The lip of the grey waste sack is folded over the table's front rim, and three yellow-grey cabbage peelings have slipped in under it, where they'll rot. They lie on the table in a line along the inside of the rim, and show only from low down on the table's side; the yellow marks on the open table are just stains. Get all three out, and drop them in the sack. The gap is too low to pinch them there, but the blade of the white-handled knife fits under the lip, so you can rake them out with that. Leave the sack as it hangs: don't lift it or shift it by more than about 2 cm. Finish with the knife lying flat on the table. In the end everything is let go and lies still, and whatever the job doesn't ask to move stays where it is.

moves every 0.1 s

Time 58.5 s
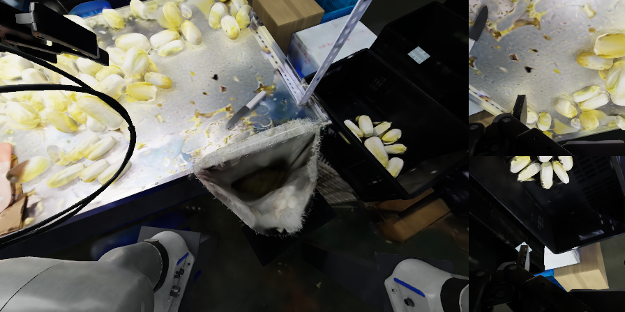C569 R645551295507587549400504507087e615509145 L437549316505587549401499512088e433508164

L511508507500508498500
L521516514501515496500
L528522520501519494500
L526521520501518494500
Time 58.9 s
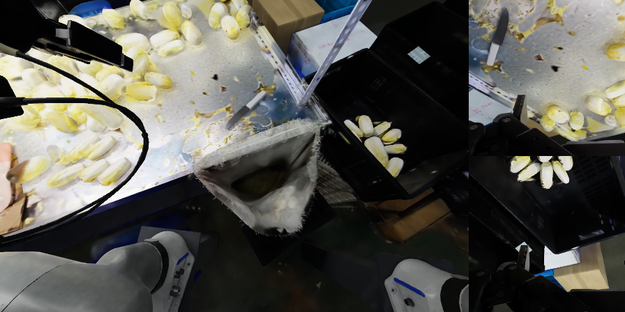C569 R645551295507587549400504507087e615509145 L446555321519586548406503533088e424504170

L524518518501518494500
L524518518501518495500
L525518518501518495500
L526518518501518495500
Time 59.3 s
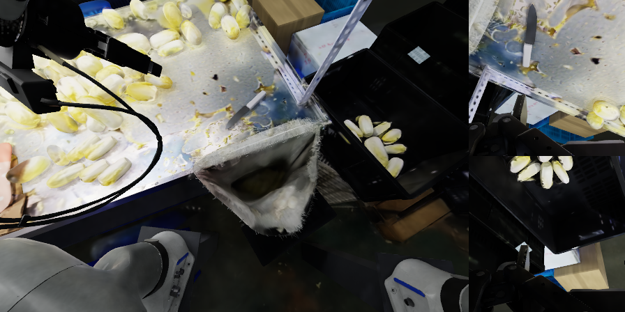C569 R645551295507587549400504507087e615509145 L456563327537583541418509557088e413497184

L525518518501518494500
L525518519501518494500
L524518519501518494500
L524519519501518495500
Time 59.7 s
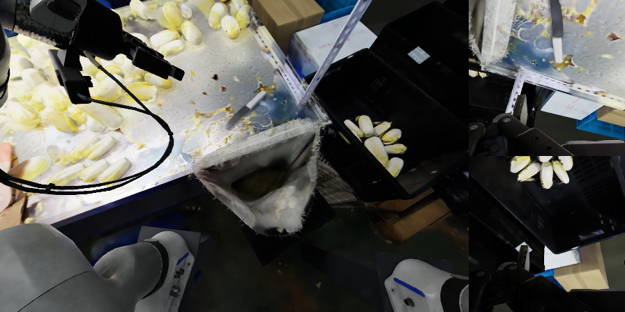C569 R645551295507587549400504507087e615509145 L467571334553580530437513576088e404493203

L524518519501518495500
L525518519501518495500
L525519519501518494500
L524519518500519494500
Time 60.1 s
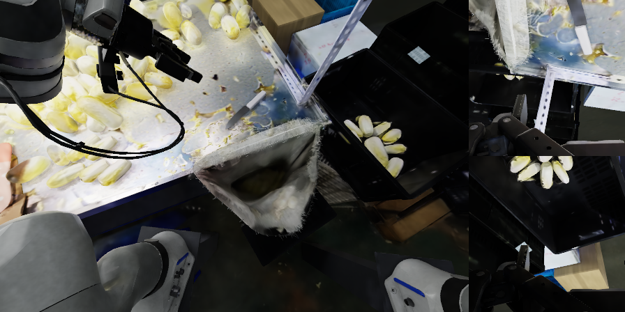C569 R645551295507587549400504507087e615509145 L477579340564575515460515590088e401491225

L524519519500519495500
L524518520501518495500
L525519519501518495500
L523520518500518495500
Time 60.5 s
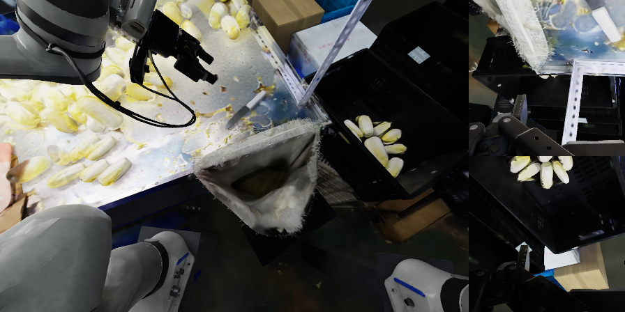C569 R645551295507587549400504507087e615509145 L487587347571570498487516598088e402494247

L522519519500518495500
L524518519500518495500
L523520518500518494500
L522519519501518495500
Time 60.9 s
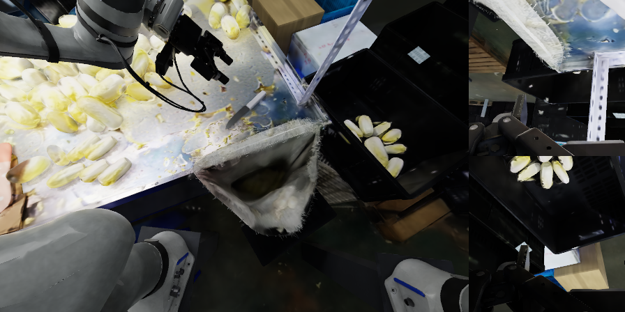C569 R645551295507587549400504507087e615509145 L498595354573565480514515598088e401505269

L521520518501518495500
L521520517500519496500
L520522516500519496500
L518523517500518496500
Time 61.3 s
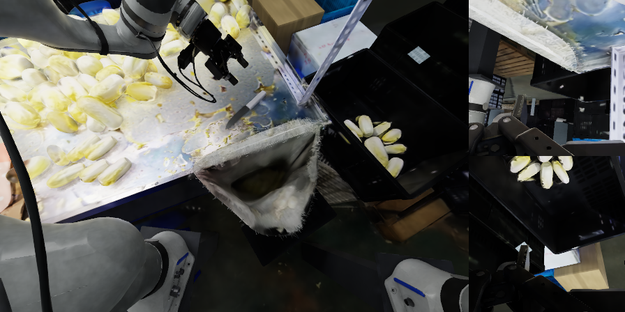C569 R645551295507587549400504507087e615509145 L506604360570560461541512590088e405523288

L516525514501518496500
L514527513501519495500
L513528512500518495500
L512530512500518496500
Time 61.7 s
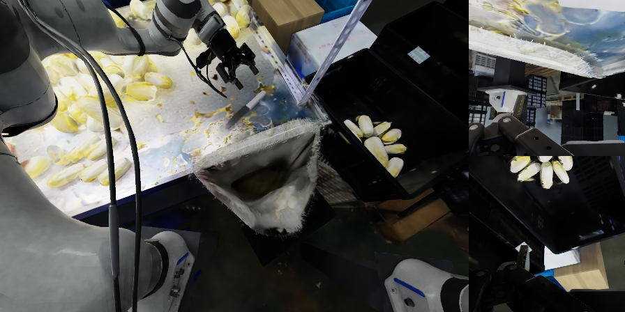C569 R645551295507587549400504507087e615509145 L513616364561556444564507577088e418542301

L509528511501517497500
L508522509501514497500
L505517508500511497500
L501510505500506498500
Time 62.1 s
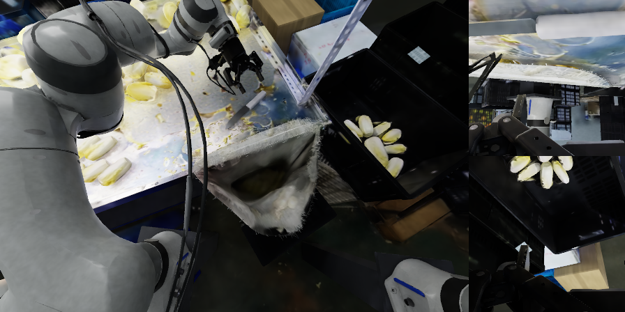C569 R645551295507587549400504507087e615509145 L516625366552554434577503564088e435557307

L501509504500505499500
L502508502501506499500
L503510503500506499500
L505510504500505499500
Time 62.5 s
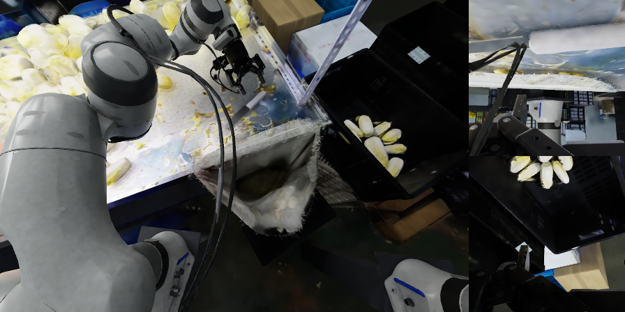C569 R645551295507587549400504507087e615509145 L517629367548554431582501557088e445565307

L501507502501502499500
L498501501
L501497500
L501498499e502503499
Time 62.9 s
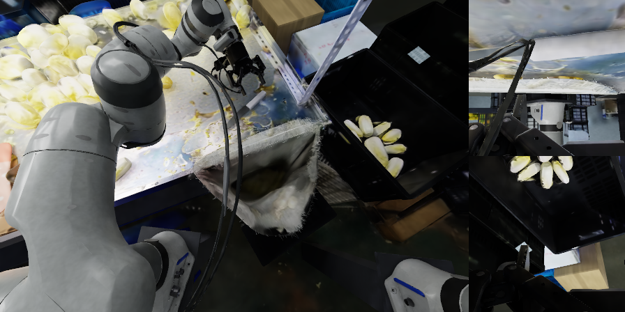C569 R645551295507587549400504507087e615509145 L517630367548554431582500557088e448569306

hold
hold
hold
hold
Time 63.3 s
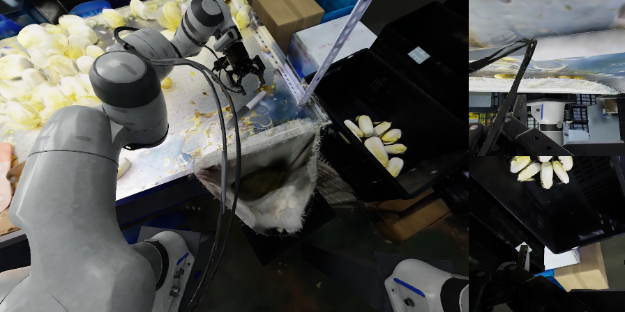C569 R645551295507587549400504507087e615509145 L517630367548554431582500557088e448570306

hold
hold
hold
hold
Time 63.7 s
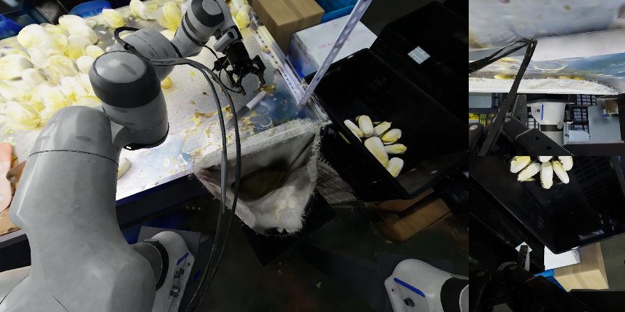C569 R645551295507587549400504507087e615509145 L517630367548554431583500556088e448570306

hold
hold
hold
L500502500506505502462
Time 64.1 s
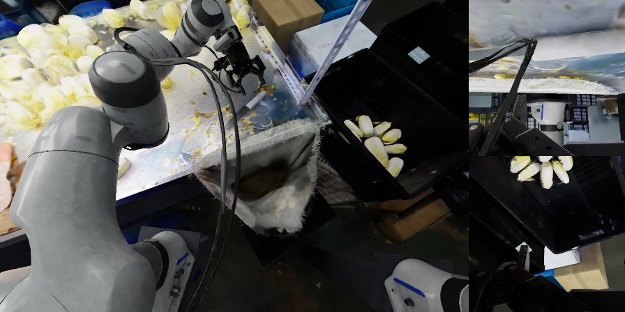C569 R645551295507587549400504507087e615509145 L517630367547555431583499556087e448569306

L500503500513510505462
L501503500516512507465
L498503499515511507475
L496507499514510506484
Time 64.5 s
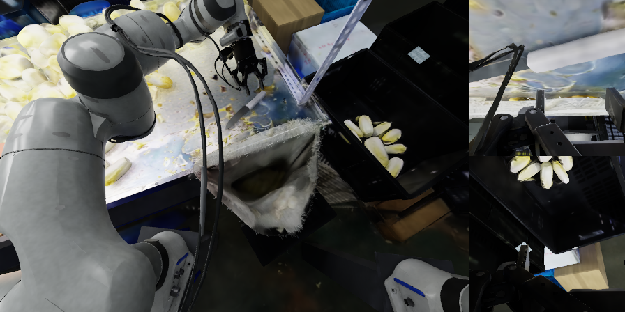C569 R645551295507587549400504507087e615509145 L517631367531572438591497541053e443562307

L498507499515511506494
L499505498514512505500
L498505499513512504500
L498507500511513503500
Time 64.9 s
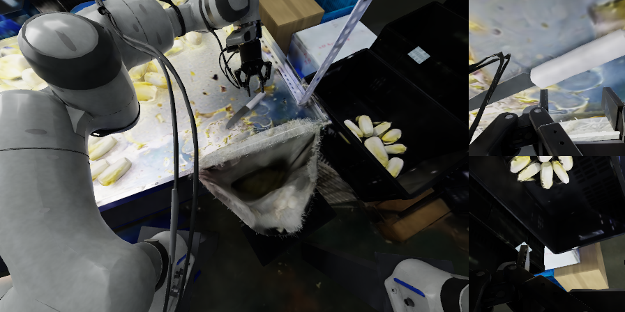C569 R645551295507587549400504507087e615509145 L517633367515585449597497524051e439555307

L497506500511514503500
L498505500510514503500
L498505500509515502500
L498506500507516500500
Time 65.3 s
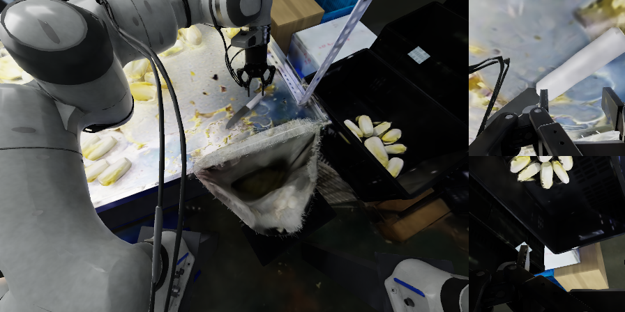C569 R645551295507587549400504507087e615509145 L517635367503591459600497501051e439551306

L498505500506517500500
L498505500505518500500e501504501
L498505501504518500500e502506501
L498505500503518499500
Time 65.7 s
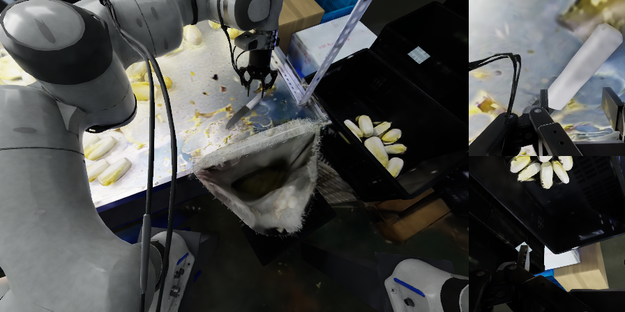C569 R645551295507587549400504507087e615509145 L516636367494594466597497475051e439551306

L498506500503518499500
L499504500504519499500
L499504501504519499500
L498505501504518499500e496506501
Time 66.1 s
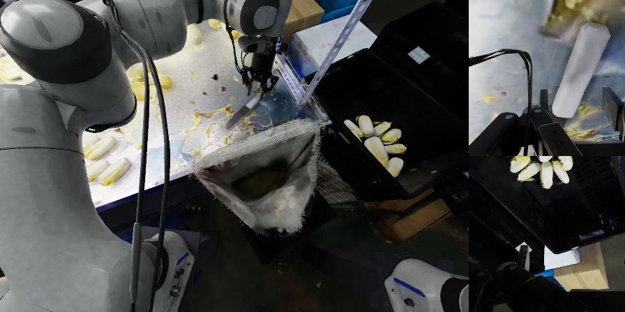C569 R645551295507587549400504507087e615509145 L516638368487596474586498449051e439551306

L498505500503518500500e493507501
L498507499502515500500
L499509499502512500500
L500505500502506499500
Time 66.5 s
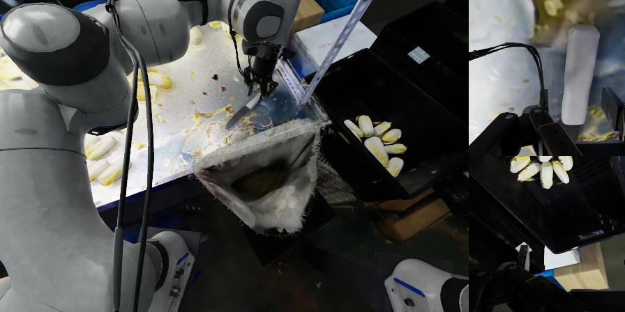C569 R645551295507587549400504507087e615509145 L516640368483596480574500433051e438553307

L499506499
L497507500e496509501
L499510499e499511501
L500510499499501500500
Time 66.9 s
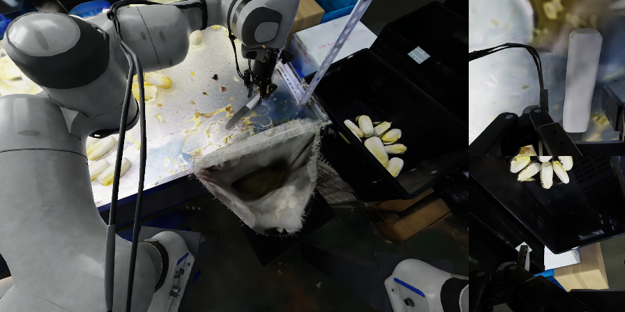C569 R645551295507587549400504507087e615509145 L516643368483597481574499433051e437556307

L499504500
hold
hold
L500501498
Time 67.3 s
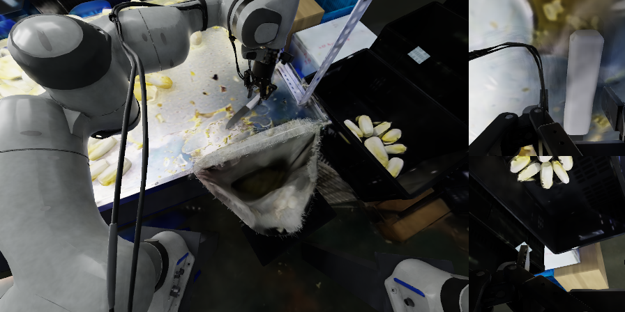C569 R645551295507587549400504507087e615509145 L516643368483597480574499432051e437556307

hold
hold
hold
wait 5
L500500500500500500460
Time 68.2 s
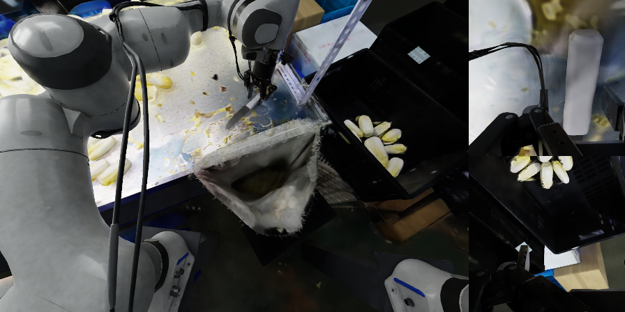C569 R645551295507587549400504507087e615509145 L516643368483597480574499432049e437556307

L500500500500500500460
L499500500500500500460
L500500500500500500462
L500500500500500500472
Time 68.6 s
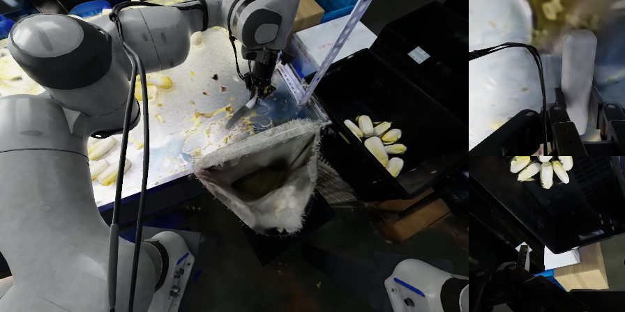C569 R645551295507587549400504507087e615509145 L515643368483597480574499432024e437556307

L500500500500500500476
L500500500500500500476
L500500500500500500476
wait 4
L493491502501496500490
L486483504501491500490
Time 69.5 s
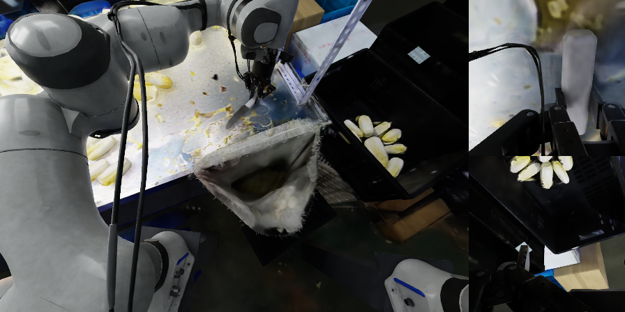C569 R645551295507587549400504507087e615509145 L514642368484597480576500435024e435555307

L475484505500486499490
L469492503500483500490
L468500502500481499490
L470499502501481499490
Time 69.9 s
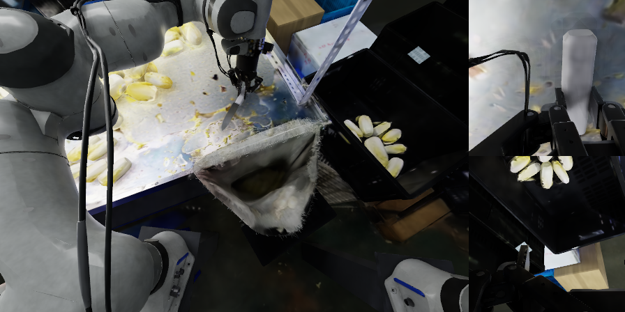C569 R645551295507587549400504507087e615509145 L501639370489597477590500457024e424553305

L469497502501482499490
L469497500501482500490
L470497497500481500490
L469497496500481500490
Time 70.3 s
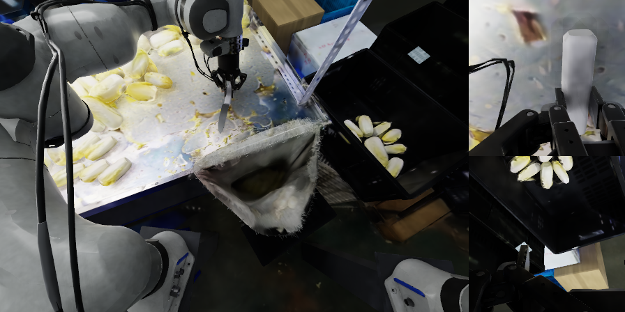C569 R645551295507587549400504507087e615509145 L488638371496597476599500484024e411552301

L467498494501482499490
L467498492502482499490
L467498489501482500490e466489479
L467498489501482500490e469488478
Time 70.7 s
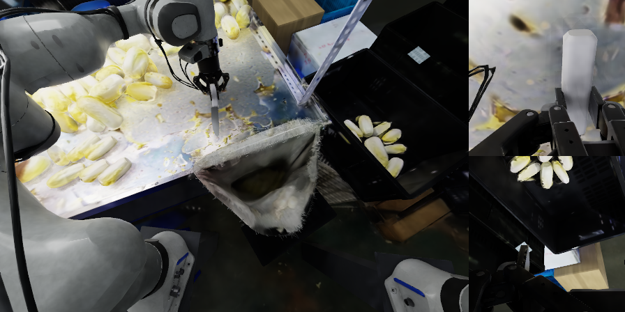C569 R645551295507587549400504507087e615509145 L474638367503597477599500511024e397550293

L482498494501489500490
L482499492501489500490
L478500489500485501490
L480499492501490500490
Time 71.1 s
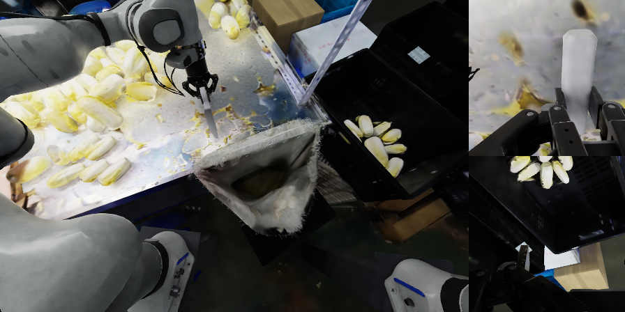C569 R645551295507587549400504507087e615509145 L465638364507597478596500530024e389548287

L478498489501489499490
L478499486501485500490
L483499490501489500490
L480499487501489500490
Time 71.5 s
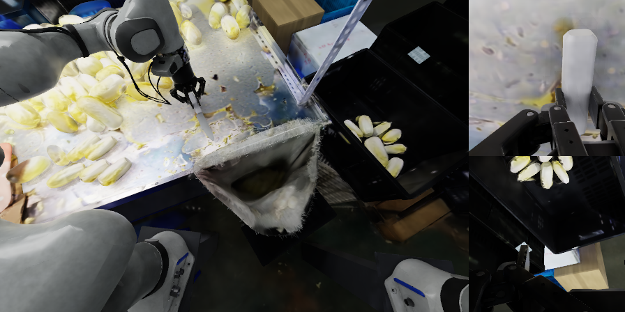C569 R645551295507587549400504507087e615509145 L456638359511597480589499546024e380546278

L479499485501485501490
L484499488501490501490
L479499485502489500490
L479500483501485501490
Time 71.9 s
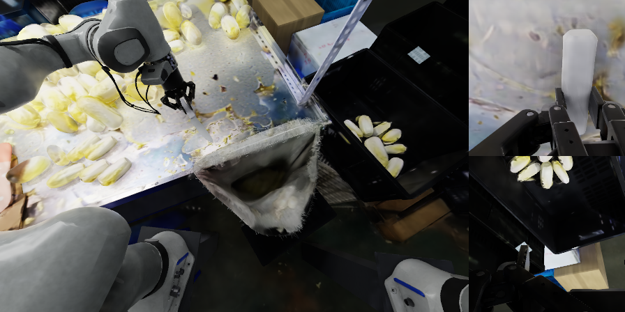C569 R645551295507587549400504507087e615509145 L448638353513598483578500562024e374545269

L484499486501489501490
L482500483501489500490
L481500482501485500490
L486500485501489501490
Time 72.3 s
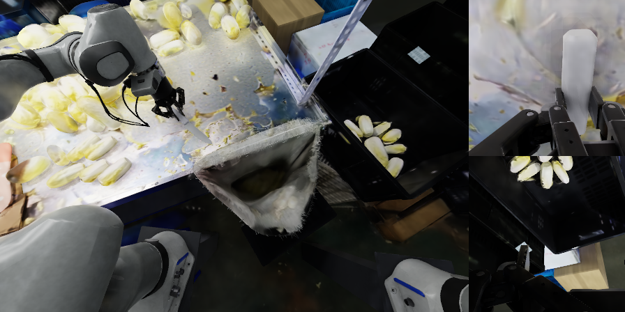C569 R645551295507587549400504507087e615509145 L440639346516598486565500576024e369543258

L484500482502489500490
L484501480501485501490
L488500484501490501490
L485501480501489500490
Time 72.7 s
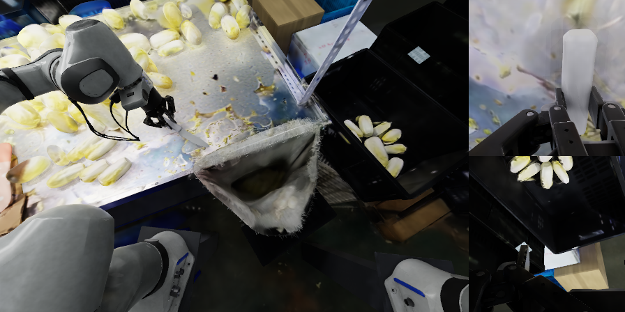C569 R645551295507587549400504507087e615509145 L434640338518598489551500586024e365541245

L486501479501485501490
L490501483501489501490
L489500482502490501490
L489501485501489501490
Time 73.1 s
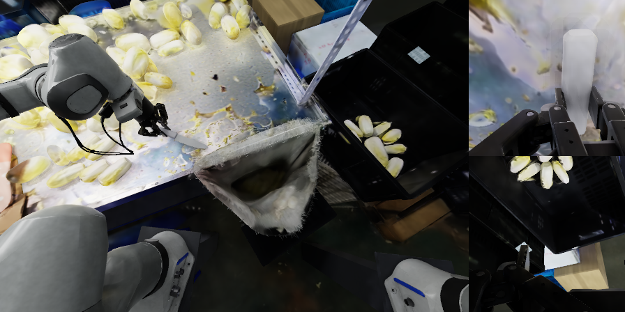C569 R645551295507587549400504507087e615509145 L429640330519598493535500594024e363540235

L490501482501489501490
L493500489501494500490
L494500493501495501490
L496500495500495501490
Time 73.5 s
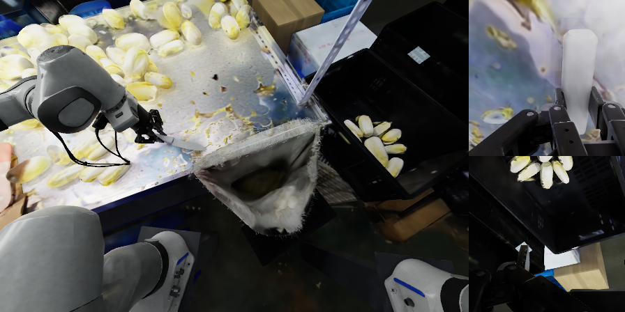C569 R645551295507587549400504507087e615509145 L427641325519598495524500597024e363538227

L495500492501495501490
L494500492501495501490
L495500493501496501490
L497500496501496501490
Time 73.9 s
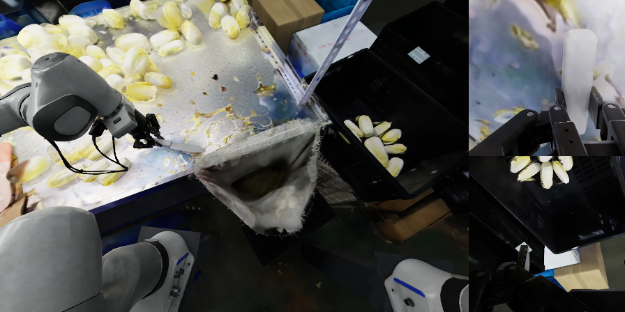C569 R645551295507587549400504507087e615509145 L425641321519598497518500598024e363537222

L496500497501496501490
L495500495501497500490
L496500497501498500490
L498499500
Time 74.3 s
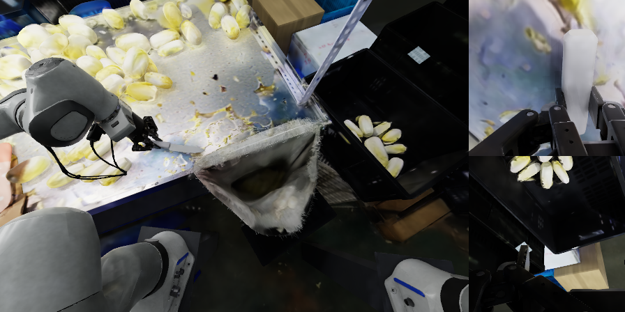C569 R645551295507587549400504507087e615509145 L424642319519598498514500599024e363537219

L500499502
L500499503
L499499503
L498499503
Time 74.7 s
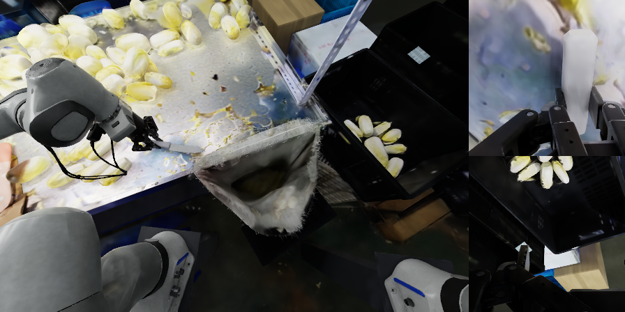C569 R645551295507587549400504507087e615509145 L424642319519598498514499599024e363537219

L499499502
hold
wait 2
L513501493500505500490
L526502485500510500490
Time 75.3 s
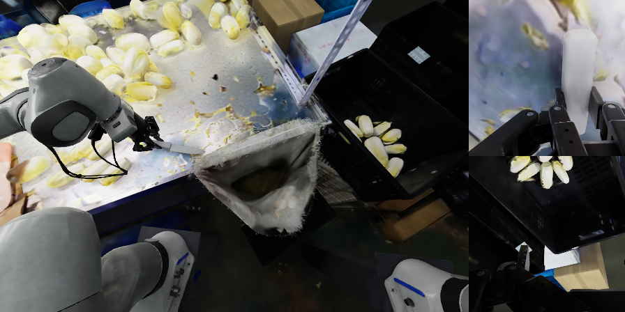C569 R645551295507587549400504507087e615509145 L427642318518598497519499598024e363537220

L526502485499509500490
L515501491500503500490
L508500493
L512500493
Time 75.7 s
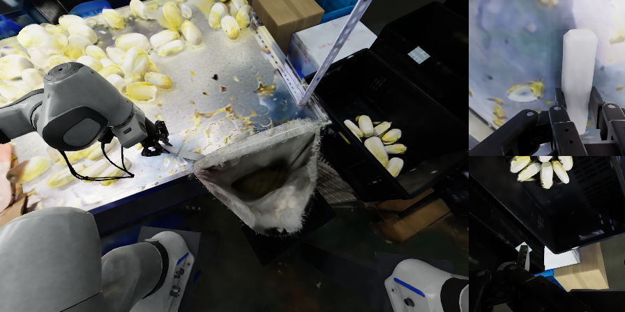C569 R645551295507587549400504507087e615509145 L434642314518598496524500597024e363537222

L513500495
L515500498500497500490
L521500497500494500490
L524500496500492500490
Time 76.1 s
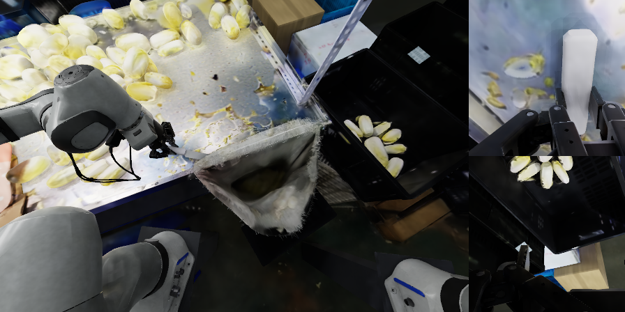C569 R645551295507587549400504507087e615509145 L441642312518598497518499598024e363536224

L523501495500491500490
L511501501500491500490
L500501507500491500490
L505500502500495500490
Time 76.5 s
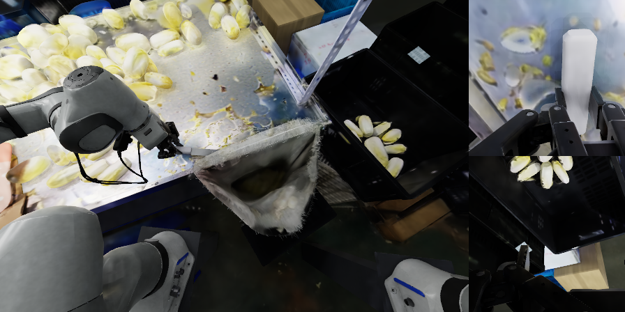C569 R645551295507587549400504507087e615509145 L445642313518598499505500600024e363536227

L521501491
L535500495
L534500508
L535501515
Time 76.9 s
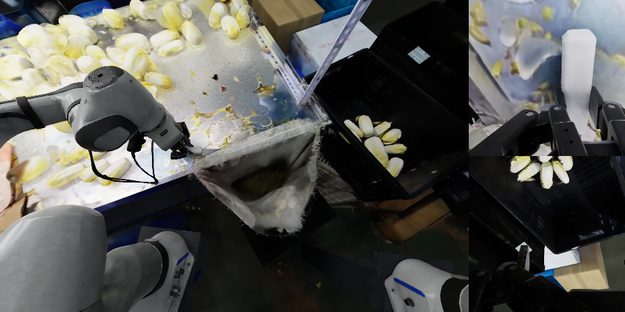C569 R645551295507587549400504507087e615509145 L457642313518598500505499600024e364536236

L536501514
L520502508
L505501505500494499490
L498500503500487499490
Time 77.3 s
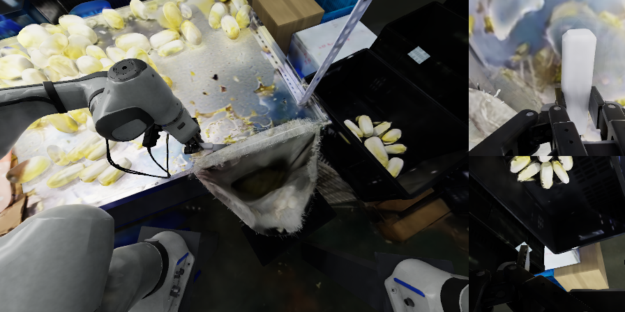C569 R645551295507587549400504507087e615509145 L464642317518598500499500600025e366537247

L499500508501485499490
L501501511501485500490
L495501522500490500490
L490501527500495499490
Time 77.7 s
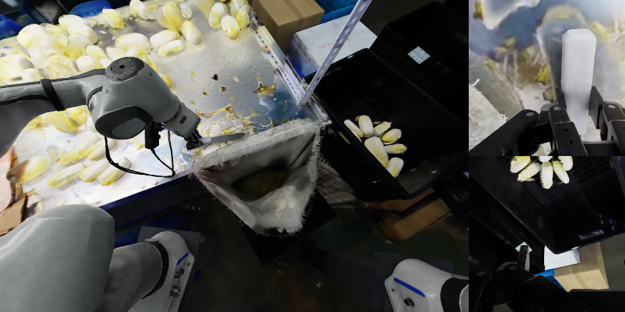C569 R645551295507587549400504507087e615509145 L462642323517598504481499598025e366538247

L488501530
L490501528499498499490
L490501528499497500490
L490501529499497500490
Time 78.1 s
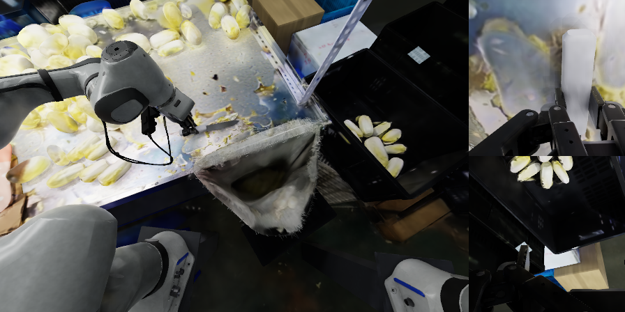C569 R645551295507587549400504507087e615509145 L457642336517598505476499597025e366540251

L498501504500505499490
L506501480500512499490
L510500465499514499490
L506499469500514500490
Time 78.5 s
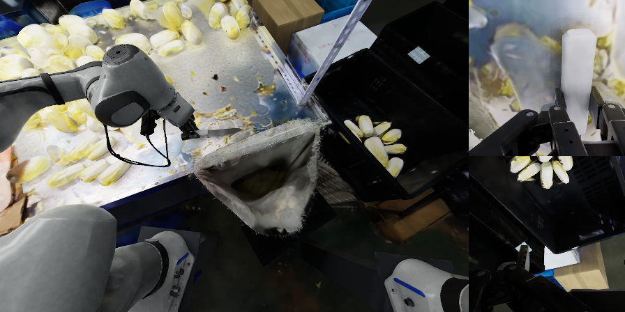C569 R645551295507587549400504507087e615509145 L459642329518598502492500600025e366540249

L507499472500514500490
L509500471500514500490
L511499477500508500490
L514499483
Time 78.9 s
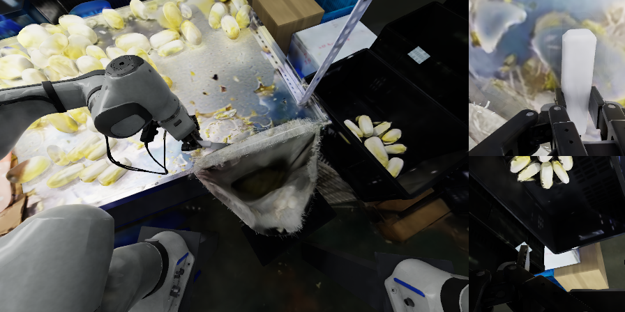C569 R645551295507587549400504507087e615509145 L464642318518598499507500600024e366539248

L520499495
L523500505
L524501510
L524501509
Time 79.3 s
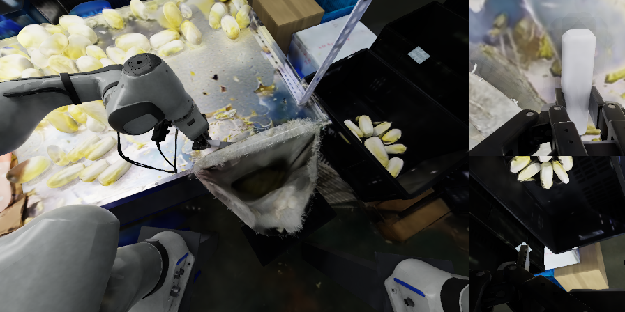C569 R645551295507587549400504507087e615509145 L473642320518598500507499600024e368539255

L522501508
L521501508
L522501508
L523501507500499500490e513501524
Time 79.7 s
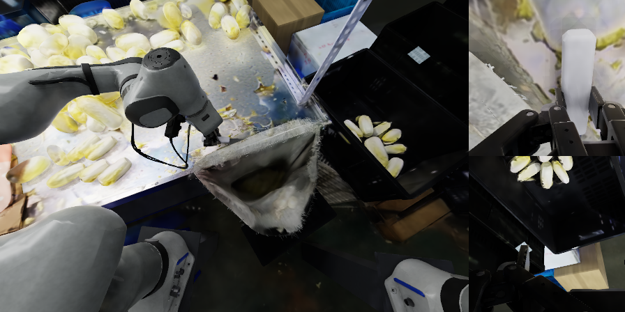C569 R645551295507587549400504507087e615509145 L482642323518598499507499600024e372541265

L522501506500498500490e513500522
L521501506
L511502508500494499490
L503502509499489499490
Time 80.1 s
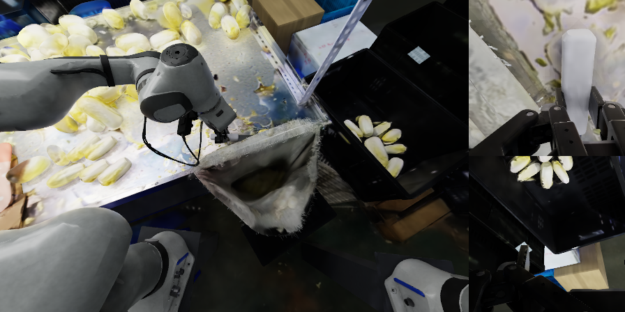C569 R645551295507587549400504507087e615509145 L488642326518598501500499600024e377541272

L495501512500487499490
L494500515500487500490
L495500515500490500490
L497501513500493500490
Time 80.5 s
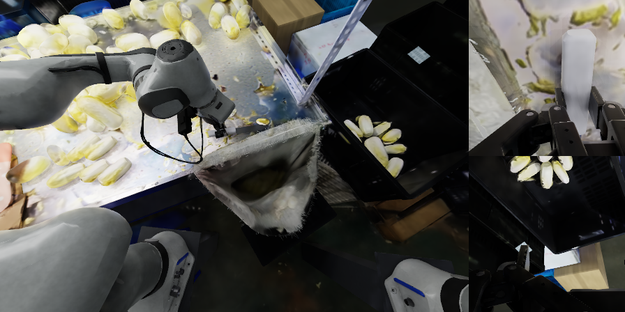C569 R645551295507587549400504507087e615509145 L486642332518598504483499599024e377541271

L497501510500494500490
L498501506500497500490
L498501505500498500490
L498501505500497499490
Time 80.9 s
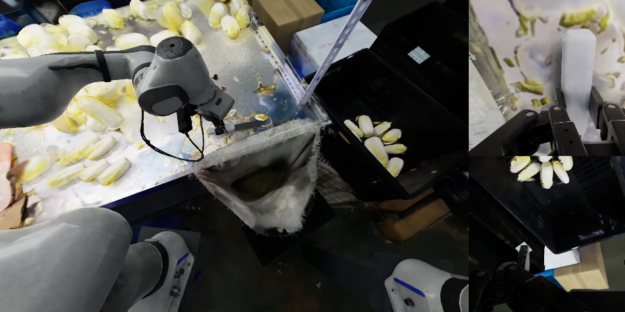C569 R645551295507587549400504507087e615509145 L485642335517598505478499598025e377541272

L497501507500496499490
L497501507500496500490
L497501506500496500490
L499501503
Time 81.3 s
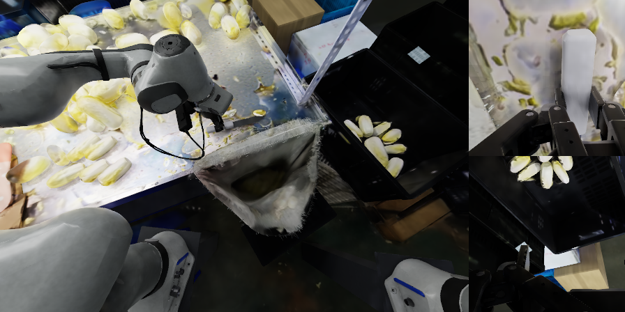C569 R645551295507587549400504507087e615509145 L484642337517598506472499596025e377541272

hold
hold
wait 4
L500500499500508500490
L499500497500515500490
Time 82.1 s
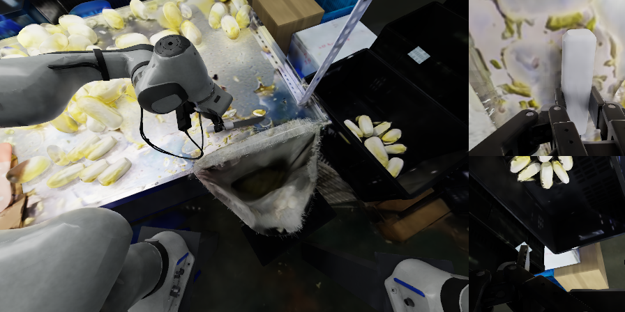C569 R645551295507587549400504507087e615509145 L484642337518598505480499598025e377541272

L498500496499517500490
L498500497499517500490
L498499496499518500490
L499499496499518500490
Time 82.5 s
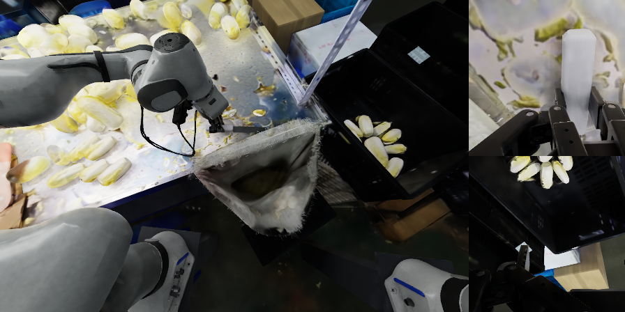C569 R645551295507587549400504507087e615509145 L484643335518598500506499600024e377543272

L499499496499517500490
L499499497499517500490
L504499494499510500490
L510498492
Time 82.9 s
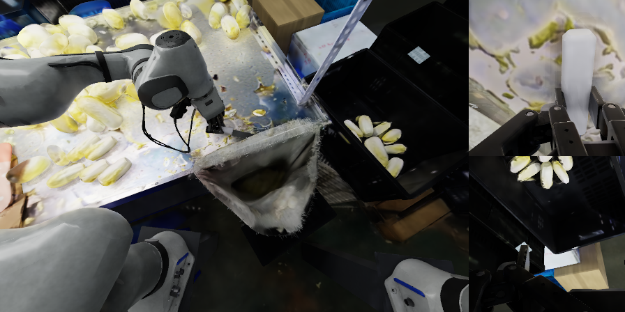C569 R645551295507587549400504507087e615509145 L484642333518598496524500597024e377544273

L514499492
L513499496
L515499499500497500490
L519499498500493500490
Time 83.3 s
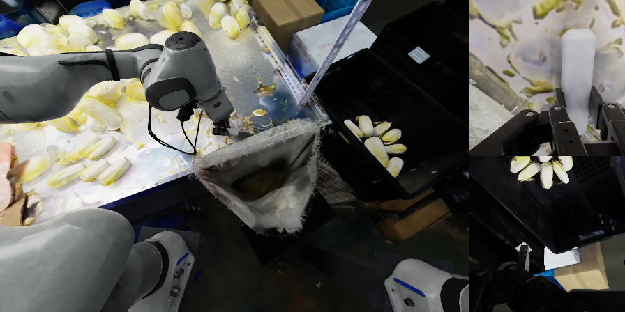C569 R645551295507587549400504507087e615509145 L490642332518598496521500598024e380544276

L523500496500491500490
L523501496500491500490
L510501502500491500490
L499500509500491500490
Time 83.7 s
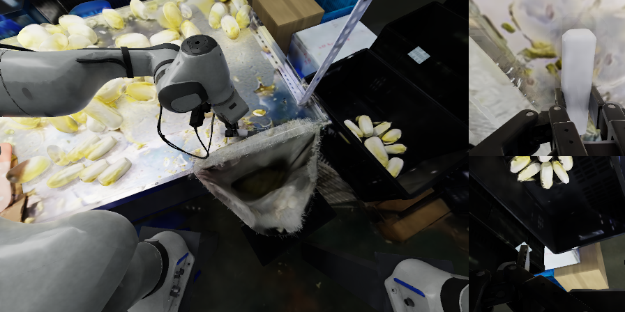C569 R645551295507587549400504507087e615509145 L497642331518598499507500600025e384544281

L505499503500495500490
L519500491
L533500493
L533500507
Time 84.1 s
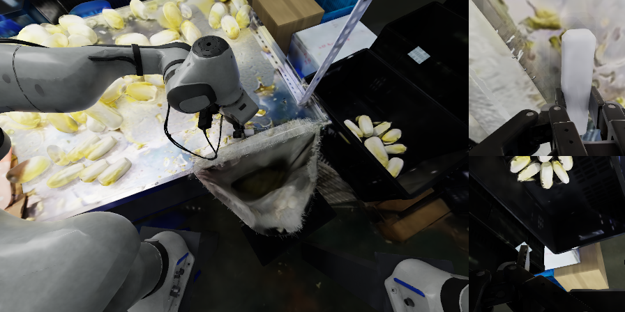C569 R645551295507587549400504507087e615509145 L505642331518598500504499600024e388544285

L519500510
L515501506
L514500506
L518500507
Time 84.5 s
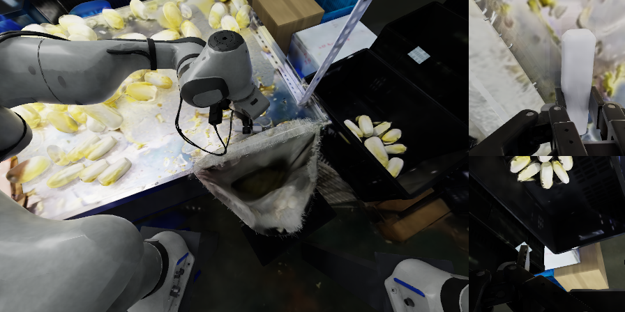C569 R645551295507587549400504507087e615509145 L513642334518598500505500600024e393545290

L515500505
L505500503500494500490
L498499503500488500490
L494500505500488500490
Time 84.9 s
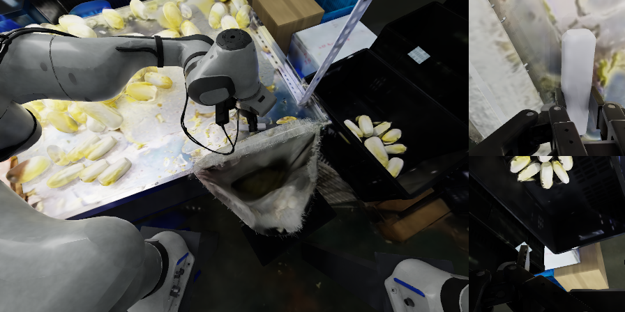C569 R645551295507587549400504507087e615509145 L515642336518598501493500600024e396546292

L494500506500490500490
L495499507500492500490
L495499506500494500490
L495500503500492500490
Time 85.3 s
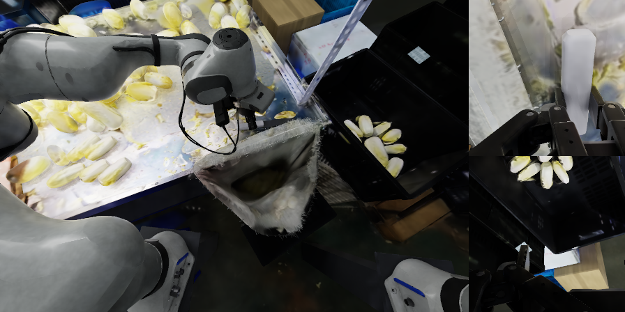C569 R645551295507587549400504507087e615509145 L513642338518598503481500598024e395545291

L493500503501489500490
L492500501501488500490
L494499500500493500490
L498499500
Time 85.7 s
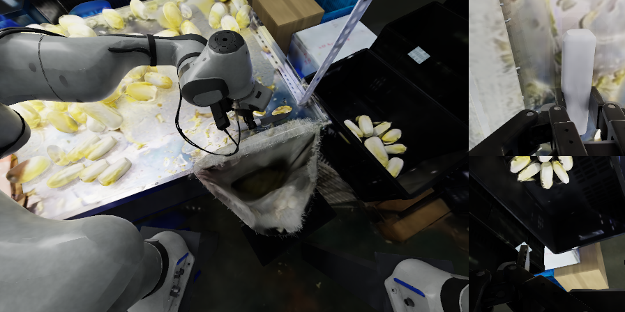C569 R645551295507587549400504507087e615509145 L511642339517598506469500595024e394544290

hold
hold
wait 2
L487488504500502499490
L476476509501503498490
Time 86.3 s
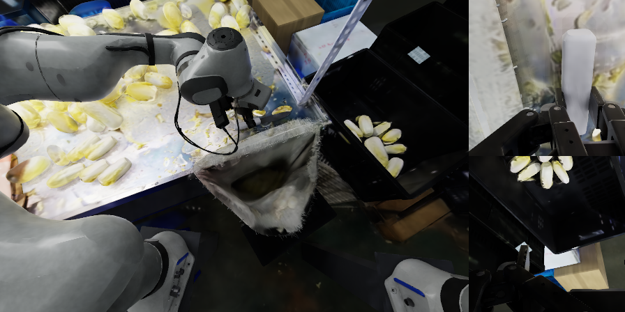C569 R645551295507587549400504507087e615509145 L509640341518598506471500596024e393544289

L465480516501503498490
L466494516500503499490
L473504518499503498490
L488502512
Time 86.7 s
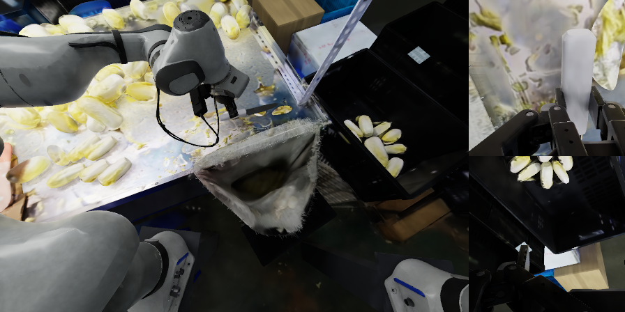C569 R645551295507587549400504507087e615509145 L496636348521598506474500597025e385543282

L483500512500502499490
L478500514501503499490
L469500522500503498490
L480501513
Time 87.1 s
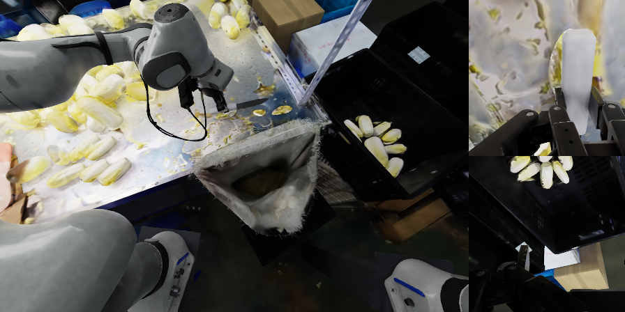C569 R645551295507587549400504507087e615509145 L486636355523597506477500597025e381544278

L484502511500502499490
L482501514501503500490
L470500523500503499490
L480501513
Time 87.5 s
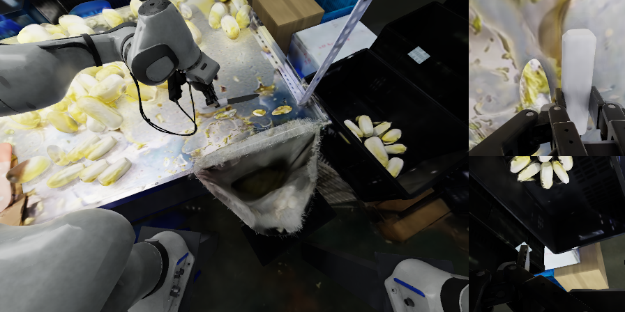C569 R645551295507587549400504507087e615509145 L477636361524597505481499598025e379546276

L483504511500501498490
L484505512500502499490
L480504515
L484507510
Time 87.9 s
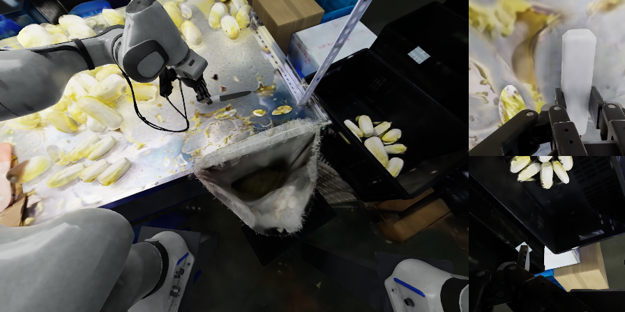C569 R645551295507587549400504507087e615509145 L470638366526597505482500598025e377549275

L490508506
L490508507
L494505505
L496504503
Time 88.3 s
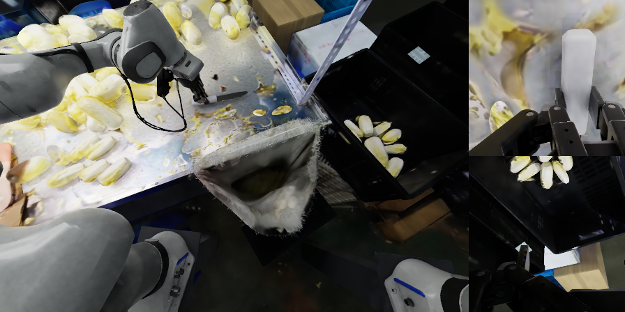C569 R645551295507587549400504507087e615509145 L467641368526597504483500598025e377550275

L495504504
L494505505
L495505504
L496504503
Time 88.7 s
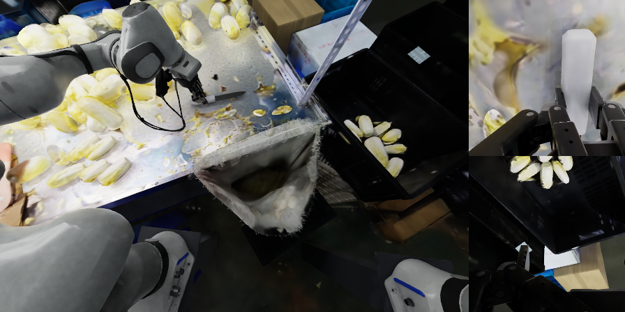C569 R645551295507587549400504507087e615509145 L465642370526597504483500598024e377551275

L495504504
L496504503
L498503502e501497501
Le501496501
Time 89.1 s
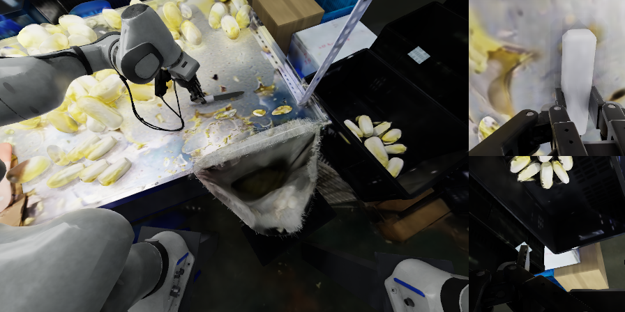C569 R645551295507587549400504507087e615509145 L463643371526597504483500598024e377552275

hold
hold
hold
hold
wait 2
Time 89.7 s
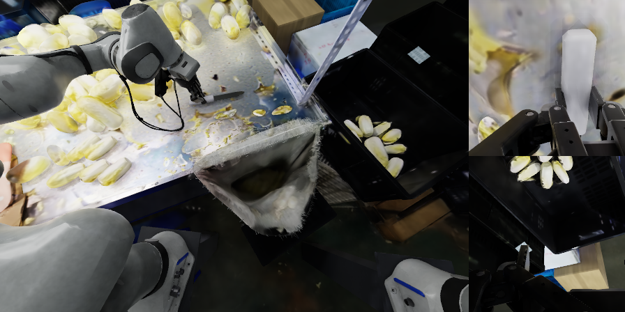C569 R645551295507587549400504507087e615509145 L463643371526597504483500598024e377551275

L500499500501500500530
L500498500501500500530
L500487499499496504530
L499476499498493508522
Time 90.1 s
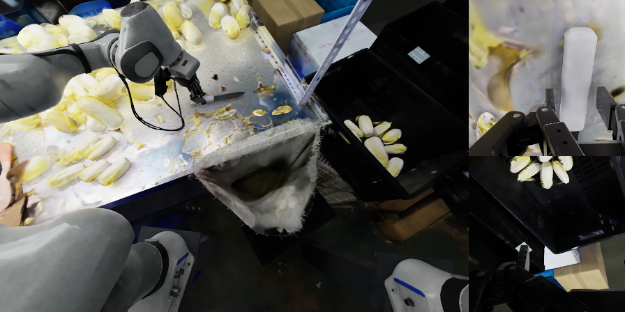C569 R645551295507587549400504507087e615509145 L463640371523597505479500598046e378549276

L511475490497493510513
L523483482497493509500
L521496482498495505500
L518499485499495505500
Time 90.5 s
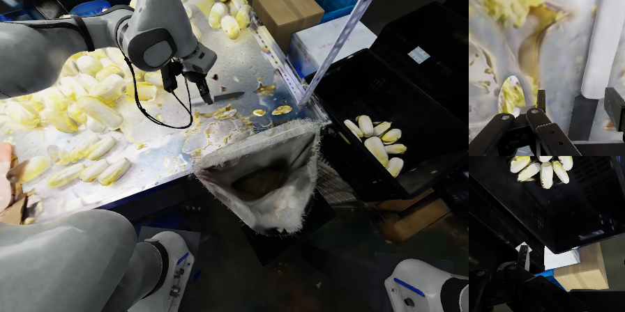C569 R645551295507587549400504507087e615509145 L471634366513599503470501596055e384539279

L519500483499494505500
L526500479498495506500
L517500488499497505500
L509499493499497504500
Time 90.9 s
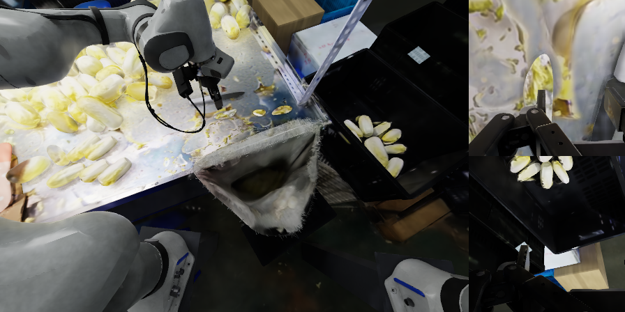C569 R645551295507587549400504507087e615509145 L479634359506600502465500594055e388536282

L508500491499497502500
L512501488499497503500
L511499491500498503500
L507499495500498503500
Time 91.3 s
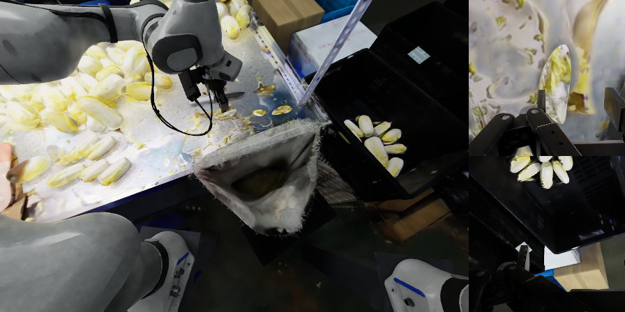C569 R645551295507587549400504507087e615509145 L484635356503600501462500592055e391535284

L504500495
L504500495
L505500495500499502500
L505500495
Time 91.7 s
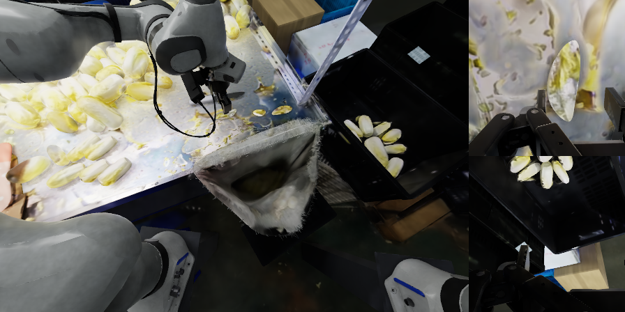C569 R645551295507587549400504507087e615509145 L486635354502600500460500592055e392534285

L505500496500498502500
L502500498
hold
hold
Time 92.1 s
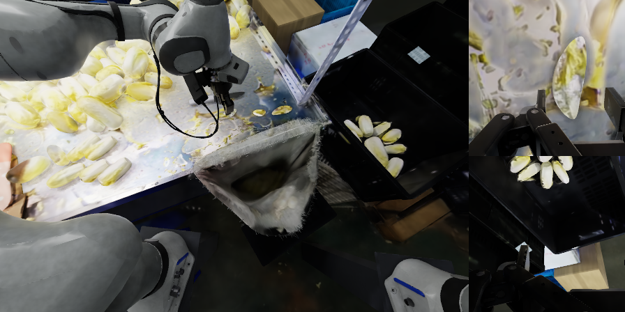C569 R645551295507587549400504507087e615509145 L487635353501600501459500591055e393534286

hold
L499512498500497501500
L499524497500493501500
L502526498500495500500
L503519500
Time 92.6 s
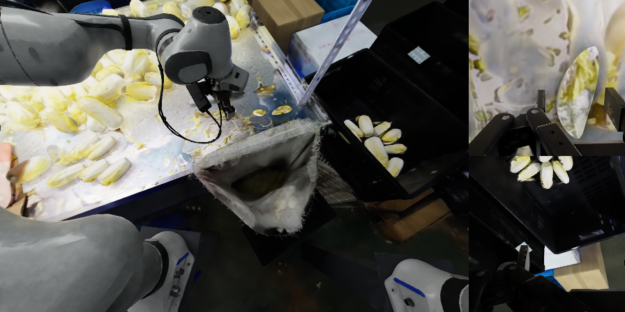C569 R645551295507587549400504507087e615509145 L486643352500600500453500588055e394536287

L501508502
L501505502
L502502501501500500460
L501502501500500500460
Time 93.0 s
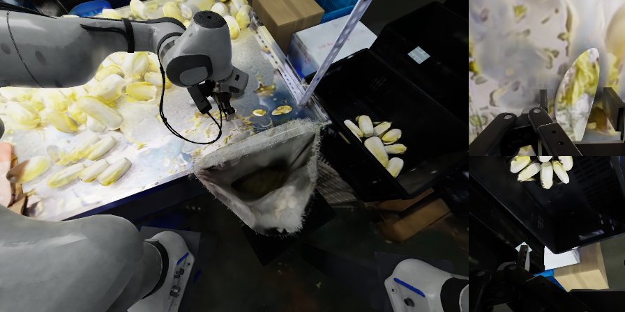C569 R645551295507587549400504507087e615509145 L486644352499600500453500588047e394537288

L501501500500500499460
L501501500500500499460
L501501500500501499468
L501501500500501500477
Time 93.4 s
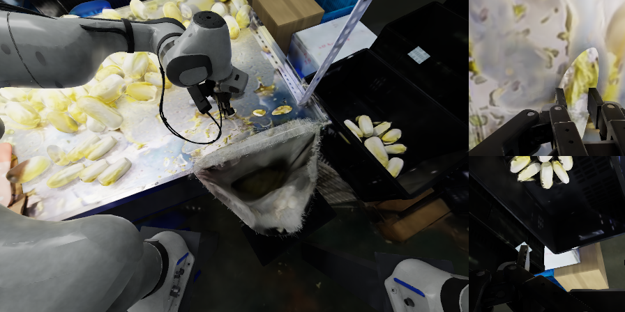C569 R645551295507587549400504507087e615509145 L486644352500600500454500589023e394537288

L501501500500500500477
L501501500500500500477
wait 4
L501487499
L501473499
L504465490
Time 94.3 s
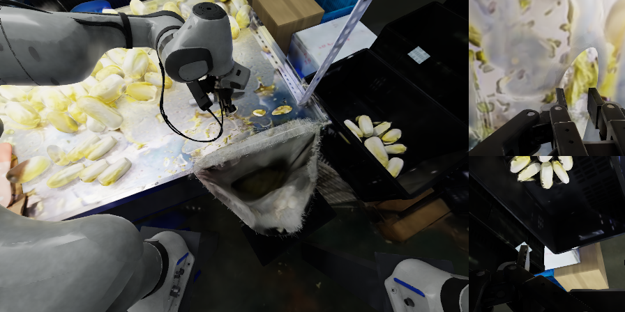C569 R645551295507587549400504507087e615509145 L488638352501600500453500589023e394535287

L505466481
L505483483
L499494494
L497501501
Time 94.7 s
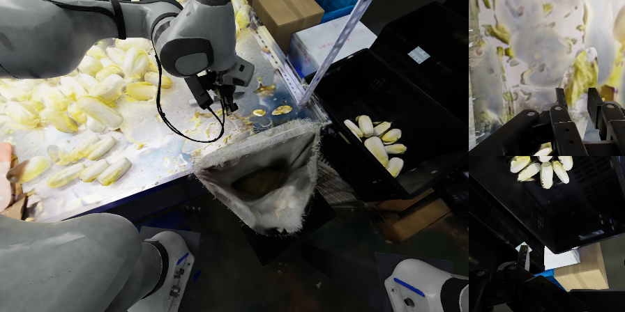C569 R645551295507587549400504507087e615509145 L490632347500600500453500588023e393531284

hold
L499498500
L499498500
L499498500
hold
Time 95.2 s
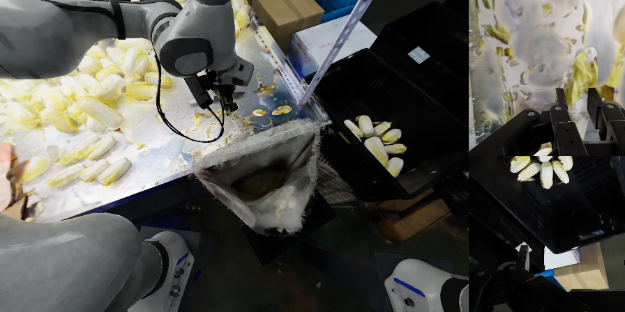C569 R645551295507587549400504507087e615509145 L490632348500600500454500589023e393531284

hold
hold
hold
L507501487500503500490
L515502474500505500490
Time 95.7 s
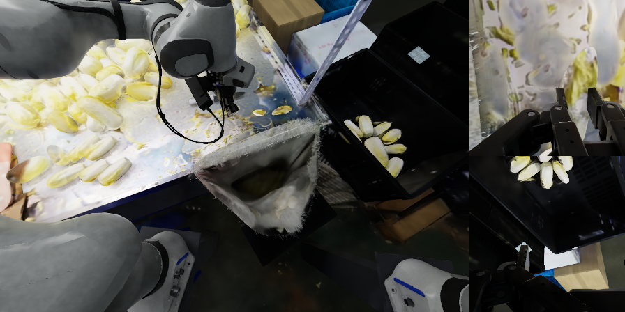C569 R645551295507587549400504507087e615509145 L491632344500600500456500590023e393530284

L517502470500505500490
L515501474501505500490
L516501474501506500490
L516502473501506500490
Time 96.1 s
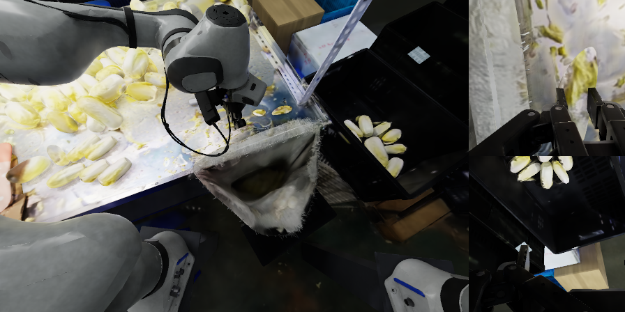C569 R645551295507587549400504507087e615509145 L498633332500600500465500594023e394529284

L517502473501505501490
L517501473500505500490
L517501473500505500490
L516502474501505500490
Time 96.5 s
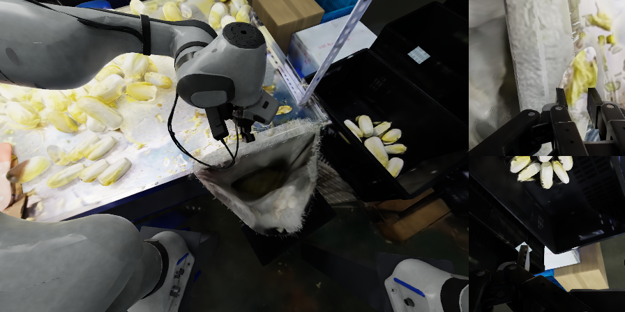C569 R645551295507587549400504507087e615509145 L505633320500600500472501596022e397528286

L516502474501506500490
L517502473501506500490
L517501474501505501490
L517501473501505500490
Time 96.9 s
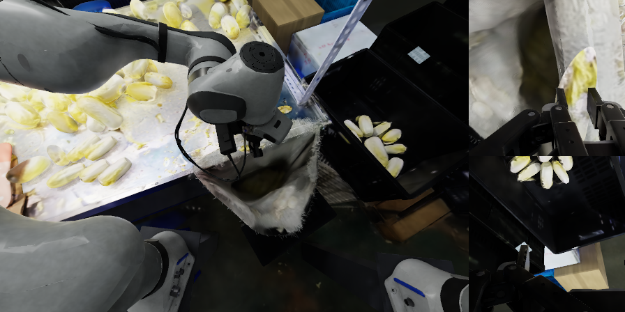C569 R645551295507587549400504507087e615509145 L512634308500600500481500598022e400528288

L516502474500505500490
L514502479500504500490
L511501484501503500490
L510501485501503500490
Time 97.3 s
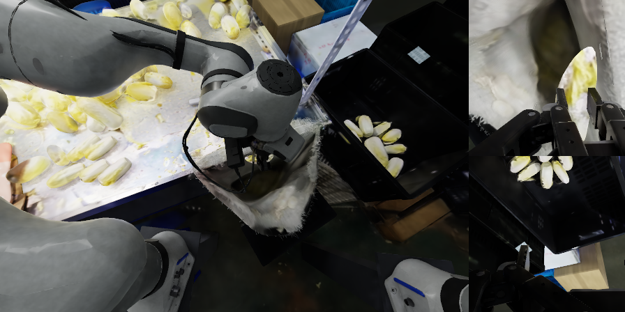C569 R645551295507587549400504507087e615509145 L517635299500600500488500599022e404528290

L508501488501503500490
L506500493
L505500494
L505501494500501500490
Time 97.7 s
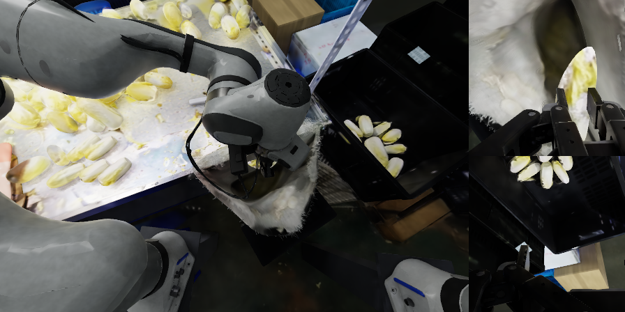C569 R645551295507587549400504507087e615509145 L519635295500600500490500600022e406528291

L504501496
L504501496500501500532
L504501496500500500532
L505501495500500500532
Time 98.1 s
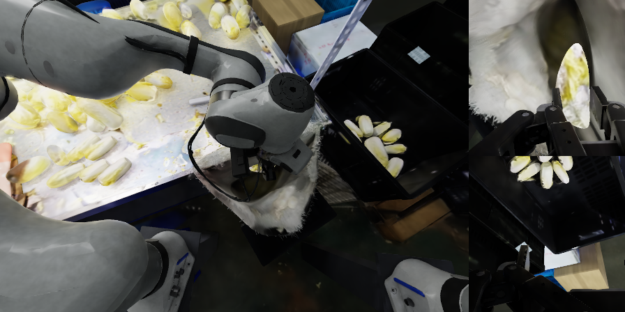C569 R645551295507587549400504507087e615509145 L521635293500600500491500600035e407528292

L503500497500500500524
L502500500500500500515
L500500501500499500506
hold
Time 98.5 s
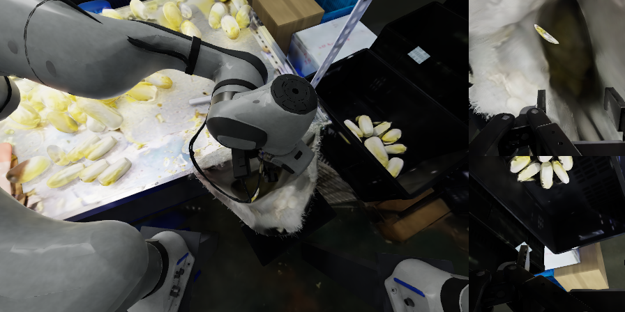C569 R645551295507587549400504507087e615509145 L521635292500600500491500600055e408528292

hold
hold
L500499515501501500500
L500498530
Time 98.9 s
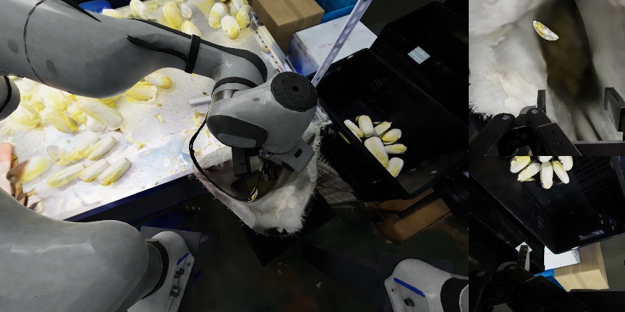C569 R645551295507587549400504507087e615509145 L521635296500600501492499600055e408528292

L500498536
L500499532499501500500
L501498532
L501498532499502500500
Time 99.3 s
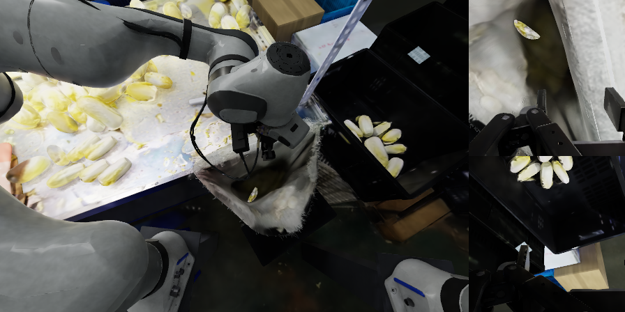C569 R645551295507587549400504507087e615509145 L521633311500600501493499600055e408529293

L501499532
L501499532
L501499532500501500500
L501500532
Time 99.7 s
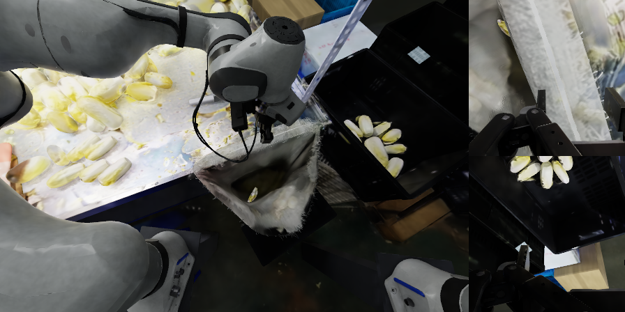C569 R645551295507587549400504507087e615509145 L521633324501600501494499600055e409531294

L501501532499502501500
L501501532
L502502532499502500500
L502503531
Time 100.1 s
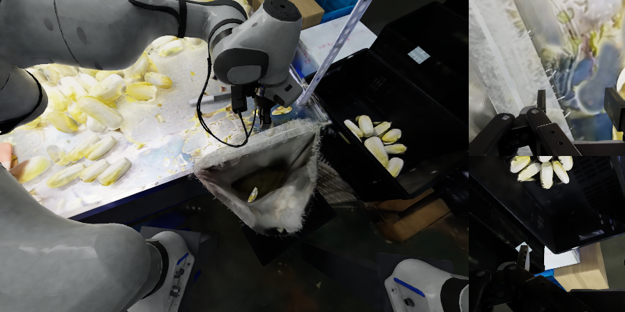C569 R645551295507587549400504507087e615509145 L521633337500600501497499600055e412534297

L501504530
L501503518
L502502513
L501501513500501501500
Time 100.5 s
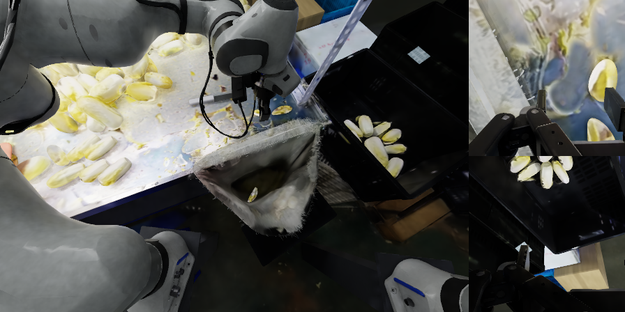C569 R645551295507587549400504507087e615509145 L521634346500600501497499600055e414536298

L499502517
L501503512
L501503509
L501502508
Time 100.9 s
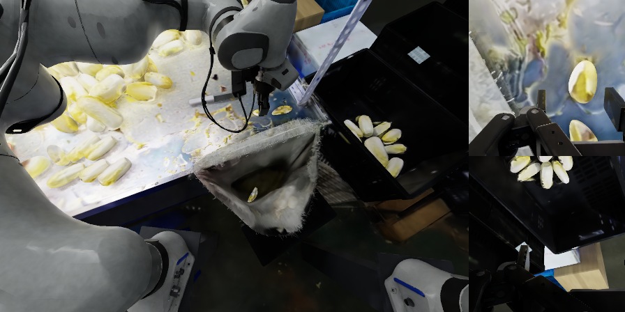C569 R645551295507587549400504507087e615509145 L521634351500600501498499600055e416537299

L501501507
L501502506500501500500
L500502507
L500502506
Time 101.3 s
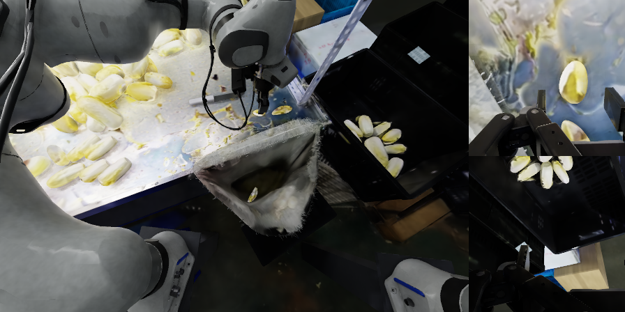C569 R645551295507587549400504507087e615509145 L521634353500600501498499600055e417538300

L501501504
hold
hold
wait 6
L500514500500501500500
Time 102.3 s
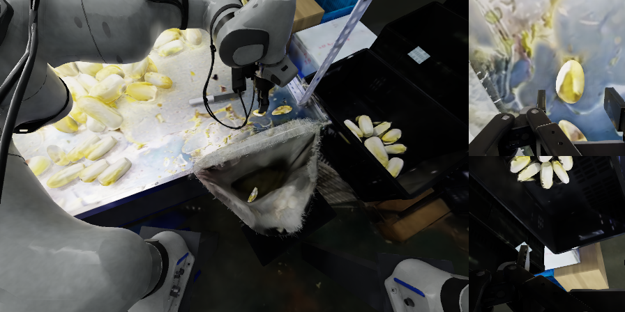C569 R645551295507587549400504507087e615509145 L521635354500600501499499600055e418539300

L501527500
L503528500
L502519501
L500506502
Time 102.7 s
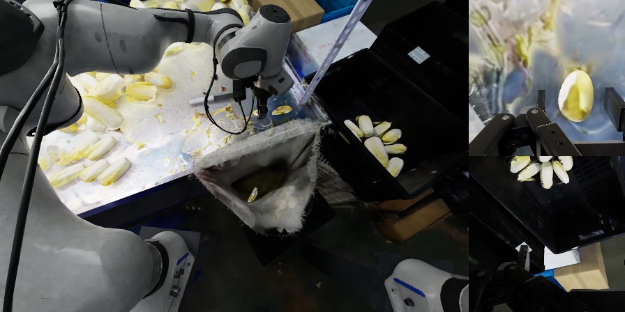C569 R645551295507587549400504507087e615509145 L521645354500600500500500600055e419543302

L500503500
L501502500500501500460
L501500500500501500460
L500499500500500499460
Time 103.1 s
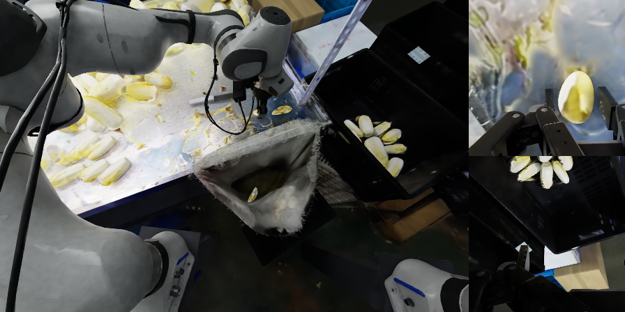C569 R645551295507587549400504507087e615509145 L521645354500600500500500600037e419544302

L500500500500499499460
L500500499500500500468
L500501498500500500477
L500501498500500500480
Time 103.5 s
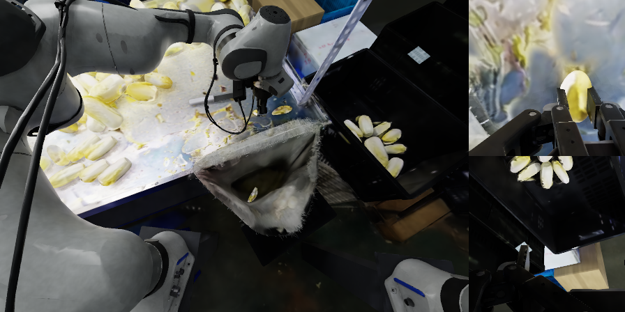C569 R645551295507587549400504507087e615509145 L521645354500600501500499600021e419543302

L500501498500500500480
L500501498500500500480
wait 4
L499488499
L499474499
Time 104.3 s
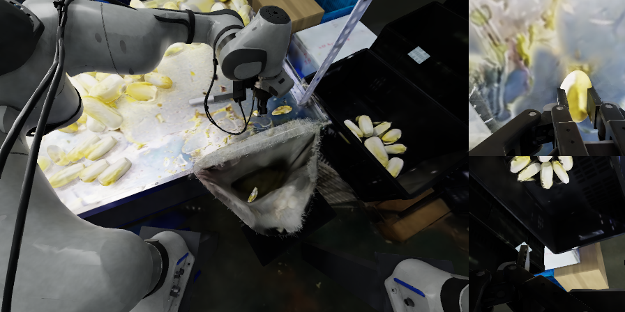C569 R645551295507587549400504507087e615509145 L522643353500600500500500600021e418542302

L500464490
L501464481
L502482484
L500493497
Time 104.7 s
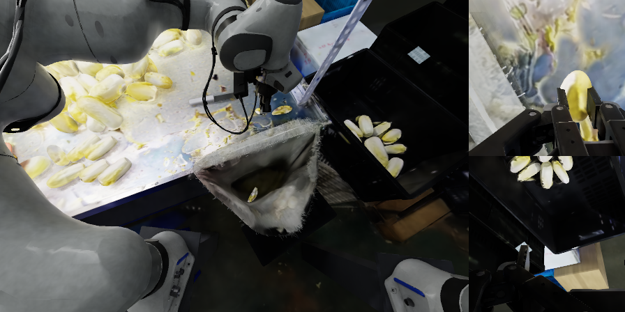C569 R645551295507587549400504507087e615509145 L522633348500600501500499600021e416536299

L499499504
L501498502
L501497502
L501496502
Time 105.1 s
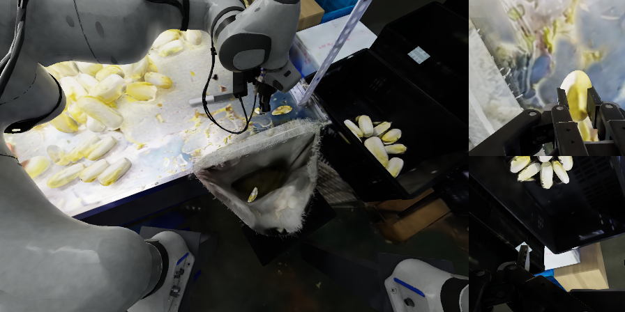C569 R645551295507587549400504507087e615509145 L522633348500600501500499600021e416537299

L500497502
hold
hold
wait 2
L502500485500499500490
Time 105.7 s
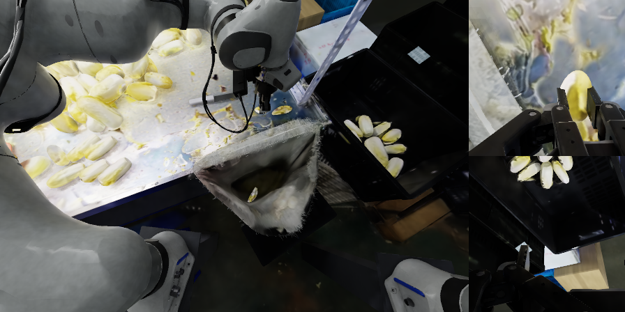C569 R645551295507587549400504507087e615509145 L522633348500600500500500600021e416536299

L504501470
L504502464500498500490
L503501468
L504501469501498499490
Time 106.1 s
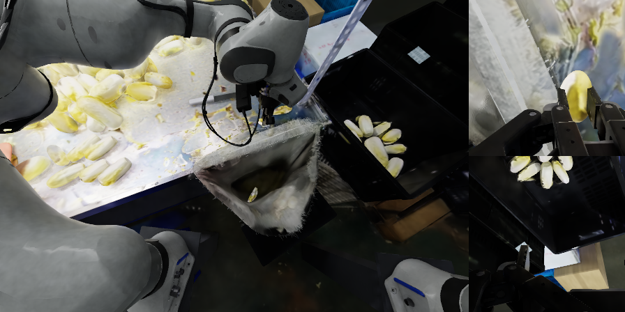C569 R645551295507587549400504507087e615509145 L524633334500600500498500600021e415534298

L504502468501498500490
L504502468501498500490
L504501468500498500490
L504501469501498499490
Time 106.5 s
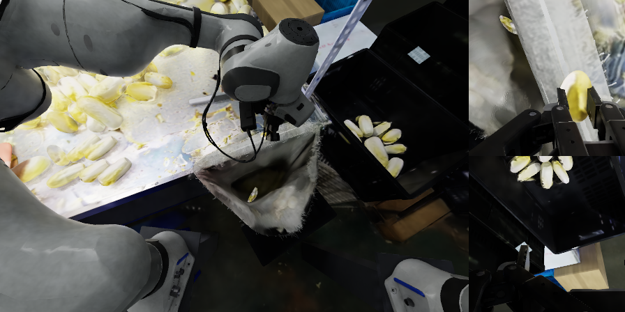C569 R645551295507587549400504507087e615509145 L526634320499600500496500600021e414533297

L504501469501498499490
L504501468501498499490
L504502468
L503501473501498500490
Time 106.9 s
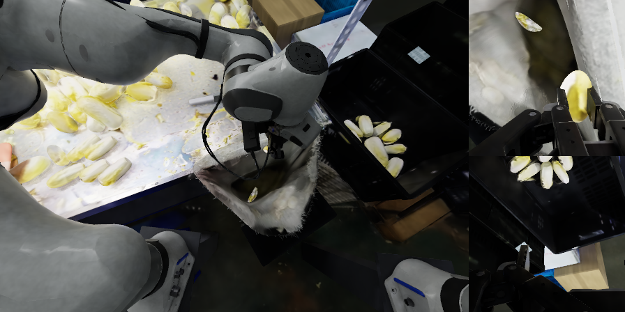C569 R645551295507587549400504507087e615509145 L528634307500600500494500600021e414531296

L503501479
L503501483
L503501487
L502501490500499500490
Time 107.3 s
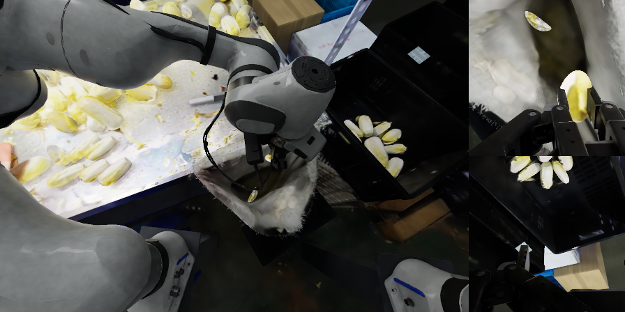C569 R645551295507587549400504507087e615509145 L529635301500600500492500600021e415530296

L501500492
L501500492
L501500493
L501500493501499499534
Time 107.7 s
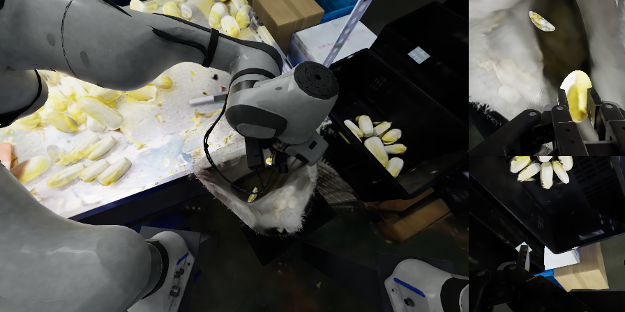C569 R645551295507587549400504507087e615509145 L529635298500600500492500600021e416530296

L502501493501499499534
L501501493501500500533
L501500497500500500524
L501500499500499500515
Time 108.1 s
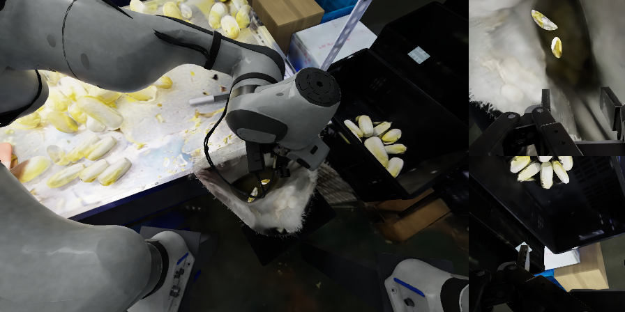C569 R645551295507587549400504507087e615509145 L530635296500600500492500600051e416530296

L500500500500499500506
hold
hold
hold
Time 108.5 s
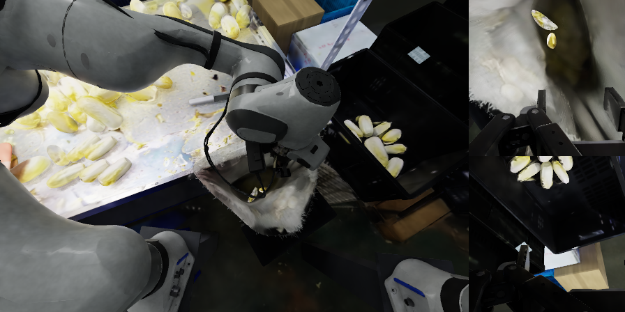C569 R645551295507587549400504507087e615509145 L530635296500600500491500600054e416530296

hold
L502499515500498500500
L505497530500497500500
L506497536500497500500
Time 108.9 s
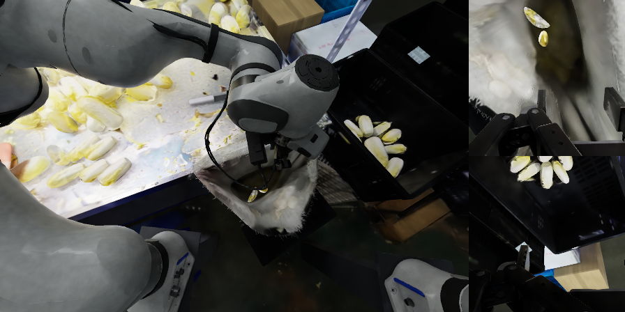C569 R645551295507587549400504507087e615509145 L531634304500600501488499599054e417530297

L507499531500497500500
L507499530500497500500
L506499532499497500500
L506499533499497500500
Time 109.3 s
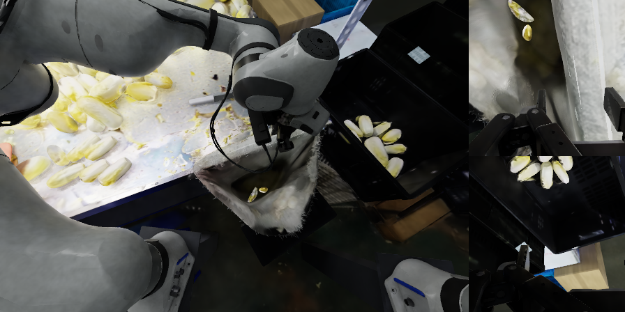C569 R645551295507587549400504507087e615509145 L533633317500600501483499598054e419531298

L507499533499497500500
L508499531499497500500
L508500531499497500500
L509502532499497500500
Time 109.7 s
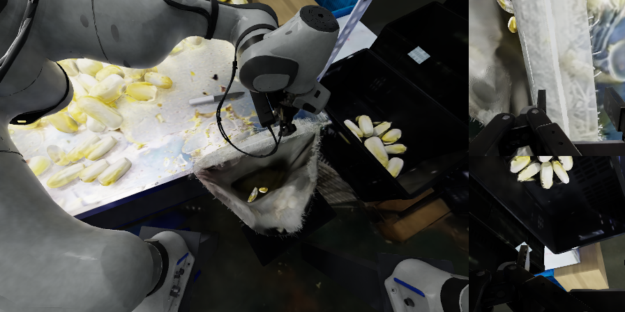C569 R645551295507587549400504507087e615509145 L536632330500600501478499597054e423534300

L509502531499497500500
L510503531499497501500
L511504530500497501500
L511504529500497500500
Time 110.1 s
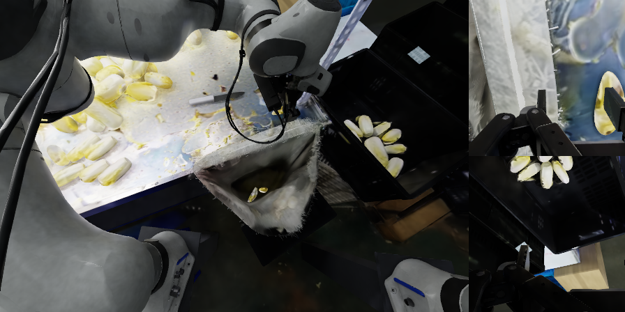C569 R645551295507587549400504507087e615509145 L540633343500600501473499596054e429537303

L507503517e508515506
L504503513e505515505
L503502514499499500500
L505502517
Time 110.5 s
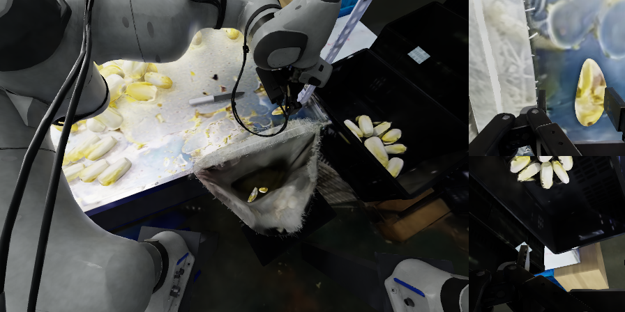C569 R645551295507587549400504507087e615509145 L542634350500600501471500596054e433541304

L505502512500499501500
L504503508
L502503507500499500500e502512503
L501503508e501515503
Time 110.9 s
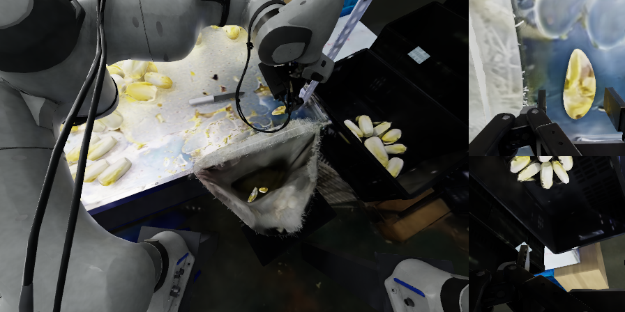C569 R645551295507587549400504507087e615509145 L543634353500600501470499595054e436543305

L502503507499499500500
L502502507
L502500507
L501501503
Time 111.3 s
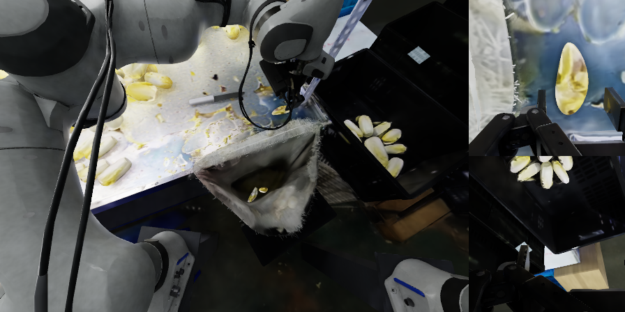C569 R645551295507587549400504507087e615509145 L544634356500600501469499595054e437546305

L500502500
L499502500e498506501
L499502500e498506501
hold
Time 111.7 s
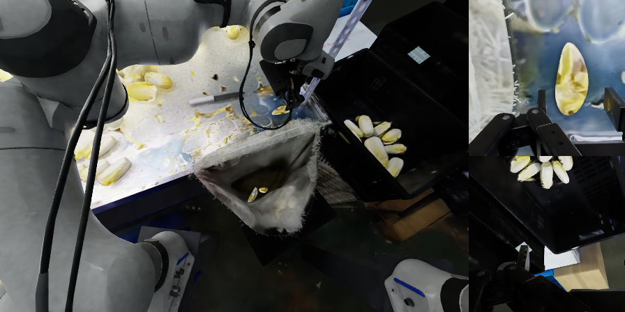C569 R645551295507587549400504507087e615509145 L544634356499600500469499595054e437547306

hold
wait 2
L501513500
L502526500
L503528501
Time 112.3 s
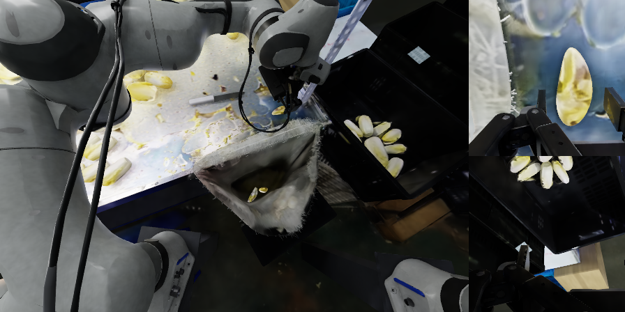C569 R645551295507587549400504507087e615509145 L544641356499600500469500595054e437549306

L503520501
L500506502
L500503501e498506501
L500503501500500500460e498506501
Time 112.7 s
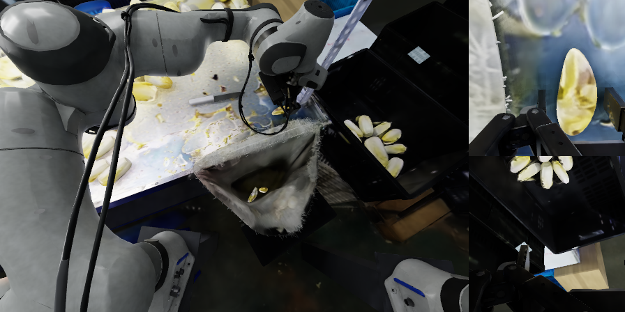C569 R645551295507587549400504507087e615509145 L545645356499600500470500595053e438552307

L500502500500500499460
L500500500500500500460
L500499500500500500460
L500500499500500500468
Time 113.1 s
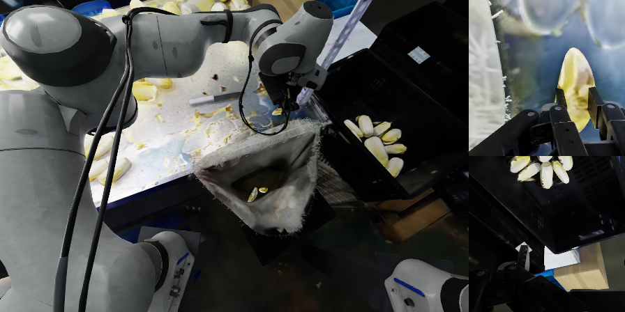C569 R645551295507587549400504507087e615509145 L545645356500600500470500595023e437553307

L500500500500500500477
L500500500500500500477
L500500500500500500477
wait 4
L500487499
L500474498
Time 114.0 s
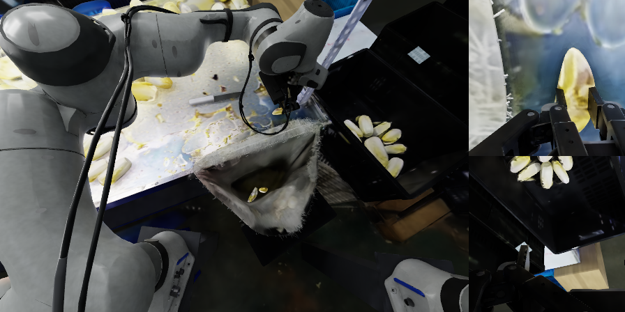C569 R645551295507587549400504507087e615509145 L545642356500600500470500595023e437552306

L497465488
L494468479
L496485483
L497496495
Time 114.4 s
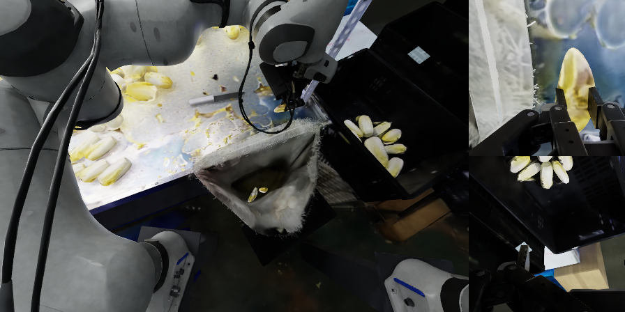C569 R645551295507587549400504507087e615509145 L544632351500600501470499595023e434546305

L500502501
hold
hold
hold
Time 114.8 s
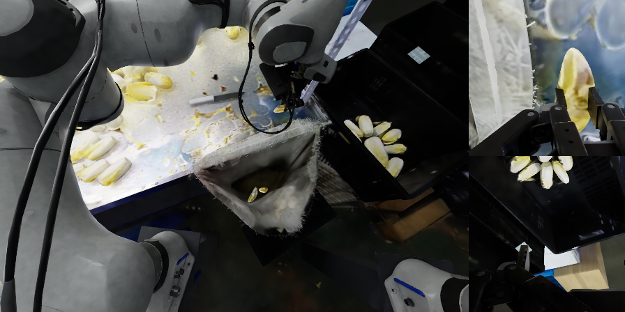C569 R645551295507587549400504507087e615509145 L544632351500600500470500595023e433546305

hold
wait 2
L497501485500502500490
L495501471500504500490
L494501465500504500490
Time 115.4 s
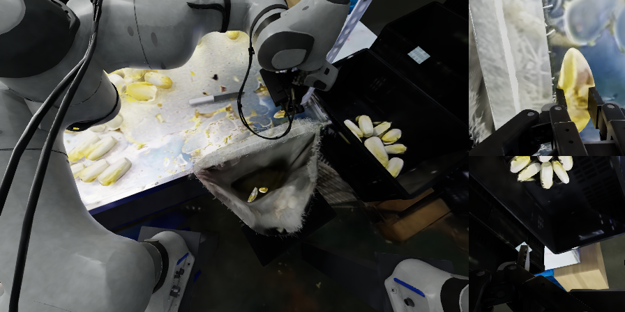C569 R645551295507587549400504507087e615509145 L543633343500600500473500596023e431546305

L493501468501503500490
L494501468501503500490
L495502467501503500490
L494501468500504499490
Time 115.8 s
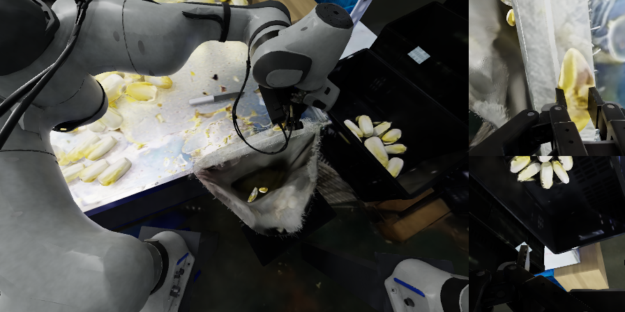C569 R645551295507587549400504507087e615509145 L541633330500600500479500598023e426544304

L493502468500504499490e486500497
L494502468500503500490
L495502467501503500490
L495502467500504500490
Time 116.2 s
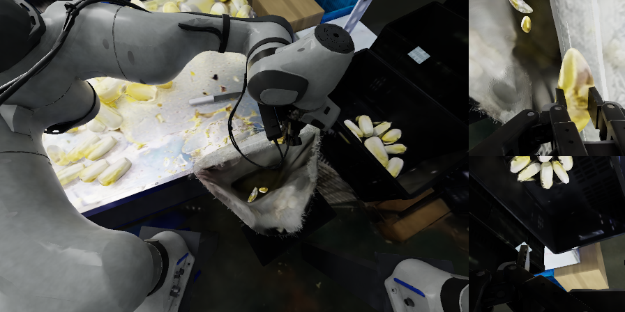C569 R645551295507587549400504507087e615509145 L540634316500600500485500599023e422544303

L493501468500504500490
L493501474
L495501479501502500490
L497502482
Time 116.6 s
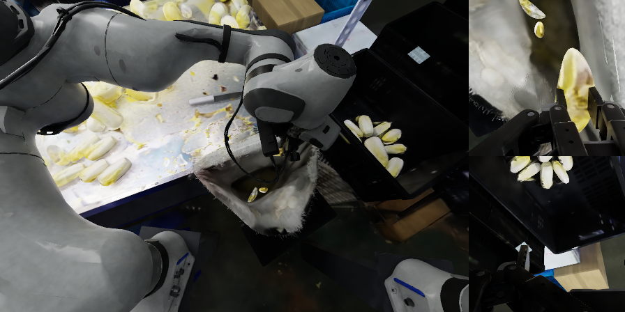C569 R645551295507587549400504507087e615509145 L538635306500600500489500599023e420543302

L498501485500501500490
L497501489500501500490
L497500491
L497500491500501500490
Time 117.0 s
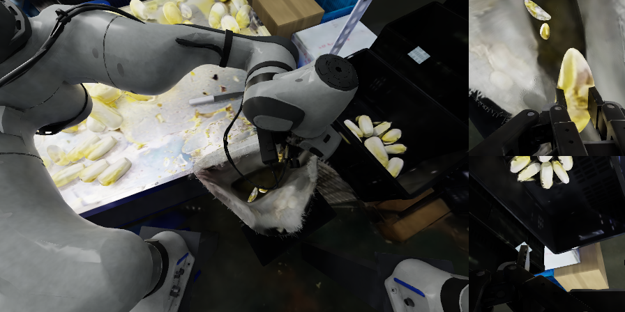C569 R645551295507587549400504507087e615509145 L537635301500600500491500600023e419543302

L498500494
L498501493500500500531
L497501493500500500531
L497501493500500500531
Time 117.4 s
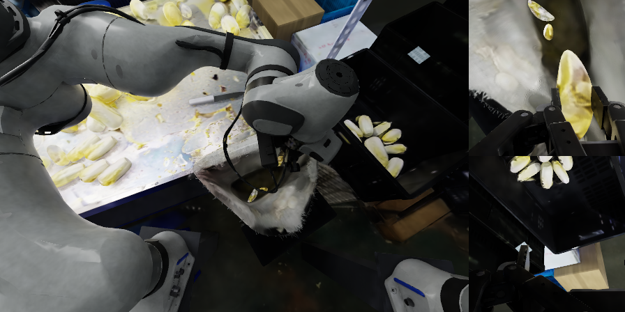C569 R645551295507587549400504507087e615509145 L537635299500600500492500600036e419543302

L498501496500500500523
L499500499500500500514
L499500499501500500505
hold
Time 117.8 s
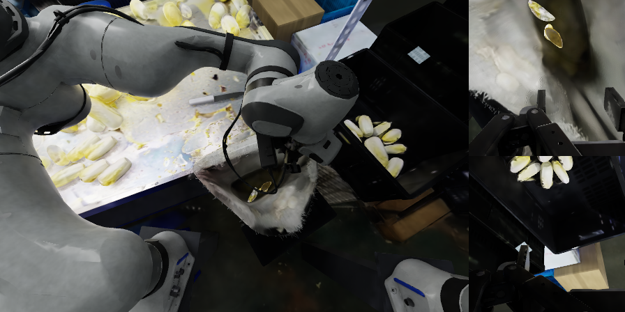C569 R645551295507587549400504507087e615509145 L537635298500600500492500600055e419543302

hold
hold
hold
hold
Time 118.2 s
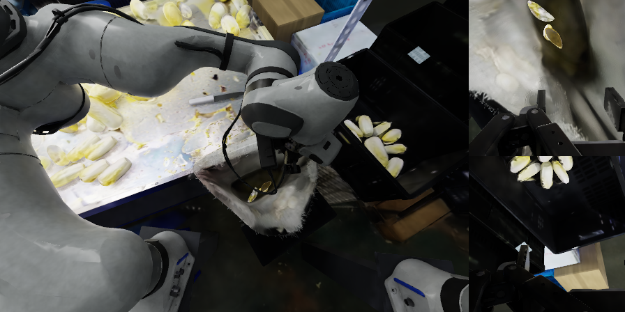C569 R645551295507587549400504507087e615509145 L536635298500600501492499600055e418542301

L497478506500500500533
L495456512500500500533
L492440517500500500530
L492443514500500501522
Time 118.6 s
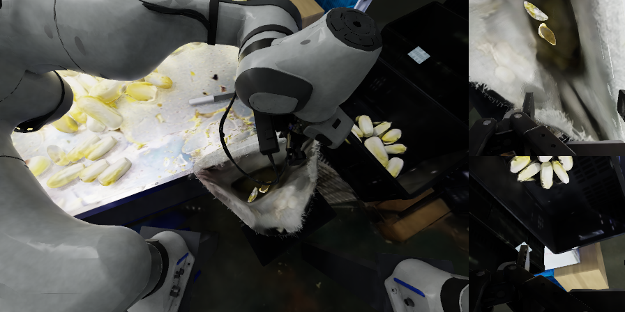C569 R645551295507587549400504507087e615509145 L535617303501600501491499600080e415536299

L497471506499500501513
L499492502
L501505498
hold
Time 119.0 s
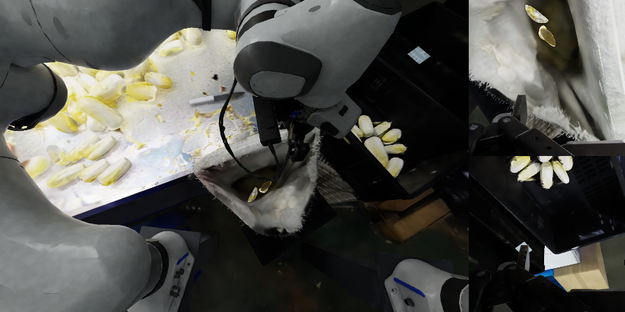C569 R645551295507587549400504507087e615509145 L534613304500600500491500600088e414534298

hold
hold
hold
hold
hold
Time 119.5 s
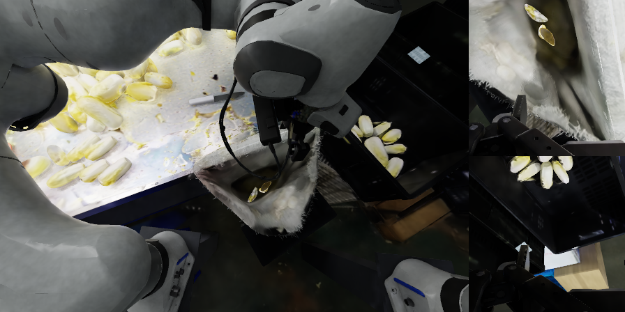C569 R645551295507587549400504507087e615509145 L534613304500600500491500600088e414535298

hold
hold
hold
hold
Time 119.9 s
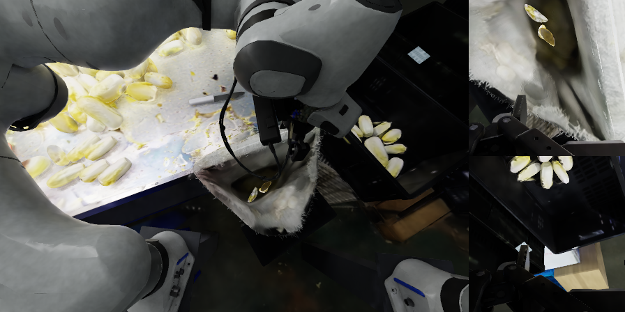C569 R645551295507587549400504507087e615509145 L534613304500600500491500600088e414535298

hold
hold
hold
hold
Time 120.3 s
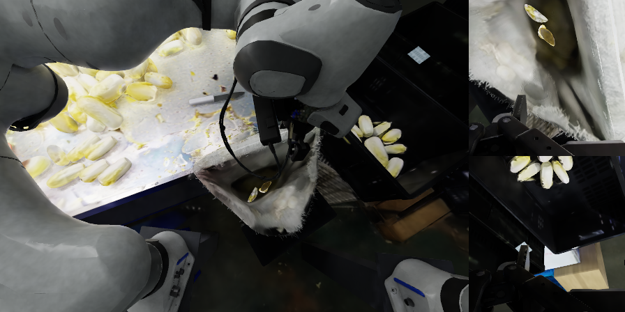C569 R645551295507587549400504507087e615509145 L534613304500600500491500600088e414535298

hold
hold
hold
hold
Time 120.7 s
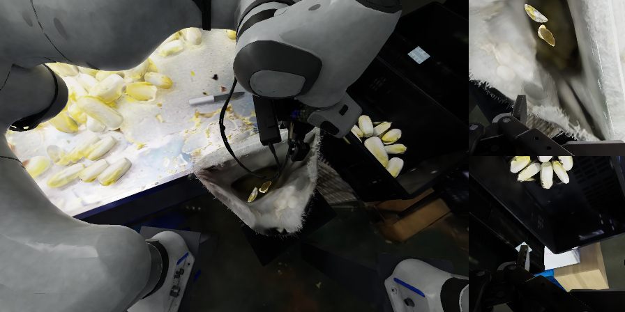C569 R645551295507587549400504507087e615509145 L534613304500600500491500600088e414535298

done
